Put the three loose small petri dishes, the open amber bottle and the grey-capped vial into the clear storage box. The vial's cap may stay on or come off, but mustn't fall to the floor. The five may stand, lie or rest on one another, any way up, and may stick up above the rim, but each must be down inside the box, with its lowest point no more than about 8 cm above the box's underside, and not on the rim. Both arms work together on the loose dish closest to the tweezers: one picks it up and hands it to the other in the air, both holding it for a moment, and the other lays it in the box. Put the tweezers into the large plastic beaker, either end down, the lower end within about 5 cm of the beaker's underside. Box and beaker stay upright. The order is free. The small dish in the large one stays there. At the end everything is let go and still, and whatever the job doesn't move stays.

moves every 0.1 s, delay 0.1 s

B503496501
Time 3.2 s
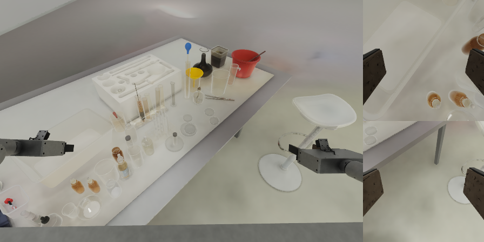C547 R610631342499563578600500501078e611604195 L389631340501583556600500497078e382621225 E500547

R502500499 L498499501 B506492503
R502500499 L498499501 B509488505
R502500499 B511486506
R501501499 B511485507
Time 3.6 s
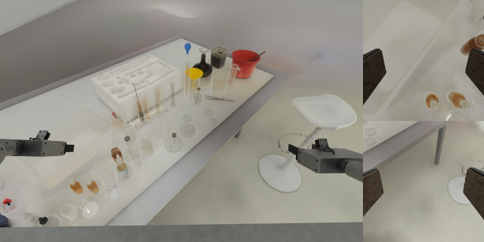C547 R611634341501563578600500498078e607607193 L390633345503583556600500495078e380624229 E500547

R501500499 B511485507
B511485507
B511485507
B512485507
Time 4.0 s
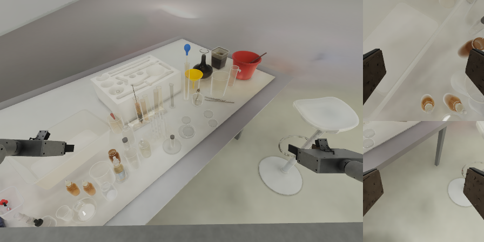C547 R613635345499563578600500502078e614607197 L393634342501583556600500498078e386625226 E500547

B512485507
B512485507
B511485507
B511485507
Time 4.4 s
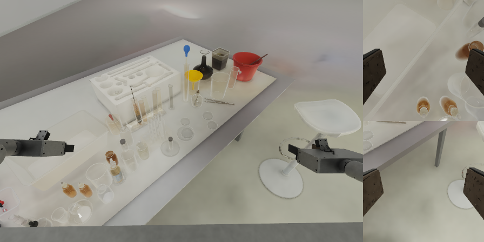C548 R611633342499563578600500502078e612606195 L390632339501583556600500498078e384623223 E500547

B511485507
B511485507
B511485507
B511485507
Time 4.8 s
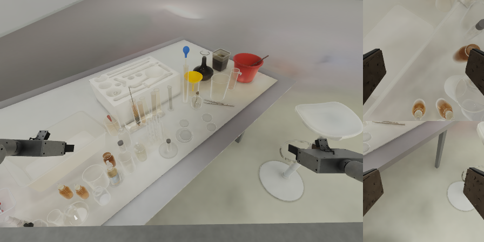C547 R615631338500563578600500500078e614604190 L395630338502583556600500496078e386621223 E500547

B511485507
B512485507
B512485507
B512485507
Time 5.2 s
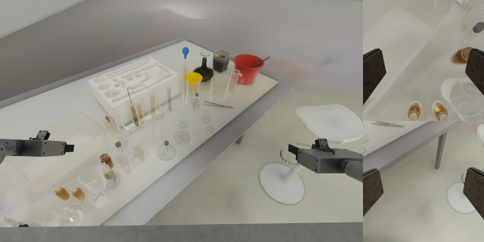C546 R611633343499563578600500501078e611606196 L390632342502583556600500497078e383623227 E500547

B511485507
B511485507
B511485507
B511485507
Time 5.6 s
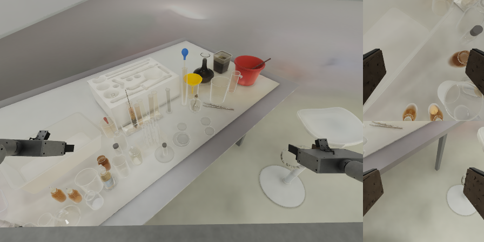C547 R614631341499563578600500501078e615604193 L394630339501583556600500497078e387621223 E500547

B511485507
B511485507
B511485507
B511485507
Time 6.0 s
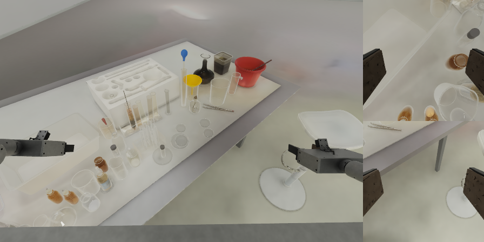C547 R612632341499563578600500501078e612605193 L392631340502583556600500497078e384622224 E500547

B512484507
B512484507
B512484507
B511485507
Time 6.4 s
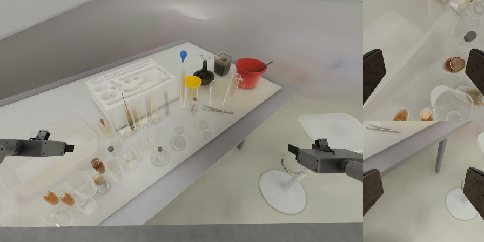C547 R612632340500563578600500500078e611604192 L391631340502583556600500496078e383622224 E500547

B511485507
B511485507
B511485507
B511485508
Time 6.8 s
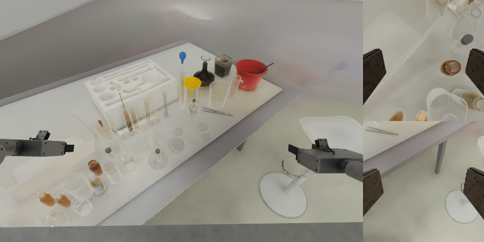C547 R611635343500563578600500500078e610608195 L390635343502583556600500497078e382625227 E500547

B511485507
B511485507
B511485507
B512485507
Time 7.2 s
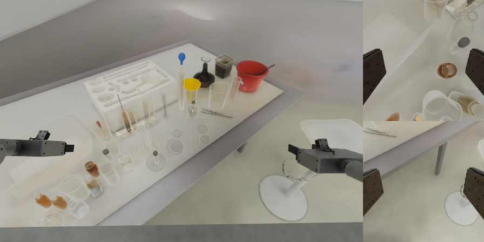C547 R610633342499563578600500501078e611606194 L390632340502583556600500497078e382623225 E500547

B512485507
B512485507
B511485507
B511485507
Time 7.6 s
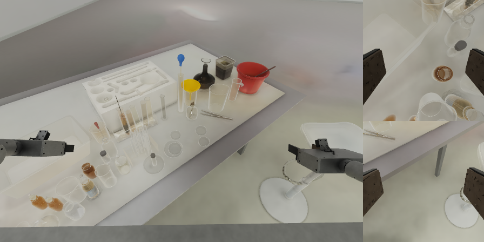C547 R611630346500563578600500500078e611602198 L391629345502583556600500497078e383619230 E500547

B511485507
B511485507
B511485507
B511485507
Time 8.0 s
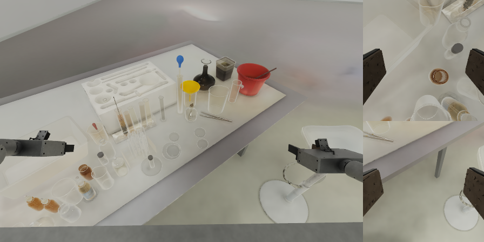C546 R611631344500563578600500500078e609604196 L390630344502583556600500496078e381621229 E500547

B511485507
B511485507
B511485507
B511485507
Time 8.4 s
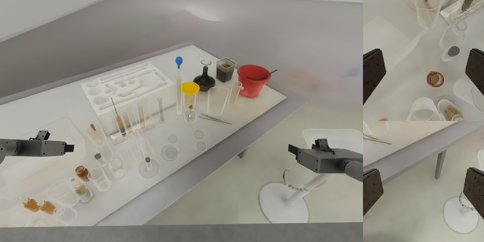C547 R612628338500563578600500500078e611601190 L391627338502583556600500496078e383618223 E500547

B511485507
B512485507
B512484507
B512484507
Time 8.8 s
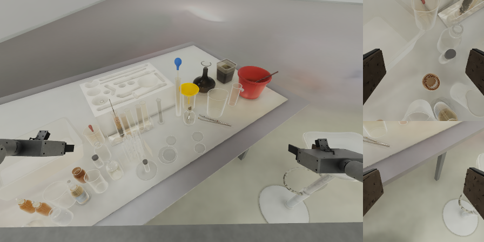C546 R610631343499563578600500502078e612604196 L389631340501583556600500498078e383621224 E500547

B511484507
B511485507
B511485507
B511485507
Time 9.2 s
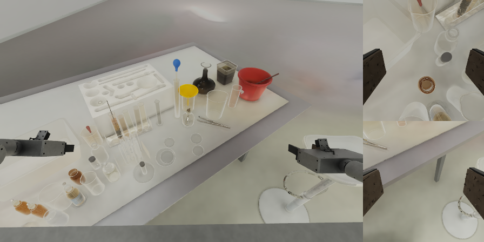C547 R612633343500563578600500501078e611605195 L391632342502583556600500497078e383623227 E500547

B511485508
B511485508
B511485507
B511485507
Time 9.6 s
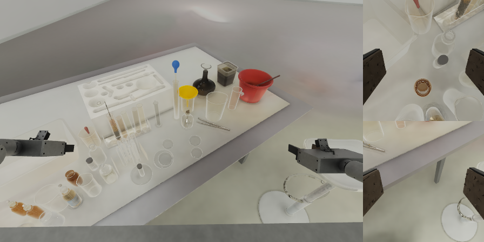C547 R615636341500563578600500501078e615609194 L394635341502583556600500497078e386626225 E500547

B511485507
B511485507
B511485507
B511485507
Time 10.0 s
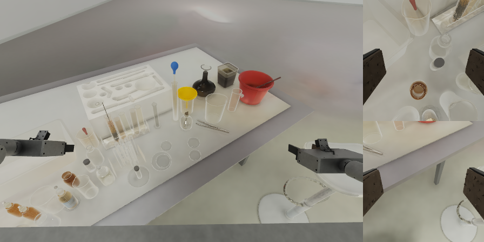C546 R611631341499563578600500501078e611604194 L390630340502583556600500497078e383621225 E500547

B511485507
B512485507
B512485507
B511485507
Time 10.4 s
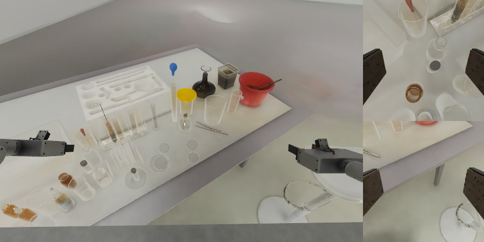C547 R614632341500563578600500501078e614604193 L393631340502583556600500497078e386622224 E500547

B511484507
B511484507
B511484507
B511485507
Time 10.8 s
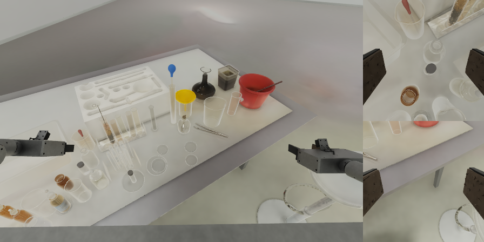C547 R611632340500563578600500500078e609605193 L390631341502583556600500496078e381622226 E500547

B511485507
B511485507
B511485507
B511485507
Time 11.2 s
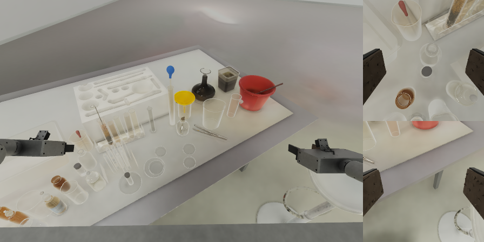C547 R609632341500563578600500500078e609605193 L389631340502583556600500497078e381622225 E500547

B508489505
B505493503
hold
hold
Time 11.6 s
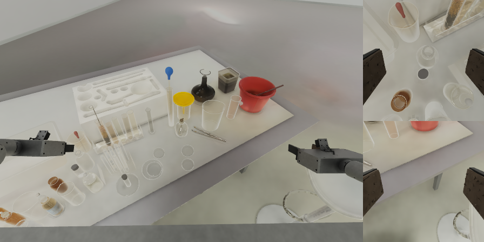C547 R609631340499563578600500502078e610604192 L388631336501583556600500498078e381621221 E500547

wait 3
L500500501e496499501
L501498504500501500500e484497503
L503496507501502499500e470494507
L504497508501504499500e456488509
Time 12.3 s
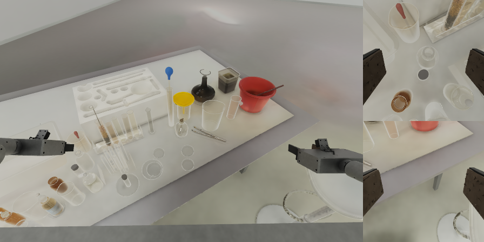C547 R609631340499563578600500502078e610604192 L388630338502583556600500497078e376620222 E500547

L504499506499504500500e445482513
L503501503497504500500e439475517
L501504499495504500500e437468518
L497508494493502500500e437460519
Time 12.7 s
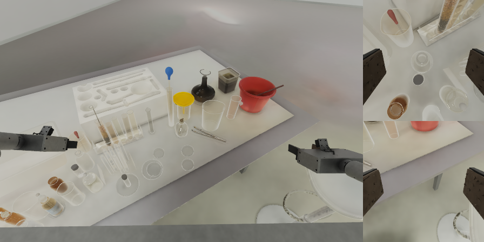C547 R609631340499563578600500502078e610604192 L391629340506583555600498493078e358614226 E500547

L493511490492501501500e440454519
L488512486490500502500e446450518
L484512484490498503500e454449518
L482511484491497503500e462451516
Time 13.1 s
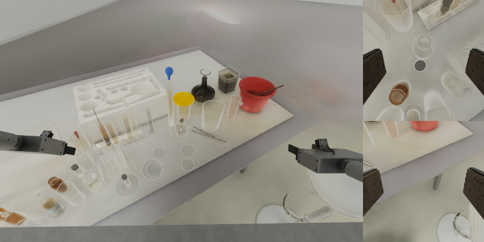C547 R609631340499563578600500502078e610604192 L388634335506590543600497492078e331594234 E500547

L483509484492496503500e472458512
L484507487493496503500e480467511
L490504493496498502500e489480507
L496501497e496492502
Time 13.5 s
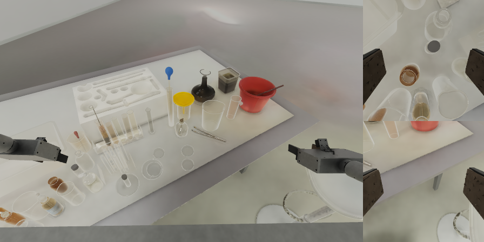C547 R609631340499563578600500502078e610604192 L382638329501594533600499498078e319578239 E500547

hold
hold
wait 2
L494509494493500500500
L488518487487500500500
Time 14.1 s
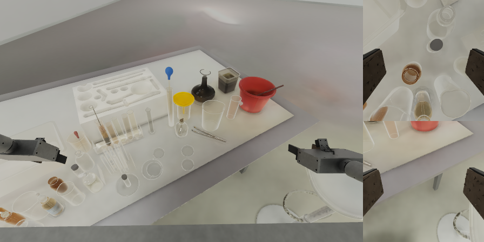C547 R609631340499563578600500502078e610604192 L381639327501595530600500498078e319577240 E500547

L484528483483499500488
L482534480480499501488
L487530486485500500495
L493524492490500500500
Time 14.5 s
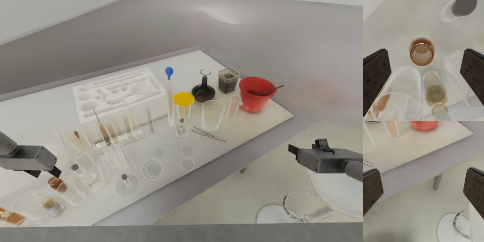C547 R609631340499563578600500502078e610604192 L374651320501600505600500499067e318576244 E500547

L497513496495500500500
L500503499
hold
hold
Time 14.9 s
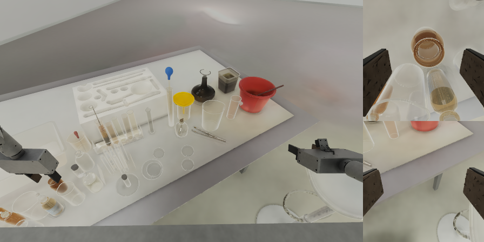C547 R609631340499563578600500502078e610604192 L373656318501600499600499499066e319578246 E500547

hold
L502513501
L503526502
L503529500
L501527499
L500520499
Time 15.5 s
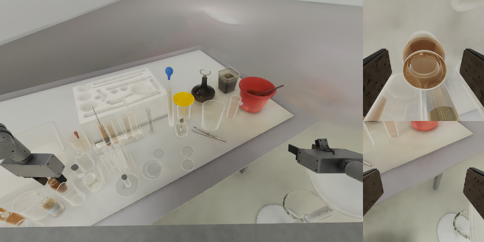C547 R609631340499563578600500502078e610604192 L374665319501600499600499499066e321581246 E500547

L500515500
L500507500501500500460
L500502500501500500460
L500500500500500500476
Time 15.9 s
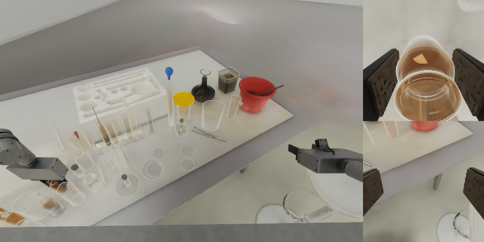C547 R609631340499563578600500502078e610604192 L374671319501600500600499499046e322583246 E500547

L500500500500500500480
L500500499500500500480
L500500500500500500480
L500489500
L500478500
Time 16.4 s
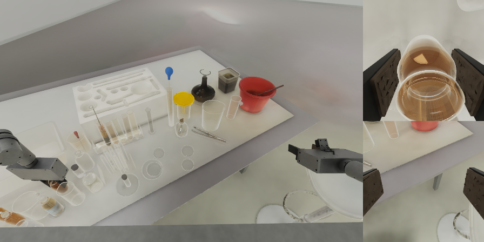C547 R609631340499563578600500502078e610604192 L374671319501600500600499499045e322583245 E500547

L499469500
L500465500
L499470501
L500478501
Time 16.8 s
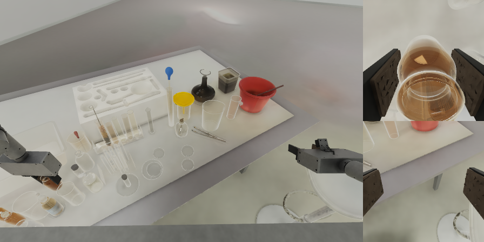C547 R609631340499563578600500502078e610604192 L374658318501600499600499499045e320579246 E500547

L500489500
L500497500
hold
hold
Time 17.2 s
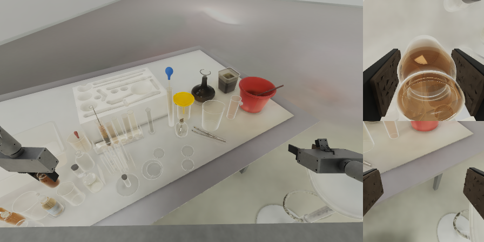C547 R609631340499563578600500502078e610604192 L374654318501600500600499498045e319577246 E500547

L497487500
L494475501
L480468502
L468463503
L453466503
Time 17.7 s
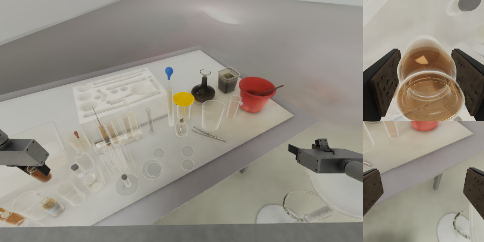C547 R609631340499563578600500502078e610604192 L369643319502600500600498498045e316572245 E500547

L444471504
L438481504
L437488504
L436498503
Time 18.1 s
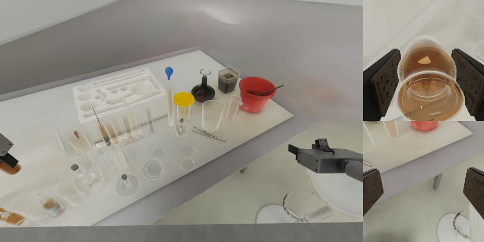C547 R609631340499563578600500502078e610604192 L345632321501600500600499498045e312561237 E500547

L436506504
L441519503
L445528503499499501490
L456542502
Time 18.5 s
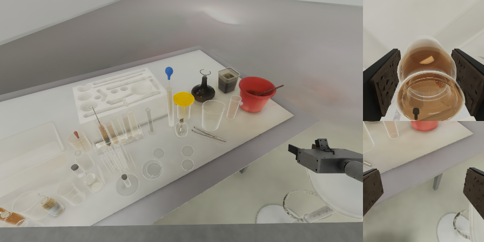C547 R609631340499563578600500502078e610604192 L319637322501600500600499498045e312559232 E500547

L467551503
L483550501
L493545501
L498533501
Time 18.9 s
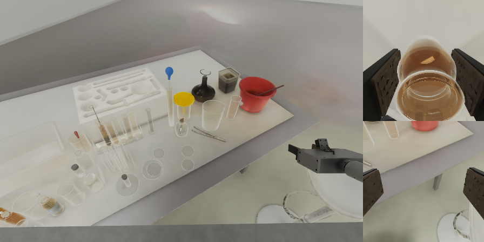C547 R609631340499563578600500502078e610604192 L306657322500600499600500499045e314566233 E500547

L500524500
L500518500
L500514500
L501507501500500500514
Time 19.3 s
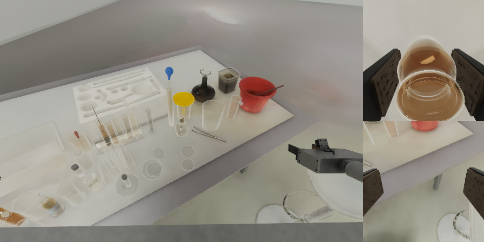C547 R609631340499563578600500502078e610604192 L306667322501600499600499499045e316571235 E500547

L500502500500500500514
L500500500500500500506
hold
hold
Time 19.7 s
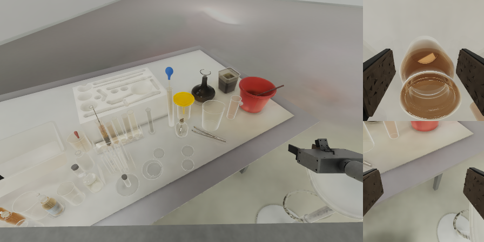C547 R609631340499563578600500502078e610604192 L306669322501600499600499499059e316571235 E500547

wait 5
L501487500
L502475500
L506461498502501500500
L512451496
L526451493504502499500
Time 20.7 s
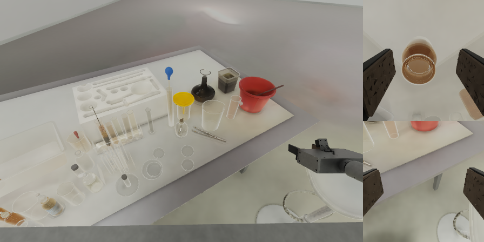C547 R609631340499563578600500502078e610604192 L309656323501600501600499498059e315567232 E500547

L540454493506503499500
L553470492507504499500
L561483494508505499500
L563498497509504499493
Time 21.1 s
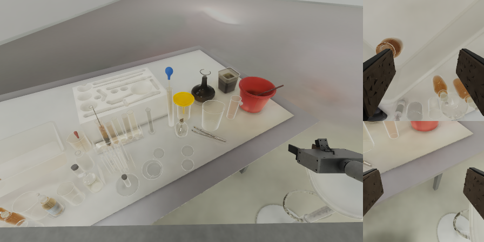C547 R609631340499563578600500502078e610604192 L328639321502599511600499493059e314562224 E500547

L565506501510505498493
L565514506509505498500
L564518510509504498500
L564521516509505498500
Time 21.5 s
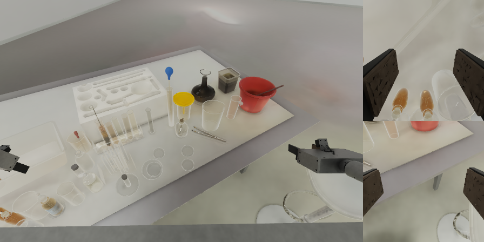C547 R609631340499563578600500502078e610604192 L355643322505597523599498487053e319569220 E500547

L561524518509505498500
L555523519508505499500
L547522518507504499500
L536517517506503499500
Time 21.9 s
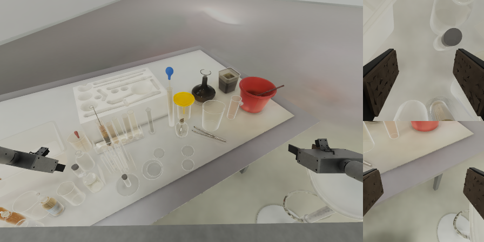C547 R609631340499563578600500502078e610604192 L379653330508593535598499480053e325583226 E500547

L526513512503502499500
L513507507
L505501502
hold
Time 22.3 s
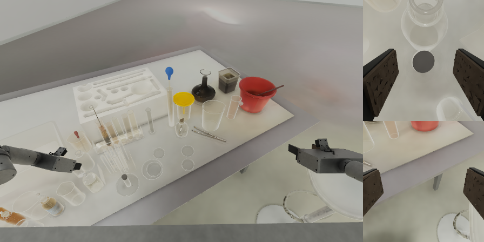C547 R609631340499563578600500502078e610604192 L388658334510592539597499477053e329591230 E500547

hold
L499512501
L498524503
L499524502
L500521500
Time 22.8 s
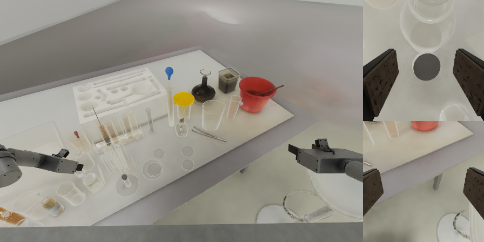C547 R609631340499563578600500502078e610604192 L387663336510592539597499478053e330592230 E500547

L500516500
L500512500
L501507500500500500460
L501502500500500500460
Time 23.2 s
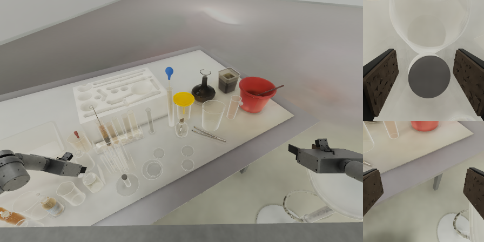C547 R609631340499563578600500502078e610604192 L388669336510591539597499478043e332594230 E500547

L500500500500500500476
L500499500500500500480
L500499500500500500480
L500500500500500500480
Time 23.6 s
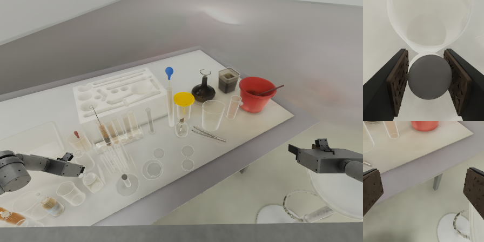C547 R609631340499563578600500502078e610604192 L388670336510591539597499478031e332594230 E500547

L500489500
L500478500
L500469501
L499464500
L499470500
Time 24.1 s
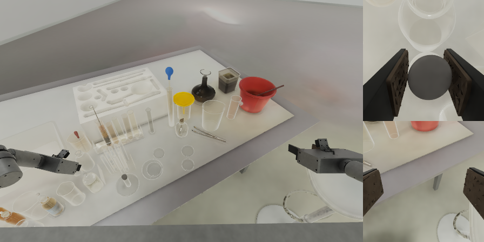C547 R609631340499563578600500502078e610604192 L388661335510592538597499478031e330591230 E500547

L499478501
L500488501
L500496501
hold
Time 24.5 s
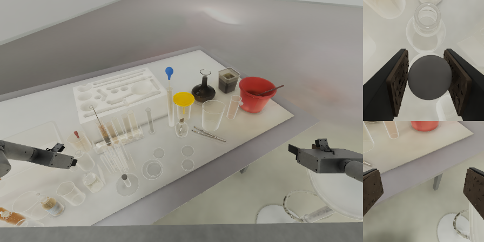C547 R609631340499563578600500502078e610604192 L388653335510592539597499477031e327589232 E500547

hold
L499487499
L498473499500499500490
L482466502501493500490
L467465502501487500490
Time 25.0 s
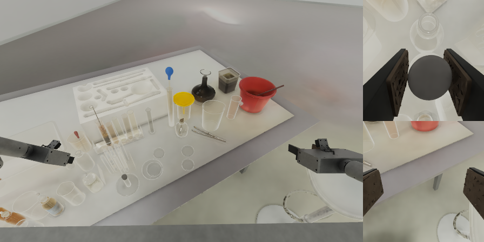C547 R609631340499563578600500502078e610604192 L386646335509592539598499480031e326587233 E500547

L450471502500481500490
L438479502500477500490
L434488502500476500490
L434494502499475500490
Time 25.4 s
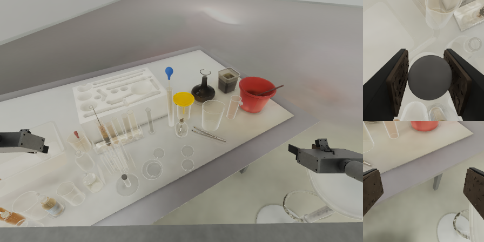C547 R609631340499563578600500502078e610604192 L364634337498591541600499509031e323583228 E500547

L433499502499474500490
L433502502500475500490
L433507501500475500490
L433511502500474500490
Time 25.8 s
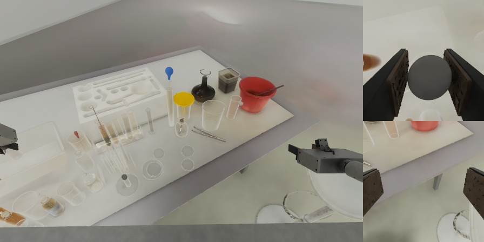C547 R609631340499563578600500502078e610604192 L336634337483592536589499546031e324582225 E500547

L437516503500476500490
L438520503500476500490
L443530502500478500490
L448539502500480500490
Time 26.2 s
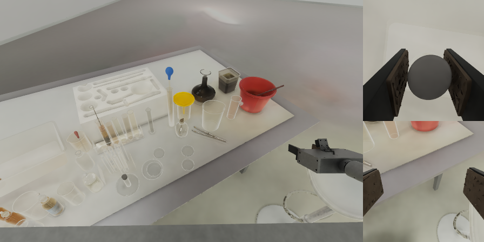C547 R609631340499563578600500502078e610604192 L308643336470592526566500575031e325585226 E500547

L466543502500487500490
L482543502500493500490
L493535501500497500490
L499526501
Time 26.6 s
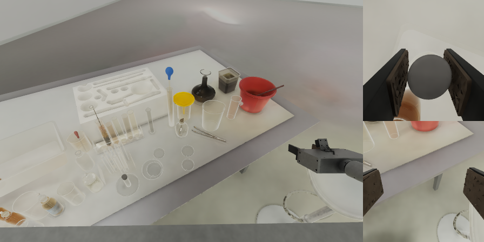C547 R609631340499563578600500502078e610604192 L294660336466592521552500586031e328591230 E500547

L500519501
L500514500
L500507500500500500514
L501502500500499500514
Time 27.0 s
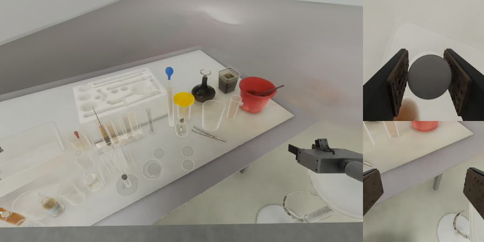C547 R609631340499563578600500502078e610604192 L294668336466592521552500586035e330593231 E500547

L500500500500499500506
hold
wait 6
R486506504497498499500 L500489500
R472511508493496498500 L501479500
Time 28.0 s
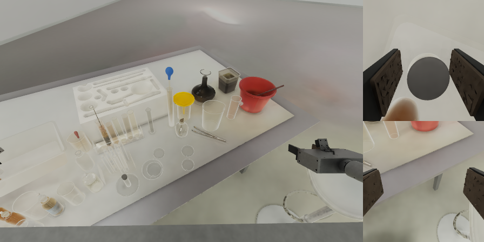C547 R608632340499564577600499502078e610606194 L294668336466592520551500586045e330593231 E500547

R457515513490493497500 L500468500
R445519517488491496500 L499459500
R439521519487490496500 L499460501
R435521521487490496500 L500462501
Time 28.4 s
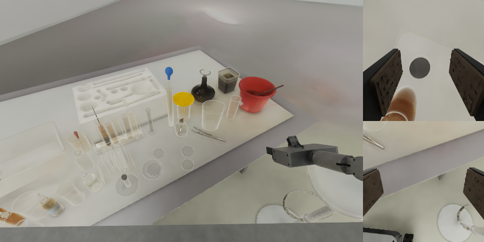C547 R589640344495576565599494514078e605617212 L295653338466592521551499586045e326589231 E500547

R436520522487490496500 L500471500
R435521520486489497500 L499479500
R435521520486490496500 L500490500
R434520520486490496500 L500497501
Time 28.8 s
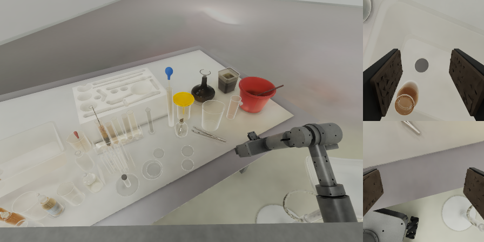C547 R562651351492589546595493530078e593625241 L295642338466592521551499586045e324585232 E500547

R435521519486490496500
R436521520486490496500
R435521520486489496500
R435520519486489496500
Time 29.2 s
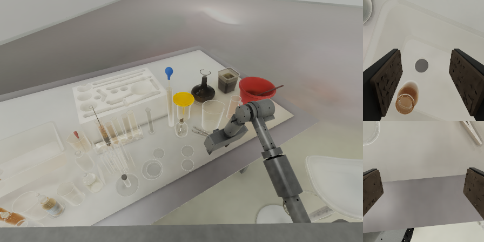C547 R534661359494597524589494545078e579622267 L295642338466592521551499586045e323585232 E500547

R441518518487490496500e471470560
R445516517488491496500e472464557
R457512514491493497500
R469507510494495498500
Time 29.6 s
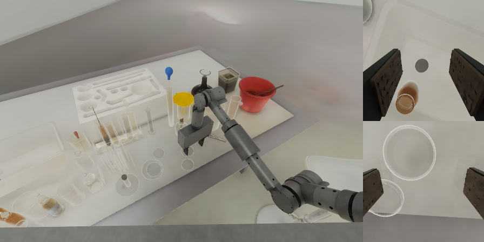C547 R510670365498600505581499558078e566610289 L295642337466592521551499586045e323585232 E500547

R484502505497498499500
R496499502
hold
hold
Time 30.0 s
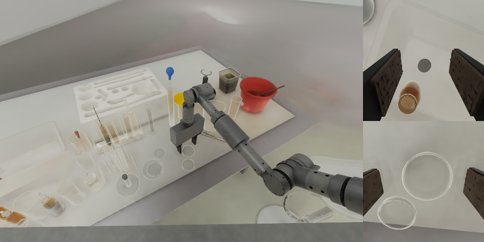C547 R504671367500600501580500560078e561604296 L295642337466592521551499586045e323585232 E500547

hold
R501501499500505500500
R503502499500510500500
R504506498500511500500
R504509498500512500500
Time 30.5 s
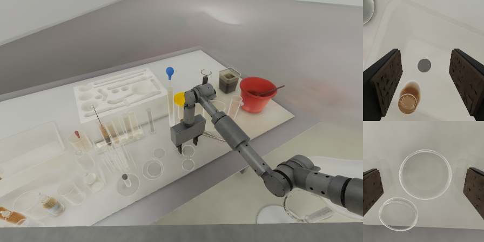C547 R506672366500600501585500552078e561604295 L295642337466592521551499586045e323585232 E500547

R503513498499509500500
R502515499499504500500
R501514499
R500511499
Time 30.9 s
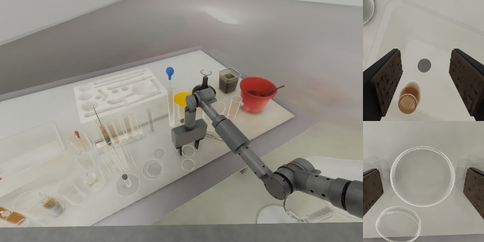C547 R507677366500600500590500543078e561605294 L295642337466592521551499586045e323585232 E500547

R500506500500500500462
R500501500500500500462
R500499500500500500479
R500500500500500500480
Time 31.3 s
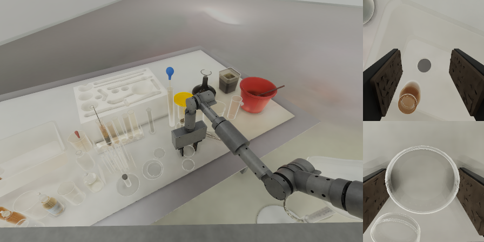C547 R507679366500600500590500543061e561605294 L295642337466592521551499586045e323585232 E500547

R500500500500500500480
R501490500
R500481500
R500474501e504499505
R500470501e505498507
R499476500
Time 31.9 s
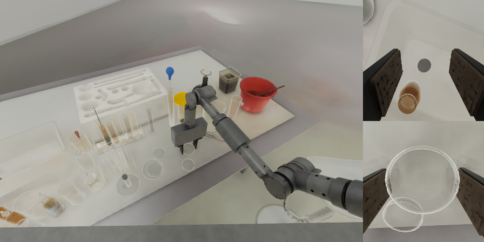C547 R506671365500600499590501543061e562605295 L295642337466592521551499586045e323585232 E500547

R500480501
R499490500
R499497500
hold
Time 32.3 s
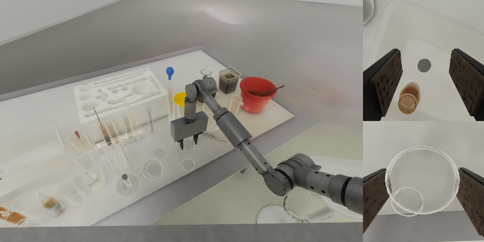C547 R506664365500600500590500543061e562605296 L295642337466592521551499586045e323585232 E500547

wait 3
R499494498504497504490 L514498500502503496500
R499488496506494509490 L529496500503505493500
R499482493509491514490 L544494500503507490500
R500478491511489517490 L555492501503509487500
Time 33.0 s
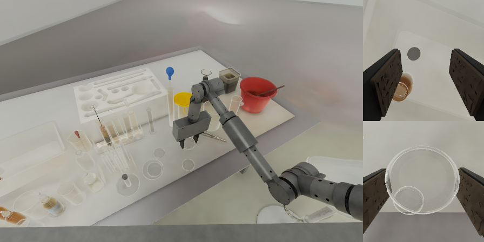C547 R506662365493600504588504547061e564608292 L301641338471593525554494584045e324586230 E500547

R500475489512488520490 L562491501504510485500
R499475489513488521490 L564491502505510485500
R499473489514487521490e530520464 L567490501505511484500
R500472489513487521490e530515467 L568490501505511484500
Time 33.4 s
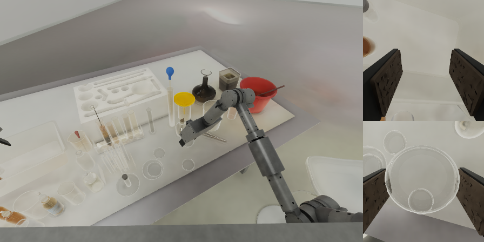C547 R504649361458589519571520567061e575619275 L330637340499594534564474573045e328590227 E500547

R501473489513487521490 L567490502505511484500
R499472489513487521490 L567490502505511484500
R500473488513487521490 L566490501505510485533
R500473489513487521490 L566489501505510485533
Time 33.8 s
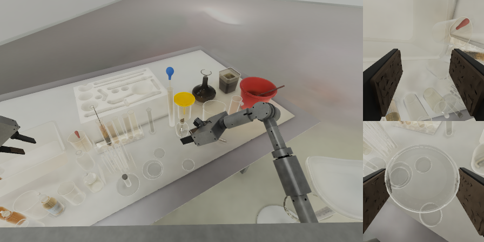C547 R503636356428566522548524585061e585624262 L358633340526588539566454560054e333596226 E500547

R500473489512487521490 L566489501504511484515
R500471489513487522490 L568489502504511484500
R499470489513487521490 L566489502505511485500
R499469489513487521490 L566489501505511484500
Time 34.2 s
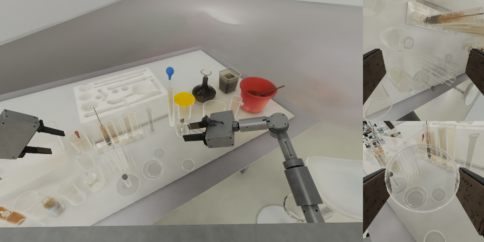C547 R503624351407534515522517596061e589625255 L387628341552576538562435545078e340603228 E500547

R499472490512488520490 L568489501505511483500
R499475491510489518490 L568488501505511484500
R500480493508491513490 L568488501505511484500
R500485495506494510490 L567488501505511484500
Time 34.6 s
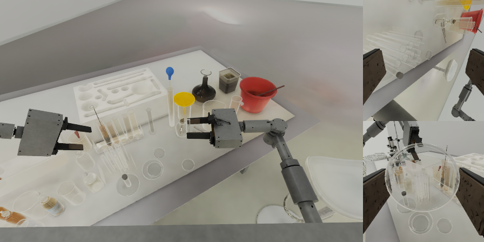C547 R503613347400507502502504600061e588625257 L416623342574558534550419530078e350611233 E500547

R500492498503497505490 L567488501504510484500
L566488501504510484500
L566488501505511484500
L568487501505511484500
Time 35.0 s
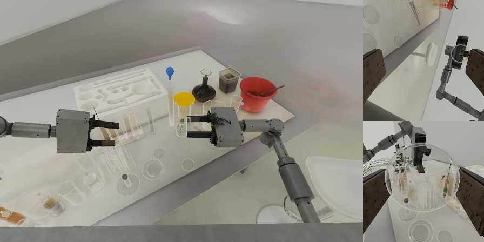C547 R503611347400500498498500600061e587625259 L444619343590536524533407516078e362619240 E500547

L568486501505511484500
L566487500505511485500
L560488500504510486500
L555489501503509487500
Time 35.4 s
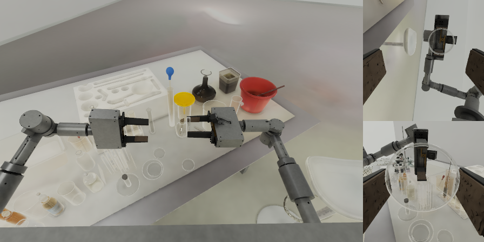C547 R503611347400500498498500600061e587625259 L472614344599514511513401505078e377624250 E500547

L542491501503507490500
L532492500502505492500
L516496500501502496500
L504498500
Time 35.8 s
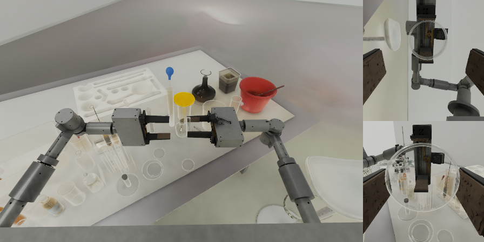C547 R503611347400500498498500600061e587625259 L489611344600500502500400500078e388625257 E500547

hold
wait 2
L511499501
L521497502
L528496502
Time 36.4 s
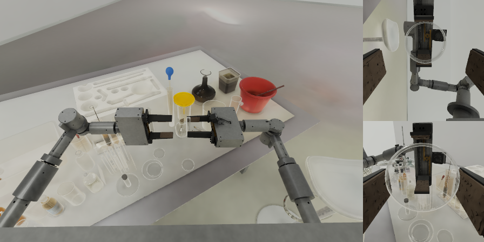C547 R503611347400500498498500600061e587625259 L492610345600499502499400500078e390625258 E500547

L530497502
L525498501
L518499500
L515499500
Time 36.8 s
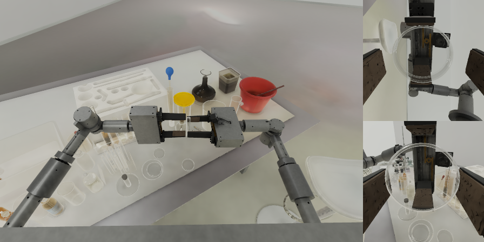C547 R503611347400500498498500600061e587625259 L502609346600499502499400500078e395625261 E500547

L513499500
L507499500499500500466
L502499500499500500466
L500499500500500500483
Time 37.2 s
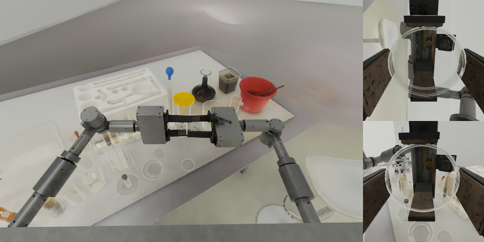C547 R503610347400500498498500600061e587625259 L507610346600499502499400501061e397625262 E500547

L500500500500500500484
L500500500500500500484
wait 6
R500500500500500500518
R500500500500500500518
R500500500500500500509
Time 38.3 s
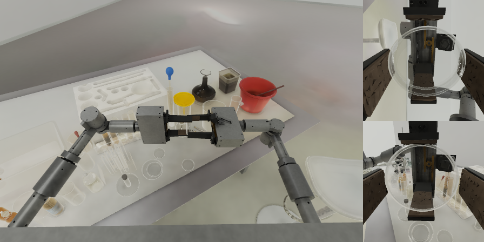C547 R503610347400500498498500600074e588625259 L507610346600499502499400501061e397625262 E500547

hold
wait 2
R507500500 L487500500
R515500500 L473500500
R522500501 L456503501499499503490
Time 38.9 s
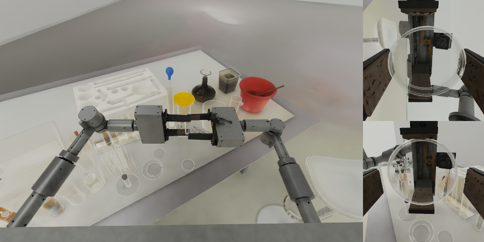C547 R505610346400500497497500600078e588625259 L504609346600499501499400500061e395625262 E500547

R526502501 L445505501499499506490
R531508505499502496500 L436508501499498510490
R533513509498503492500 L434510501498498513490
R533521514497505488500 L431512501498498514490
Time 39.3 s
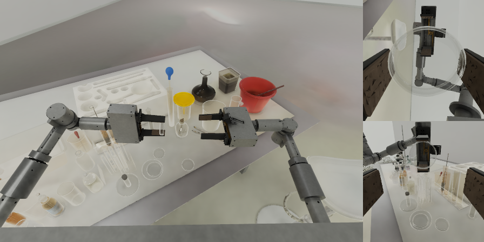C547 R516612348400503499499501600078e594625260 L480611346599510503510400502061e381623259 E500547

R530526517496506485500 L431513502498497515490
R527529519496506483500 L431514501498497516490
R524530519496506483500 L432513501498498516490
R521530519495506483460 L432514501497498516490
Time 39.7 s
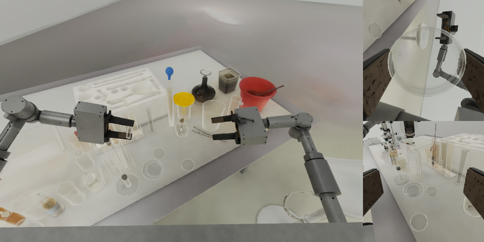C547 R529624356404526506508506599078e603625262 L451616345595531505531405507061e362618256 E500547

R519529519496506482460 L431514502497497516490
R517529520496506482472 L431515501498497517490
R516530520496506483489 L432515501498497517490
R514529519496506484495 L433516501497497517490
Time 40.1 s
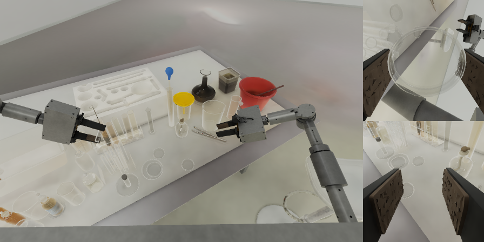C547 R536637364414550512519509598036e609623268 L423622345584553507552416512061e346609255 E500547

R513529519496506483500 L431517501497497517490
R512529519496506482500 L432517501497497517490
R512528519496506483500 L434517501498498517490
R511528519496506483500 L434517500498498517490
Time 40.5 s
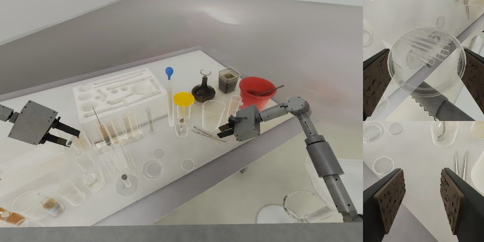C547 R541650372432571516530508595033e611621275 L394630345568573507571432518061e334599253 E500547

R511528519496506483500 L434518500497497517490
R509525518496505485500 L434520501497497518490
R508523517497505486500 L433521501497497518490
R507520514497504487500 L434523500497497517490
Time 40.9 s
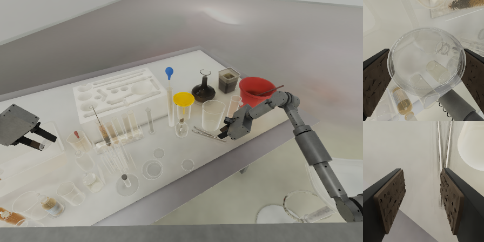C547 R545662380452586516540505591033e610619284 L365638345546588506585453524061e326590252 E500547

R505517512497503489500 L435524500497497517490
R503513510498503492500 L436527500497497517490
R502509507499502494500 L438528500497498517490
R501504504500501497500 L441533500497498516490
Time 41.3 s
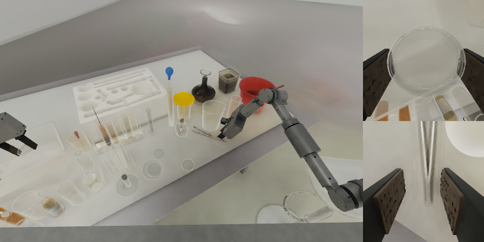C547 R548669384467593515545501589033e608616290 L338650345522597503593478530061e322584253 E500547

L445537500498498515490
L460541500499498511490
L475542500499499507490
L488536499499500503490
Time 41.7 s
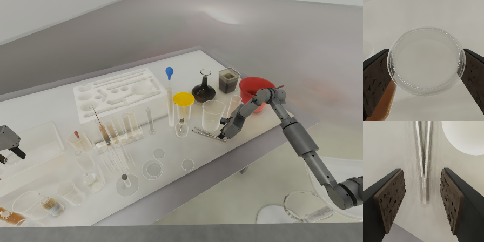C547 R548669385468594516546501589033e607616291 L316667344503600500594497533061e322584254 E500547

L497527500
L500520500
L501514500
L501507500500500500514
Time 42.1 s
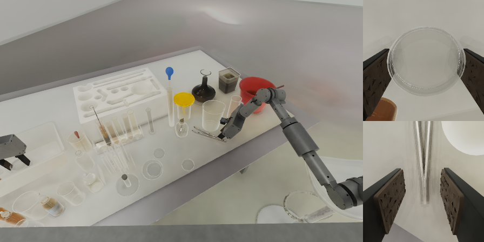C547 R548669385468594516546501589033e607616291 L315678344502600500594499533061e325587255 E500547

L501502500500500500514
L499500500500500500505
hold
hold
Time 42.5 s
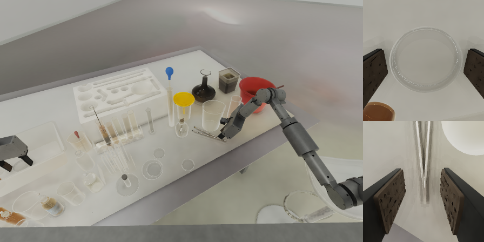C547 R548669385468594516546501589033e607616291 L315679343501600500594499533074e325587255 E500547

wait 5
R505504498500499500500 L500485500
R509510496500498499500 L500471501
R506514497 L499455501
R502516499 L499443501
R500514499 L498442501
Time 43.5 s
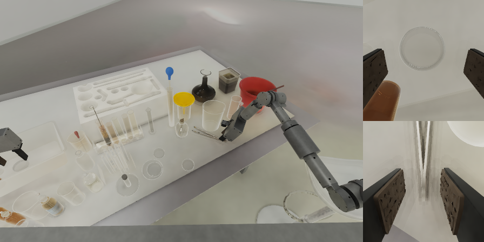C547 R550673385469594516544500590033e608616290 L315664345502600500595499532074e322583255 E500547

R500512499 L499445501
R500509500 L499459500
R500506500 L499471501
R500503500499500500467 L499485501
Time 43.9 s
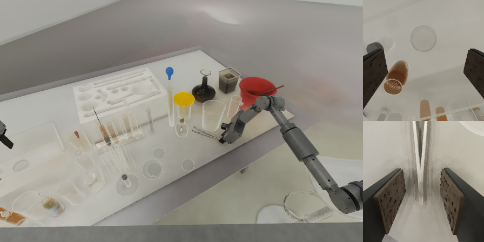C547 R551678385469594516545500589033e608617289 L315645344501600500595499533074e318576255 E500547

R500501500500500500467 L500496500
R500500499500500500486
R500500500500500500494
R500500500500500500494
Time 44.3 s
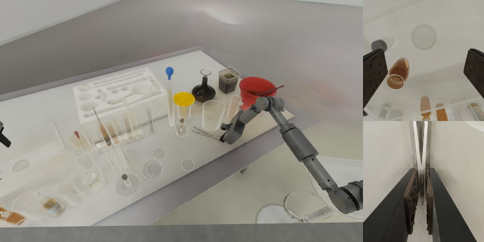C547 R551679385469594515545500589007e608617289 L315642344501600499595499533074e317574255 E500547

R500500500500500500494
R500489499
R500479498
R499474493
R499471489
R499477490
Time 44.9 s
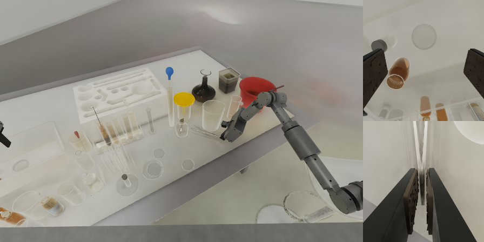C547 R550670382469594515544500590007e608617289 L315642344501600499595499533074e317574255 E500547

R500482492
R500491496
R500498500
hold
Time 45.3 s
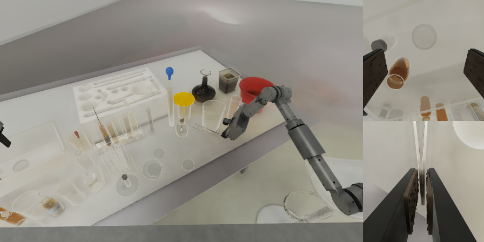C547 R550664379469594515544500590007e609617288 L315642344501600499595499533074e317574255 E500547

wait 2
R500486500
R500473500
R503458504501498498494
R506447507502496496494
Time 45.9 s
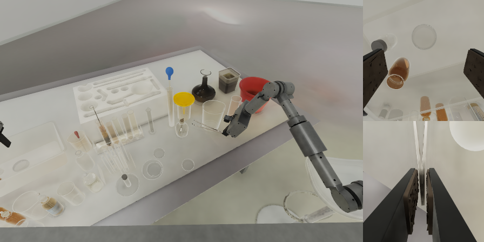C547 R550657379470594514544500590007e610615291 L315642344501600499595499533074e317574255 E500547

R510439516506491493494
R514438521508486489494
R515442527510483485494
R515447530511481483494
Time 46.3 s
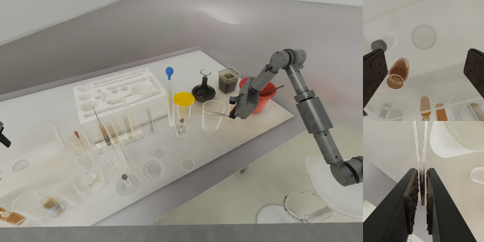C547 R555632386479596519528487595007e612606305 L315642344501600499595499533074e317574255 E500547

R513455531512481483494
R510462530512481483494
R506466528512480482494
R503470526511481482494
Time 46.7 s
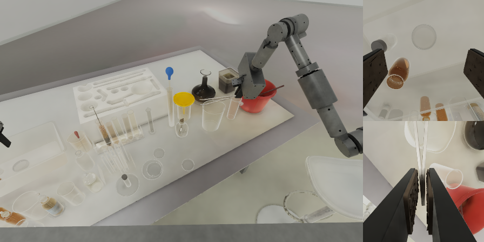C547 R559615398496594532493467594007e614593318 L315642344501600499595499533074e317574255 E500547

R500473524511481483494
R498476523511481483494
R495480520512481482494
R492483518512480482494e498497503
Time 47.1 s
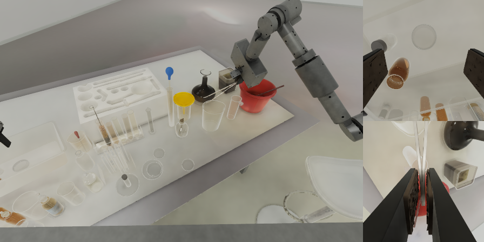C547 R558604408508587549457459580007e615585324 L315642344501600499595499533074e317574255 E500547

R489487515511480483494e498502500
R487491511510481484494
R486495509511480483494
R485499507511481482494
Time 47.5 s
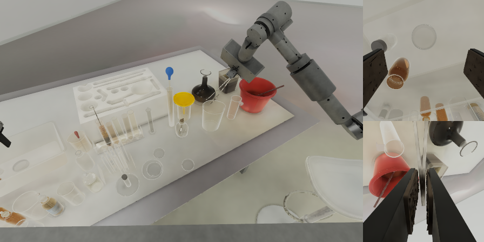C547 R553599414510574566426462555007e616585324 L315642344501600499595499533074e317574255 E500547

R483504503512480482494e505513490
R482508501511480483494e507518485
R482518497510481483494
R482524495511481483494
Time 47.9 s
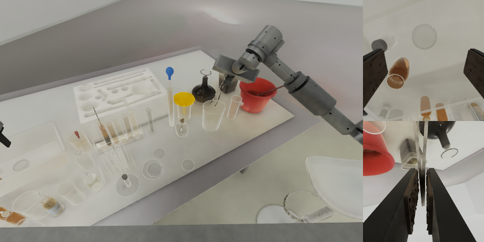C547 R546601415506559581406477523007e621589321 L315642344501600499595499533074e317574255 E500547

R484538493511481483494
R485548492509483485494e516519477
R491550494505490491494e507521478
R499549496502497497494
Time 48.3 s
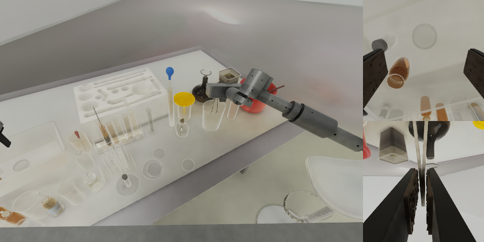C547 R539618412495545589400497496007e628594314 L315642344501600499595499533074e317574255 E500547

R500538498
R501527499
R500518500
R500514500
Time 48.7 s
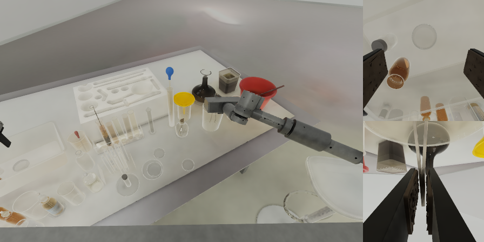C547 R539632412494544590400499494007e628599309 L315642344501600499595499533074e317574255 E500547

R500508500500500500526
R500502499499500499526
R500500500500500500513
hold
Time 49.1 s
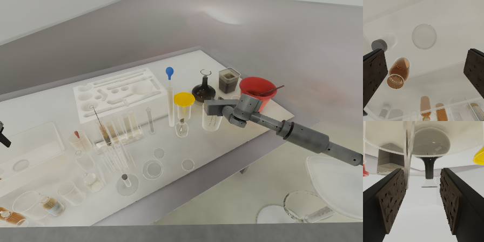C547 R539635412494544589400499494032e628600308 L315642344501600499595499533074e317574255 E500547

hold
hold
hold
hold
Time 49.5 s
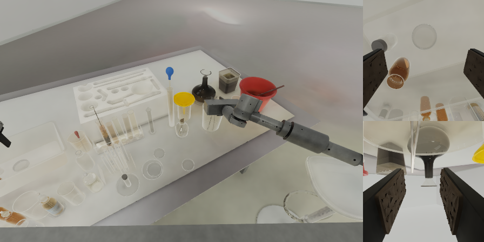C547 R539634412494544590400499494032e628600308 L315642344501600499595499533074e317574255 E500547

hold
hold
R500490495 L514498500500501500500
R500480489 L529495500500503500500
R500470484 L544493500500505500500
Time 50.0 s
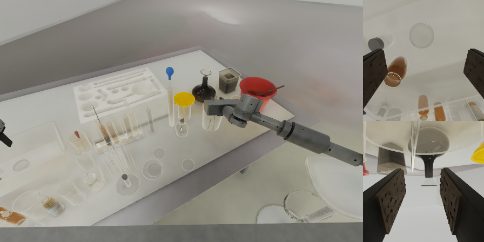C547 R539632410494544589400499494032e628600308 L318641344501600500595499532074e318575255 E500547

R500463480 L555492500500506500500
R501463481 L563492500500508500500
R501464482 L567492500500508500500
R501473487 L566492501500507500500
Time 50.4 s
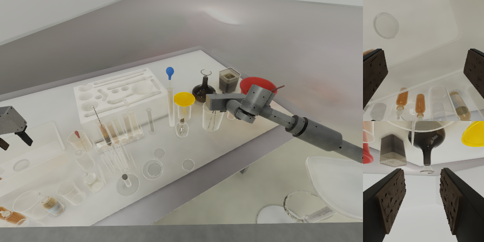C547 R539618402494544589400499494032e630597309 L343638344501600499597499523074e320578260 E500547

R501481491 L566492501500508500500
R501490495 L569493501501508500500
R500497499 L568494500501508500500
L569494501500508500504
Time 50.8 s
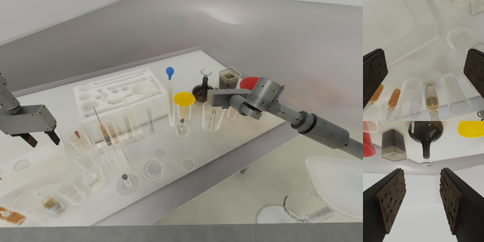C547 R539611398494544590400499494032e631596311 L371635345501600499599499512074e327584271 E500547

L569494501500508500500
L568495501501508500500
L568496501501508499500
L570497501500509499500
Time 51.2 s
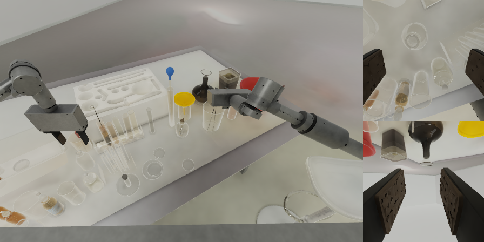C547 R539610398494544590400499494032e631596311 L400634345500600499600500501078e340589287 E500547

L570498501500508500500
L570499501500508500500
L568500500500508500500
L570502500501508500500
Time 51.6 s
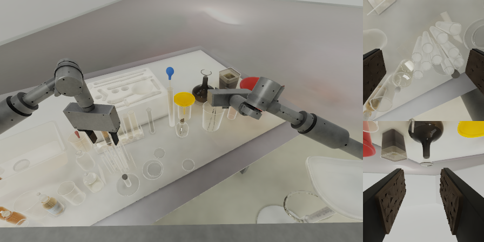C547 R539610398494544590400499494032e631596311 L429634346500600499599500490078e359592302 E500547

L570504500501508500500
L568506500500508499500
L569508500500508499500
L567511499500508500500
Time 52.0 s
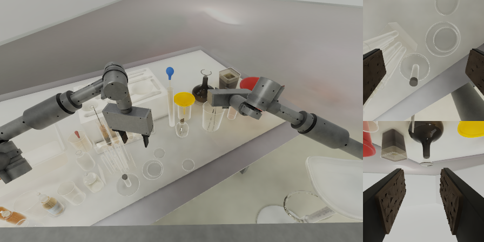C547 R539610398494544590400499494032e631596311 L458636347500600499598500479078e381592313 E500547

L568514499500508500500
L564521500500507500500
L562525499501507500500
L557535499501506500500
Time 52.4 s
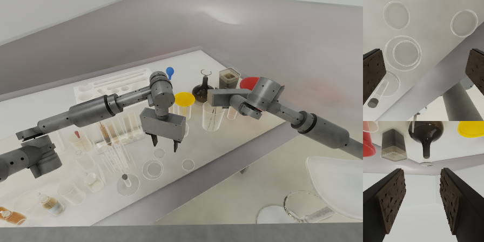C547 R539610398494544590400499494032e631596311 L485645348500600499595500468078e403590316 E500547

L551543499500506500500
L534546498500504500500
L519546498
L509538498
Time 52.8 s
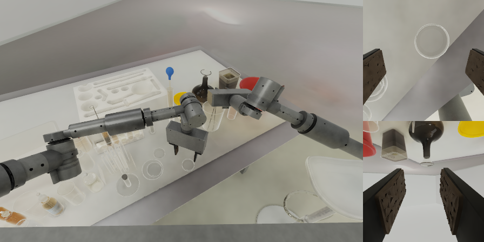C547 R539610398494544590400499494032e631596311 L503660348500600499593500462078e419589314 E500547

L502528499
L500514500
L500504500
hold
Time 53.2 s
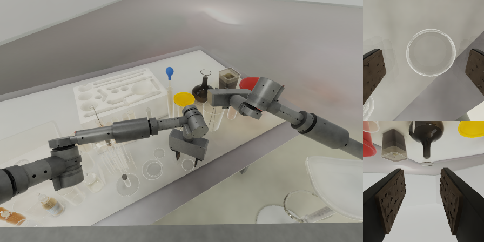C547 R539610398494544590400499494032e631596311 L504672348500600499593500462078e423592311 E500547

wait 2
L502509498500501499500
L505518496
L503517497
L501514498
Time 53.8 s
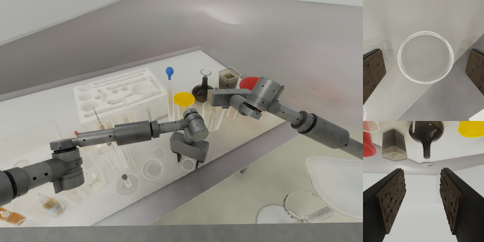C547 R539610398494544590400499494032e631596311 L506676348501600500592499461078e424593310 E500547

L500508500500500500460
L500502500500500500460
L500500500500500500475
L500500500500500500480
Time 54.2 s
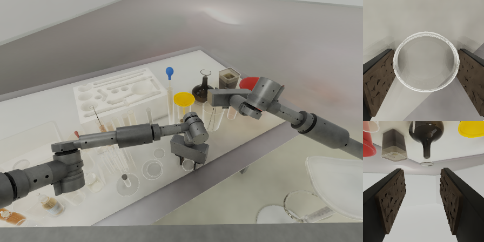C547 R539610398494544590400499494032e631596311 L506679347501600500592499461056e424593309 E500547

L500500500500500500480
L500500500500500500480
L500490500
L500481500
L500474500
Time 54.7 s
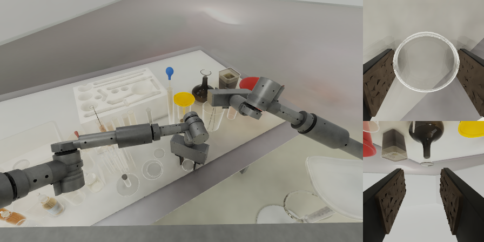C547 R539610398494544590400499494032e631596311 L506677347500600499592499461056e424593309 E500547

L500470501
L500476501
L500480501
L500489500
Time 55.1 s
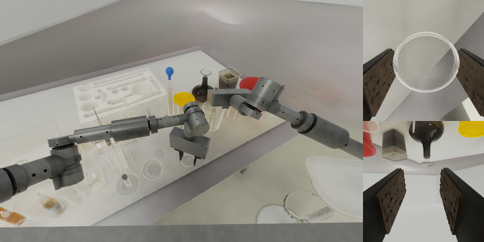C547 R539610398494544590400499494032e631596311 L506667347500600499592499461056e422591311 E500547

L500497501
hold
hold
L495487500
L490474499500499500490
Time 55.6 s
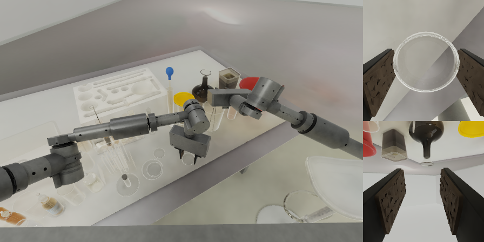C547 R539610398494544590400499494032e631596311 L505664347500600500592499461056e421591312 E500547

L473465499500496500490
L458462499500495500490
L444465500500494500490
L438469498500492500490
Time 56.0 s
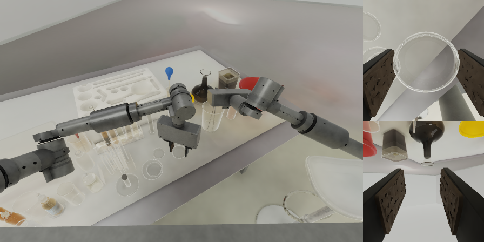C547 R539610398494544590400499494032e631596311 L493649346501600500594499466056e409591315 E500547

L433474497500492500490
L432477498500492500490
L432481497499492501490
L430483497499492501490
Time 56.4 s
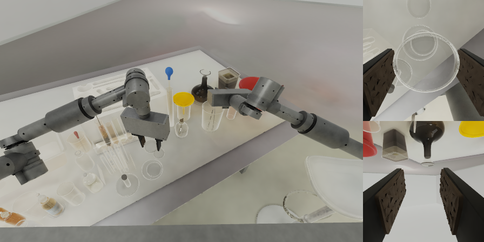C547 R539610398494544590400499494032e631596311 L465637344501600500597499476056e387594312 E500547

L430485497500491500490
L431488497500491500490
L428490496500491500490
L428491496500491500490
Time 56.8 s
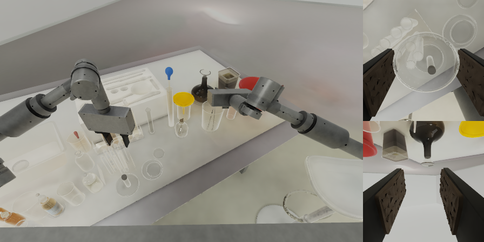C547 R539610398494544590400499494032e631596311 L436631342501600500599499489056e365594304 E500547

L428493496499492501490
L429495496499492501490
L428497495500491500490
L429500495500491500490
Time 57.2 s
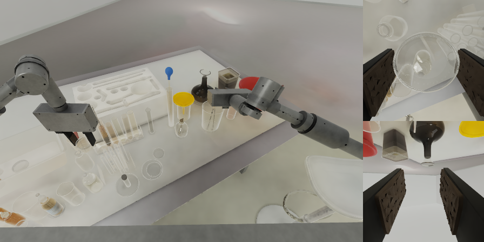C547 R539610398494544590400499494032e631596311 L406628340501600500600499501056e344592289 E500547

L427502495500491501490
L427504495500491501490
L428508495499491500490
L430511494499491500490
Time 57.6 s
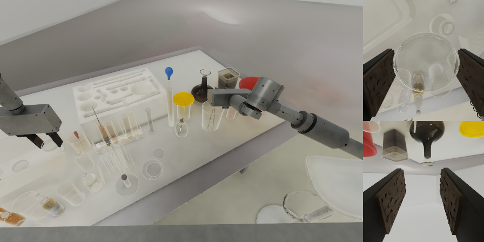C547 R539610398494544590400499494032e631596311 L380628338501600500599499511056e329587272 E500547

L432517494500492500490
L433521494500492501490
L437530494499492501490
L439537495499492500490
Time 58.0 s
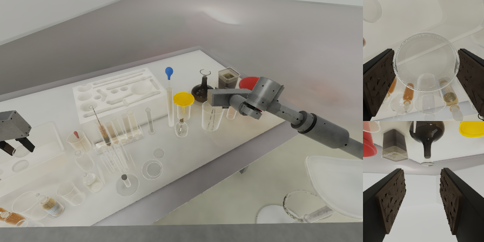C547 R539610398494544590400499494032e631596311 L347637336501600500597499525056e322583252 E500547

L452548496500494500490
L463558496500495500490
L482559496
L494555498
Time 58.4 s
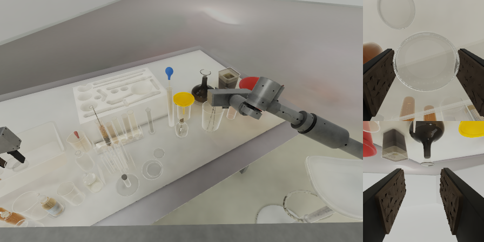C547 R539610398494544590400499494032e631596311 L329658334501600500595499533056e322585244 E500547

L500542499
L500530499
L501521500
L501515500
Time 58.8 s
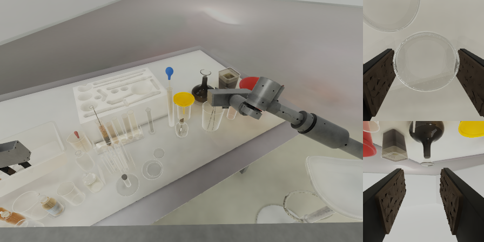C547 R539610398494544590400499494032e631596311 L328675333501600499594499533056e326589243 E500547

L500508500500500500514
L500502501500500500514
L500500500500500500506
hold
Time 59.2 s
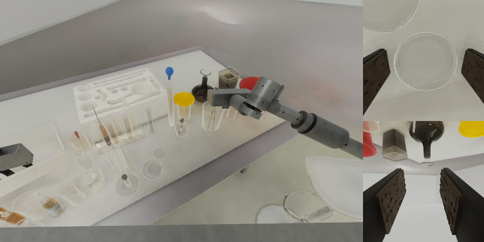C547 R539610398494544590400499494032e631596311 L328678333501600499594499533070e327590243 E500547

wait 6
L500485500
L500471500
L498455501
L499445500
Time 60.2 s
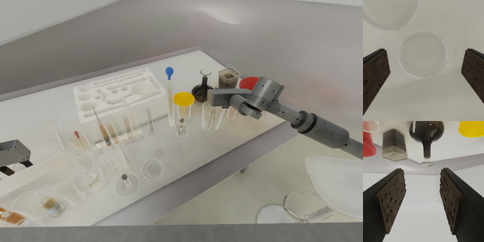C547 R539610398494544590400499494032e631596311 L328669333501600499595499533070e325588244 E500547

L513444503500501500500
L526447505500502500500
L541456508500504501500
L554460512500505501500
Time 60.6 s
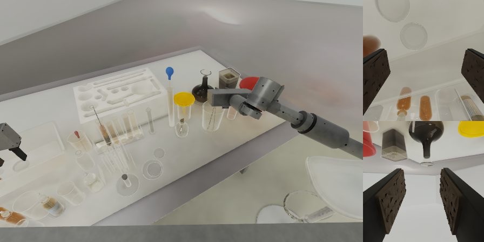C547 R539610398494544590400499494032e631596311 L336647334501600499595500531070e321582247 E500547

L560468513500505500500
L565472514501506500500
L567478514501507499500
L567481514501506499500
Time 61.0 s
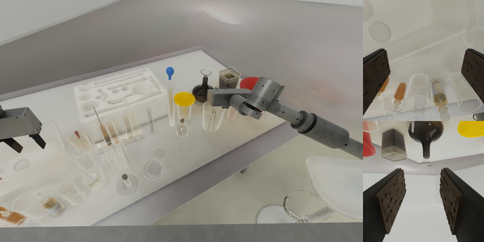C547 R539610398494544590400499494032e631596311 L361634340500600499597500524070e325584263 E500547

L568484514501506500509
L569487514500506500509
L571491514500506500500
L571493514501507500500
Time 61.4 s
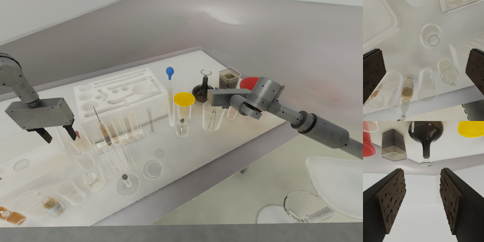C547 R539610398494544590400499494032e631596311 L390628346500600499599500516078e337588284 E500547

L570497513501507500500
L571499514500506500500
L571503514500506500500
L570507513500506499500
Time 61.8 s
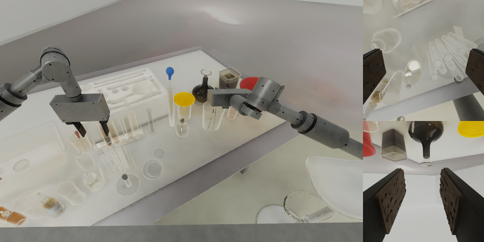C547 R539610398494544590400499494032e631596311 L420628352500600499600500507078e356590302 E500547

L570514512500506499500
L567518512501506500500
L564527511501506500500
L561534510500505500500
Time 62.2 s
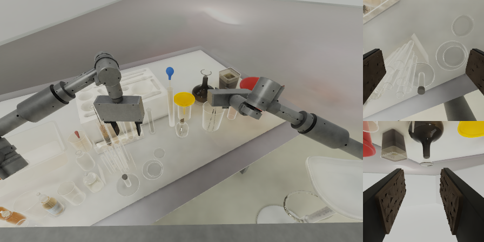C547 R539610398494544590400499494032e631596311 L448635358500600499600500498078e377590313 E500547

L550546507500504500500
L539555505500504500500
L524557503
L510554501
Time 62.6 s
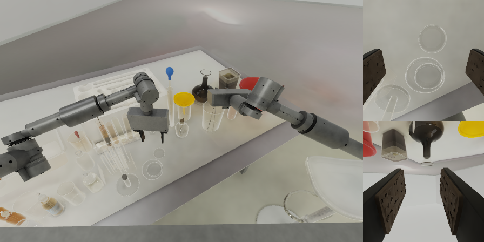C547 R539610398494544590400499494032e631596311 L468655362501600500600499492078e392592314 E500547

L504543499
L501531498
L500515499
L500504499
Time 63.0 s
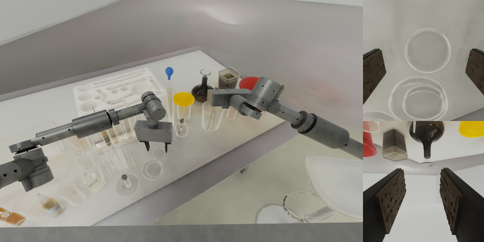C547 R539610398494544590400499494032e631596311 L470671363500600500600500492078e396596311 E500547

hold
hold
L501510499
L503520499
L502520498
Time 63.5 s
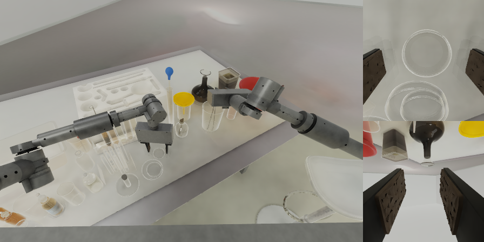C547 R539610398494544590400499494032e631596311 L470673363501600500600499492078e396597311 E500547

L501516499
L500508500500500500460
L500502500500500500460
L500500500500500500475
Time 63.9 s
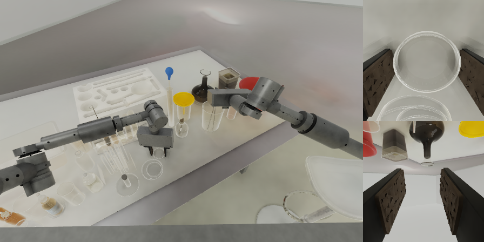C547 R539610398494544590400499494032e631596311 L470680363500600500600500492057e398598309 E500547

L500500500500500500480
L500500500500500500480
L500500500500500500480
L500490500
L500480500
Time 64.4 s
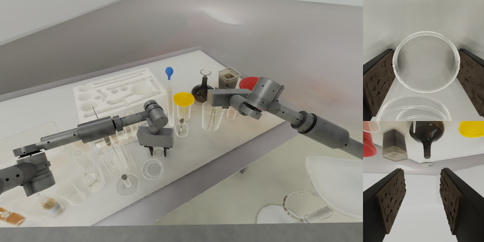C547 R539610398494544590400499494032e631596311 L470679362500600500600500492055e397598309 E500547

L501474500
L500471500
L500475501
L500481501
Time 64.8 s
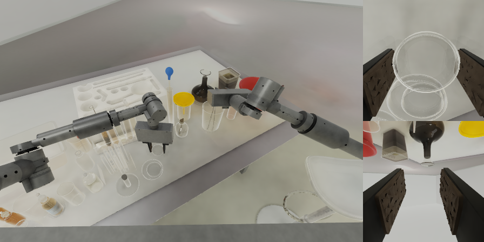C547 R539610398494544590400499494032e631596311 L470670361500600499600500491055e396597311 E500547

L500490500
L500498500
hold
hold
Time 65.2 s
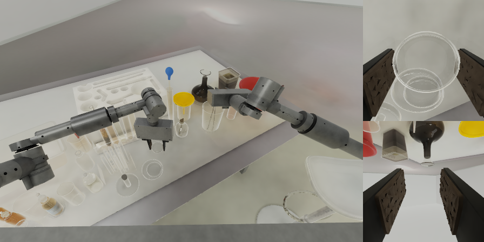C547 R539610398494544590400499494032e631596311 L470666362500600500600500491055e395595312 E500547

L498487500
L497474500
L490460498
L483451497500501500490
L468450495
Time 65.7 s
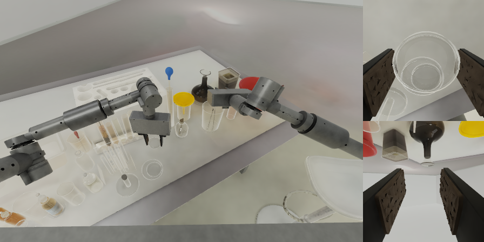C547 R539610398494544590400499494032e631596311 L467653361500600499600500491055e392593314 E500547

L457453491500502500490
L445462490500503500490
L440472491
L435480491500502500490
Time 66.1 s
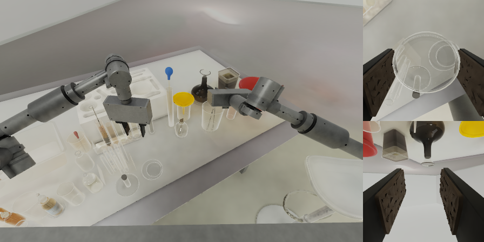C547 R539610398494544590400499494032e631596311 L449634357500600500599500487055e377590313 E500547

L433485491500503500490
L432492492500502500490
L431495493500502500490
L432501495500502501490
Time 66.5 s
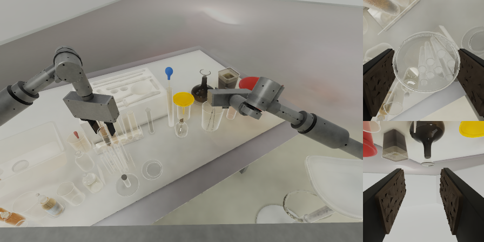C547 R539610398494544590400499494032e631596311 L421628353501600500599499483055e355589303 E500547

L432504497500502501490
L430508498499502500490
L432511499499502500490
L433515500500502500490
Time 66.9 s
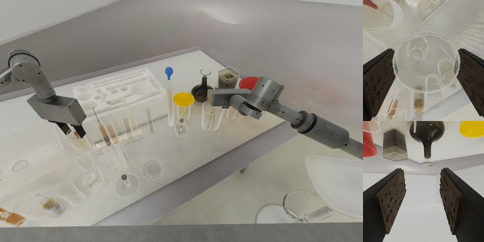C547 R539610398494544590400499494032e631596311 L392630352501600500598499478055e337585288 E500547

L434518501500502500490
L434523502500501501490
L438526503500502501490
L440533504
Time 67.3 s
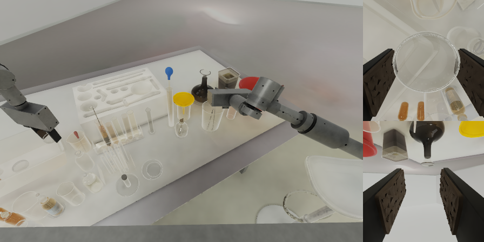C547 R539610398494544590400499494032e631596311 L365638352501600500597499474055e326581273 E500547

L441536506499501500490
L448543506499502500490
L454549506
L471549504
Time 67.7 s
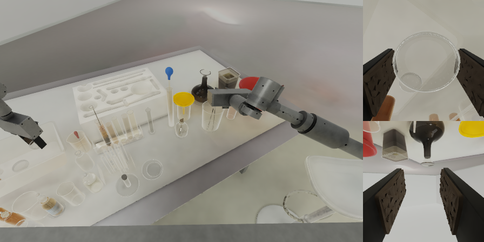C547 R539610398494544590400499494032e631596311 L341655355501600500596499472055e323580267 E500547

L484549501500501500490
L495538500
L499527500
L501520500
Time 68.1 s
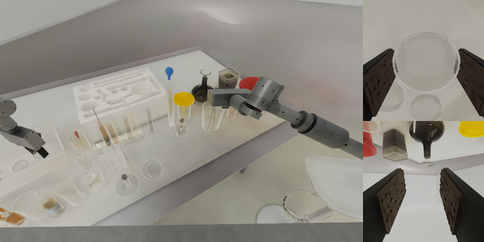C547 R539610398494544590400499494032e631596311 L334673356501600500596499471055e326585266 E500547

L501515500
L501508500500500500514
L500501500500500500514
L500500500500500500506
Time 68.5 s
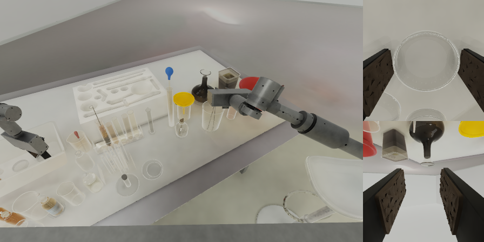C547 R539610398494544590400499494032e631596311 L334679355501600499596499471066e327587266 E500547

hold
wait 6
L500486500
L500471500
L498455500
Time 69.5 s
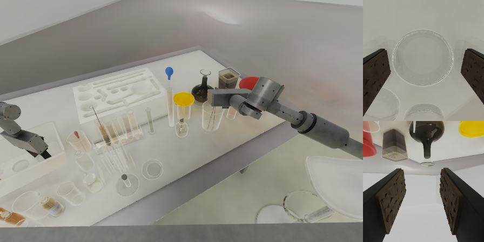C547 R539610398494544590400499494032e631596311 L335675355501600499596499471069e326585266 E500547

L498444501
L498443501
L499446501
L499459501
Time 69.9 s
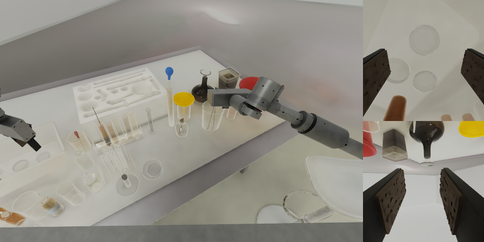C547 R539610398494544590400499494032e631596311 L334653355501600499596499471069e321578266 E500547

L499470501
L499485500
L500497500
hold
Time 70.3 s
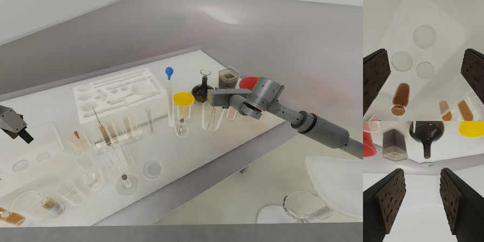C547 R539610398494544590400499494032e631596311 L334642355501600499596499471069e319573267 E500547

hold
hold
hold
hold
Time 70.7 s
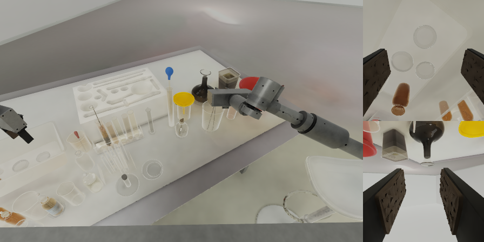C547 R539610398494544590400499494032e631596311 L334642355501600499596499471069e319573267 E500547

hold
hold
hold
hold
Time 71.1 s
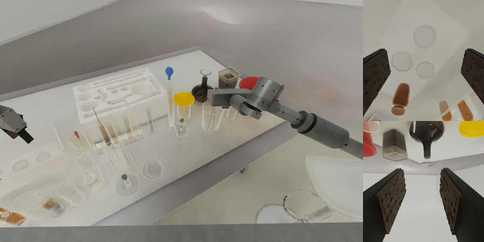C547 R539610398494544590400499494032e631596311 L334642355501600499596499471069e319573267 E500547

hold
hold
hold
hold
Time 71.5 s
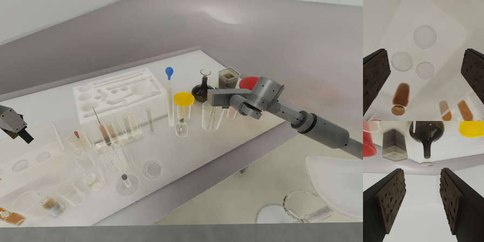C547 R539610398494544590400499494032e631596311 L334642355501600499596499471069e319573267 E500547

done
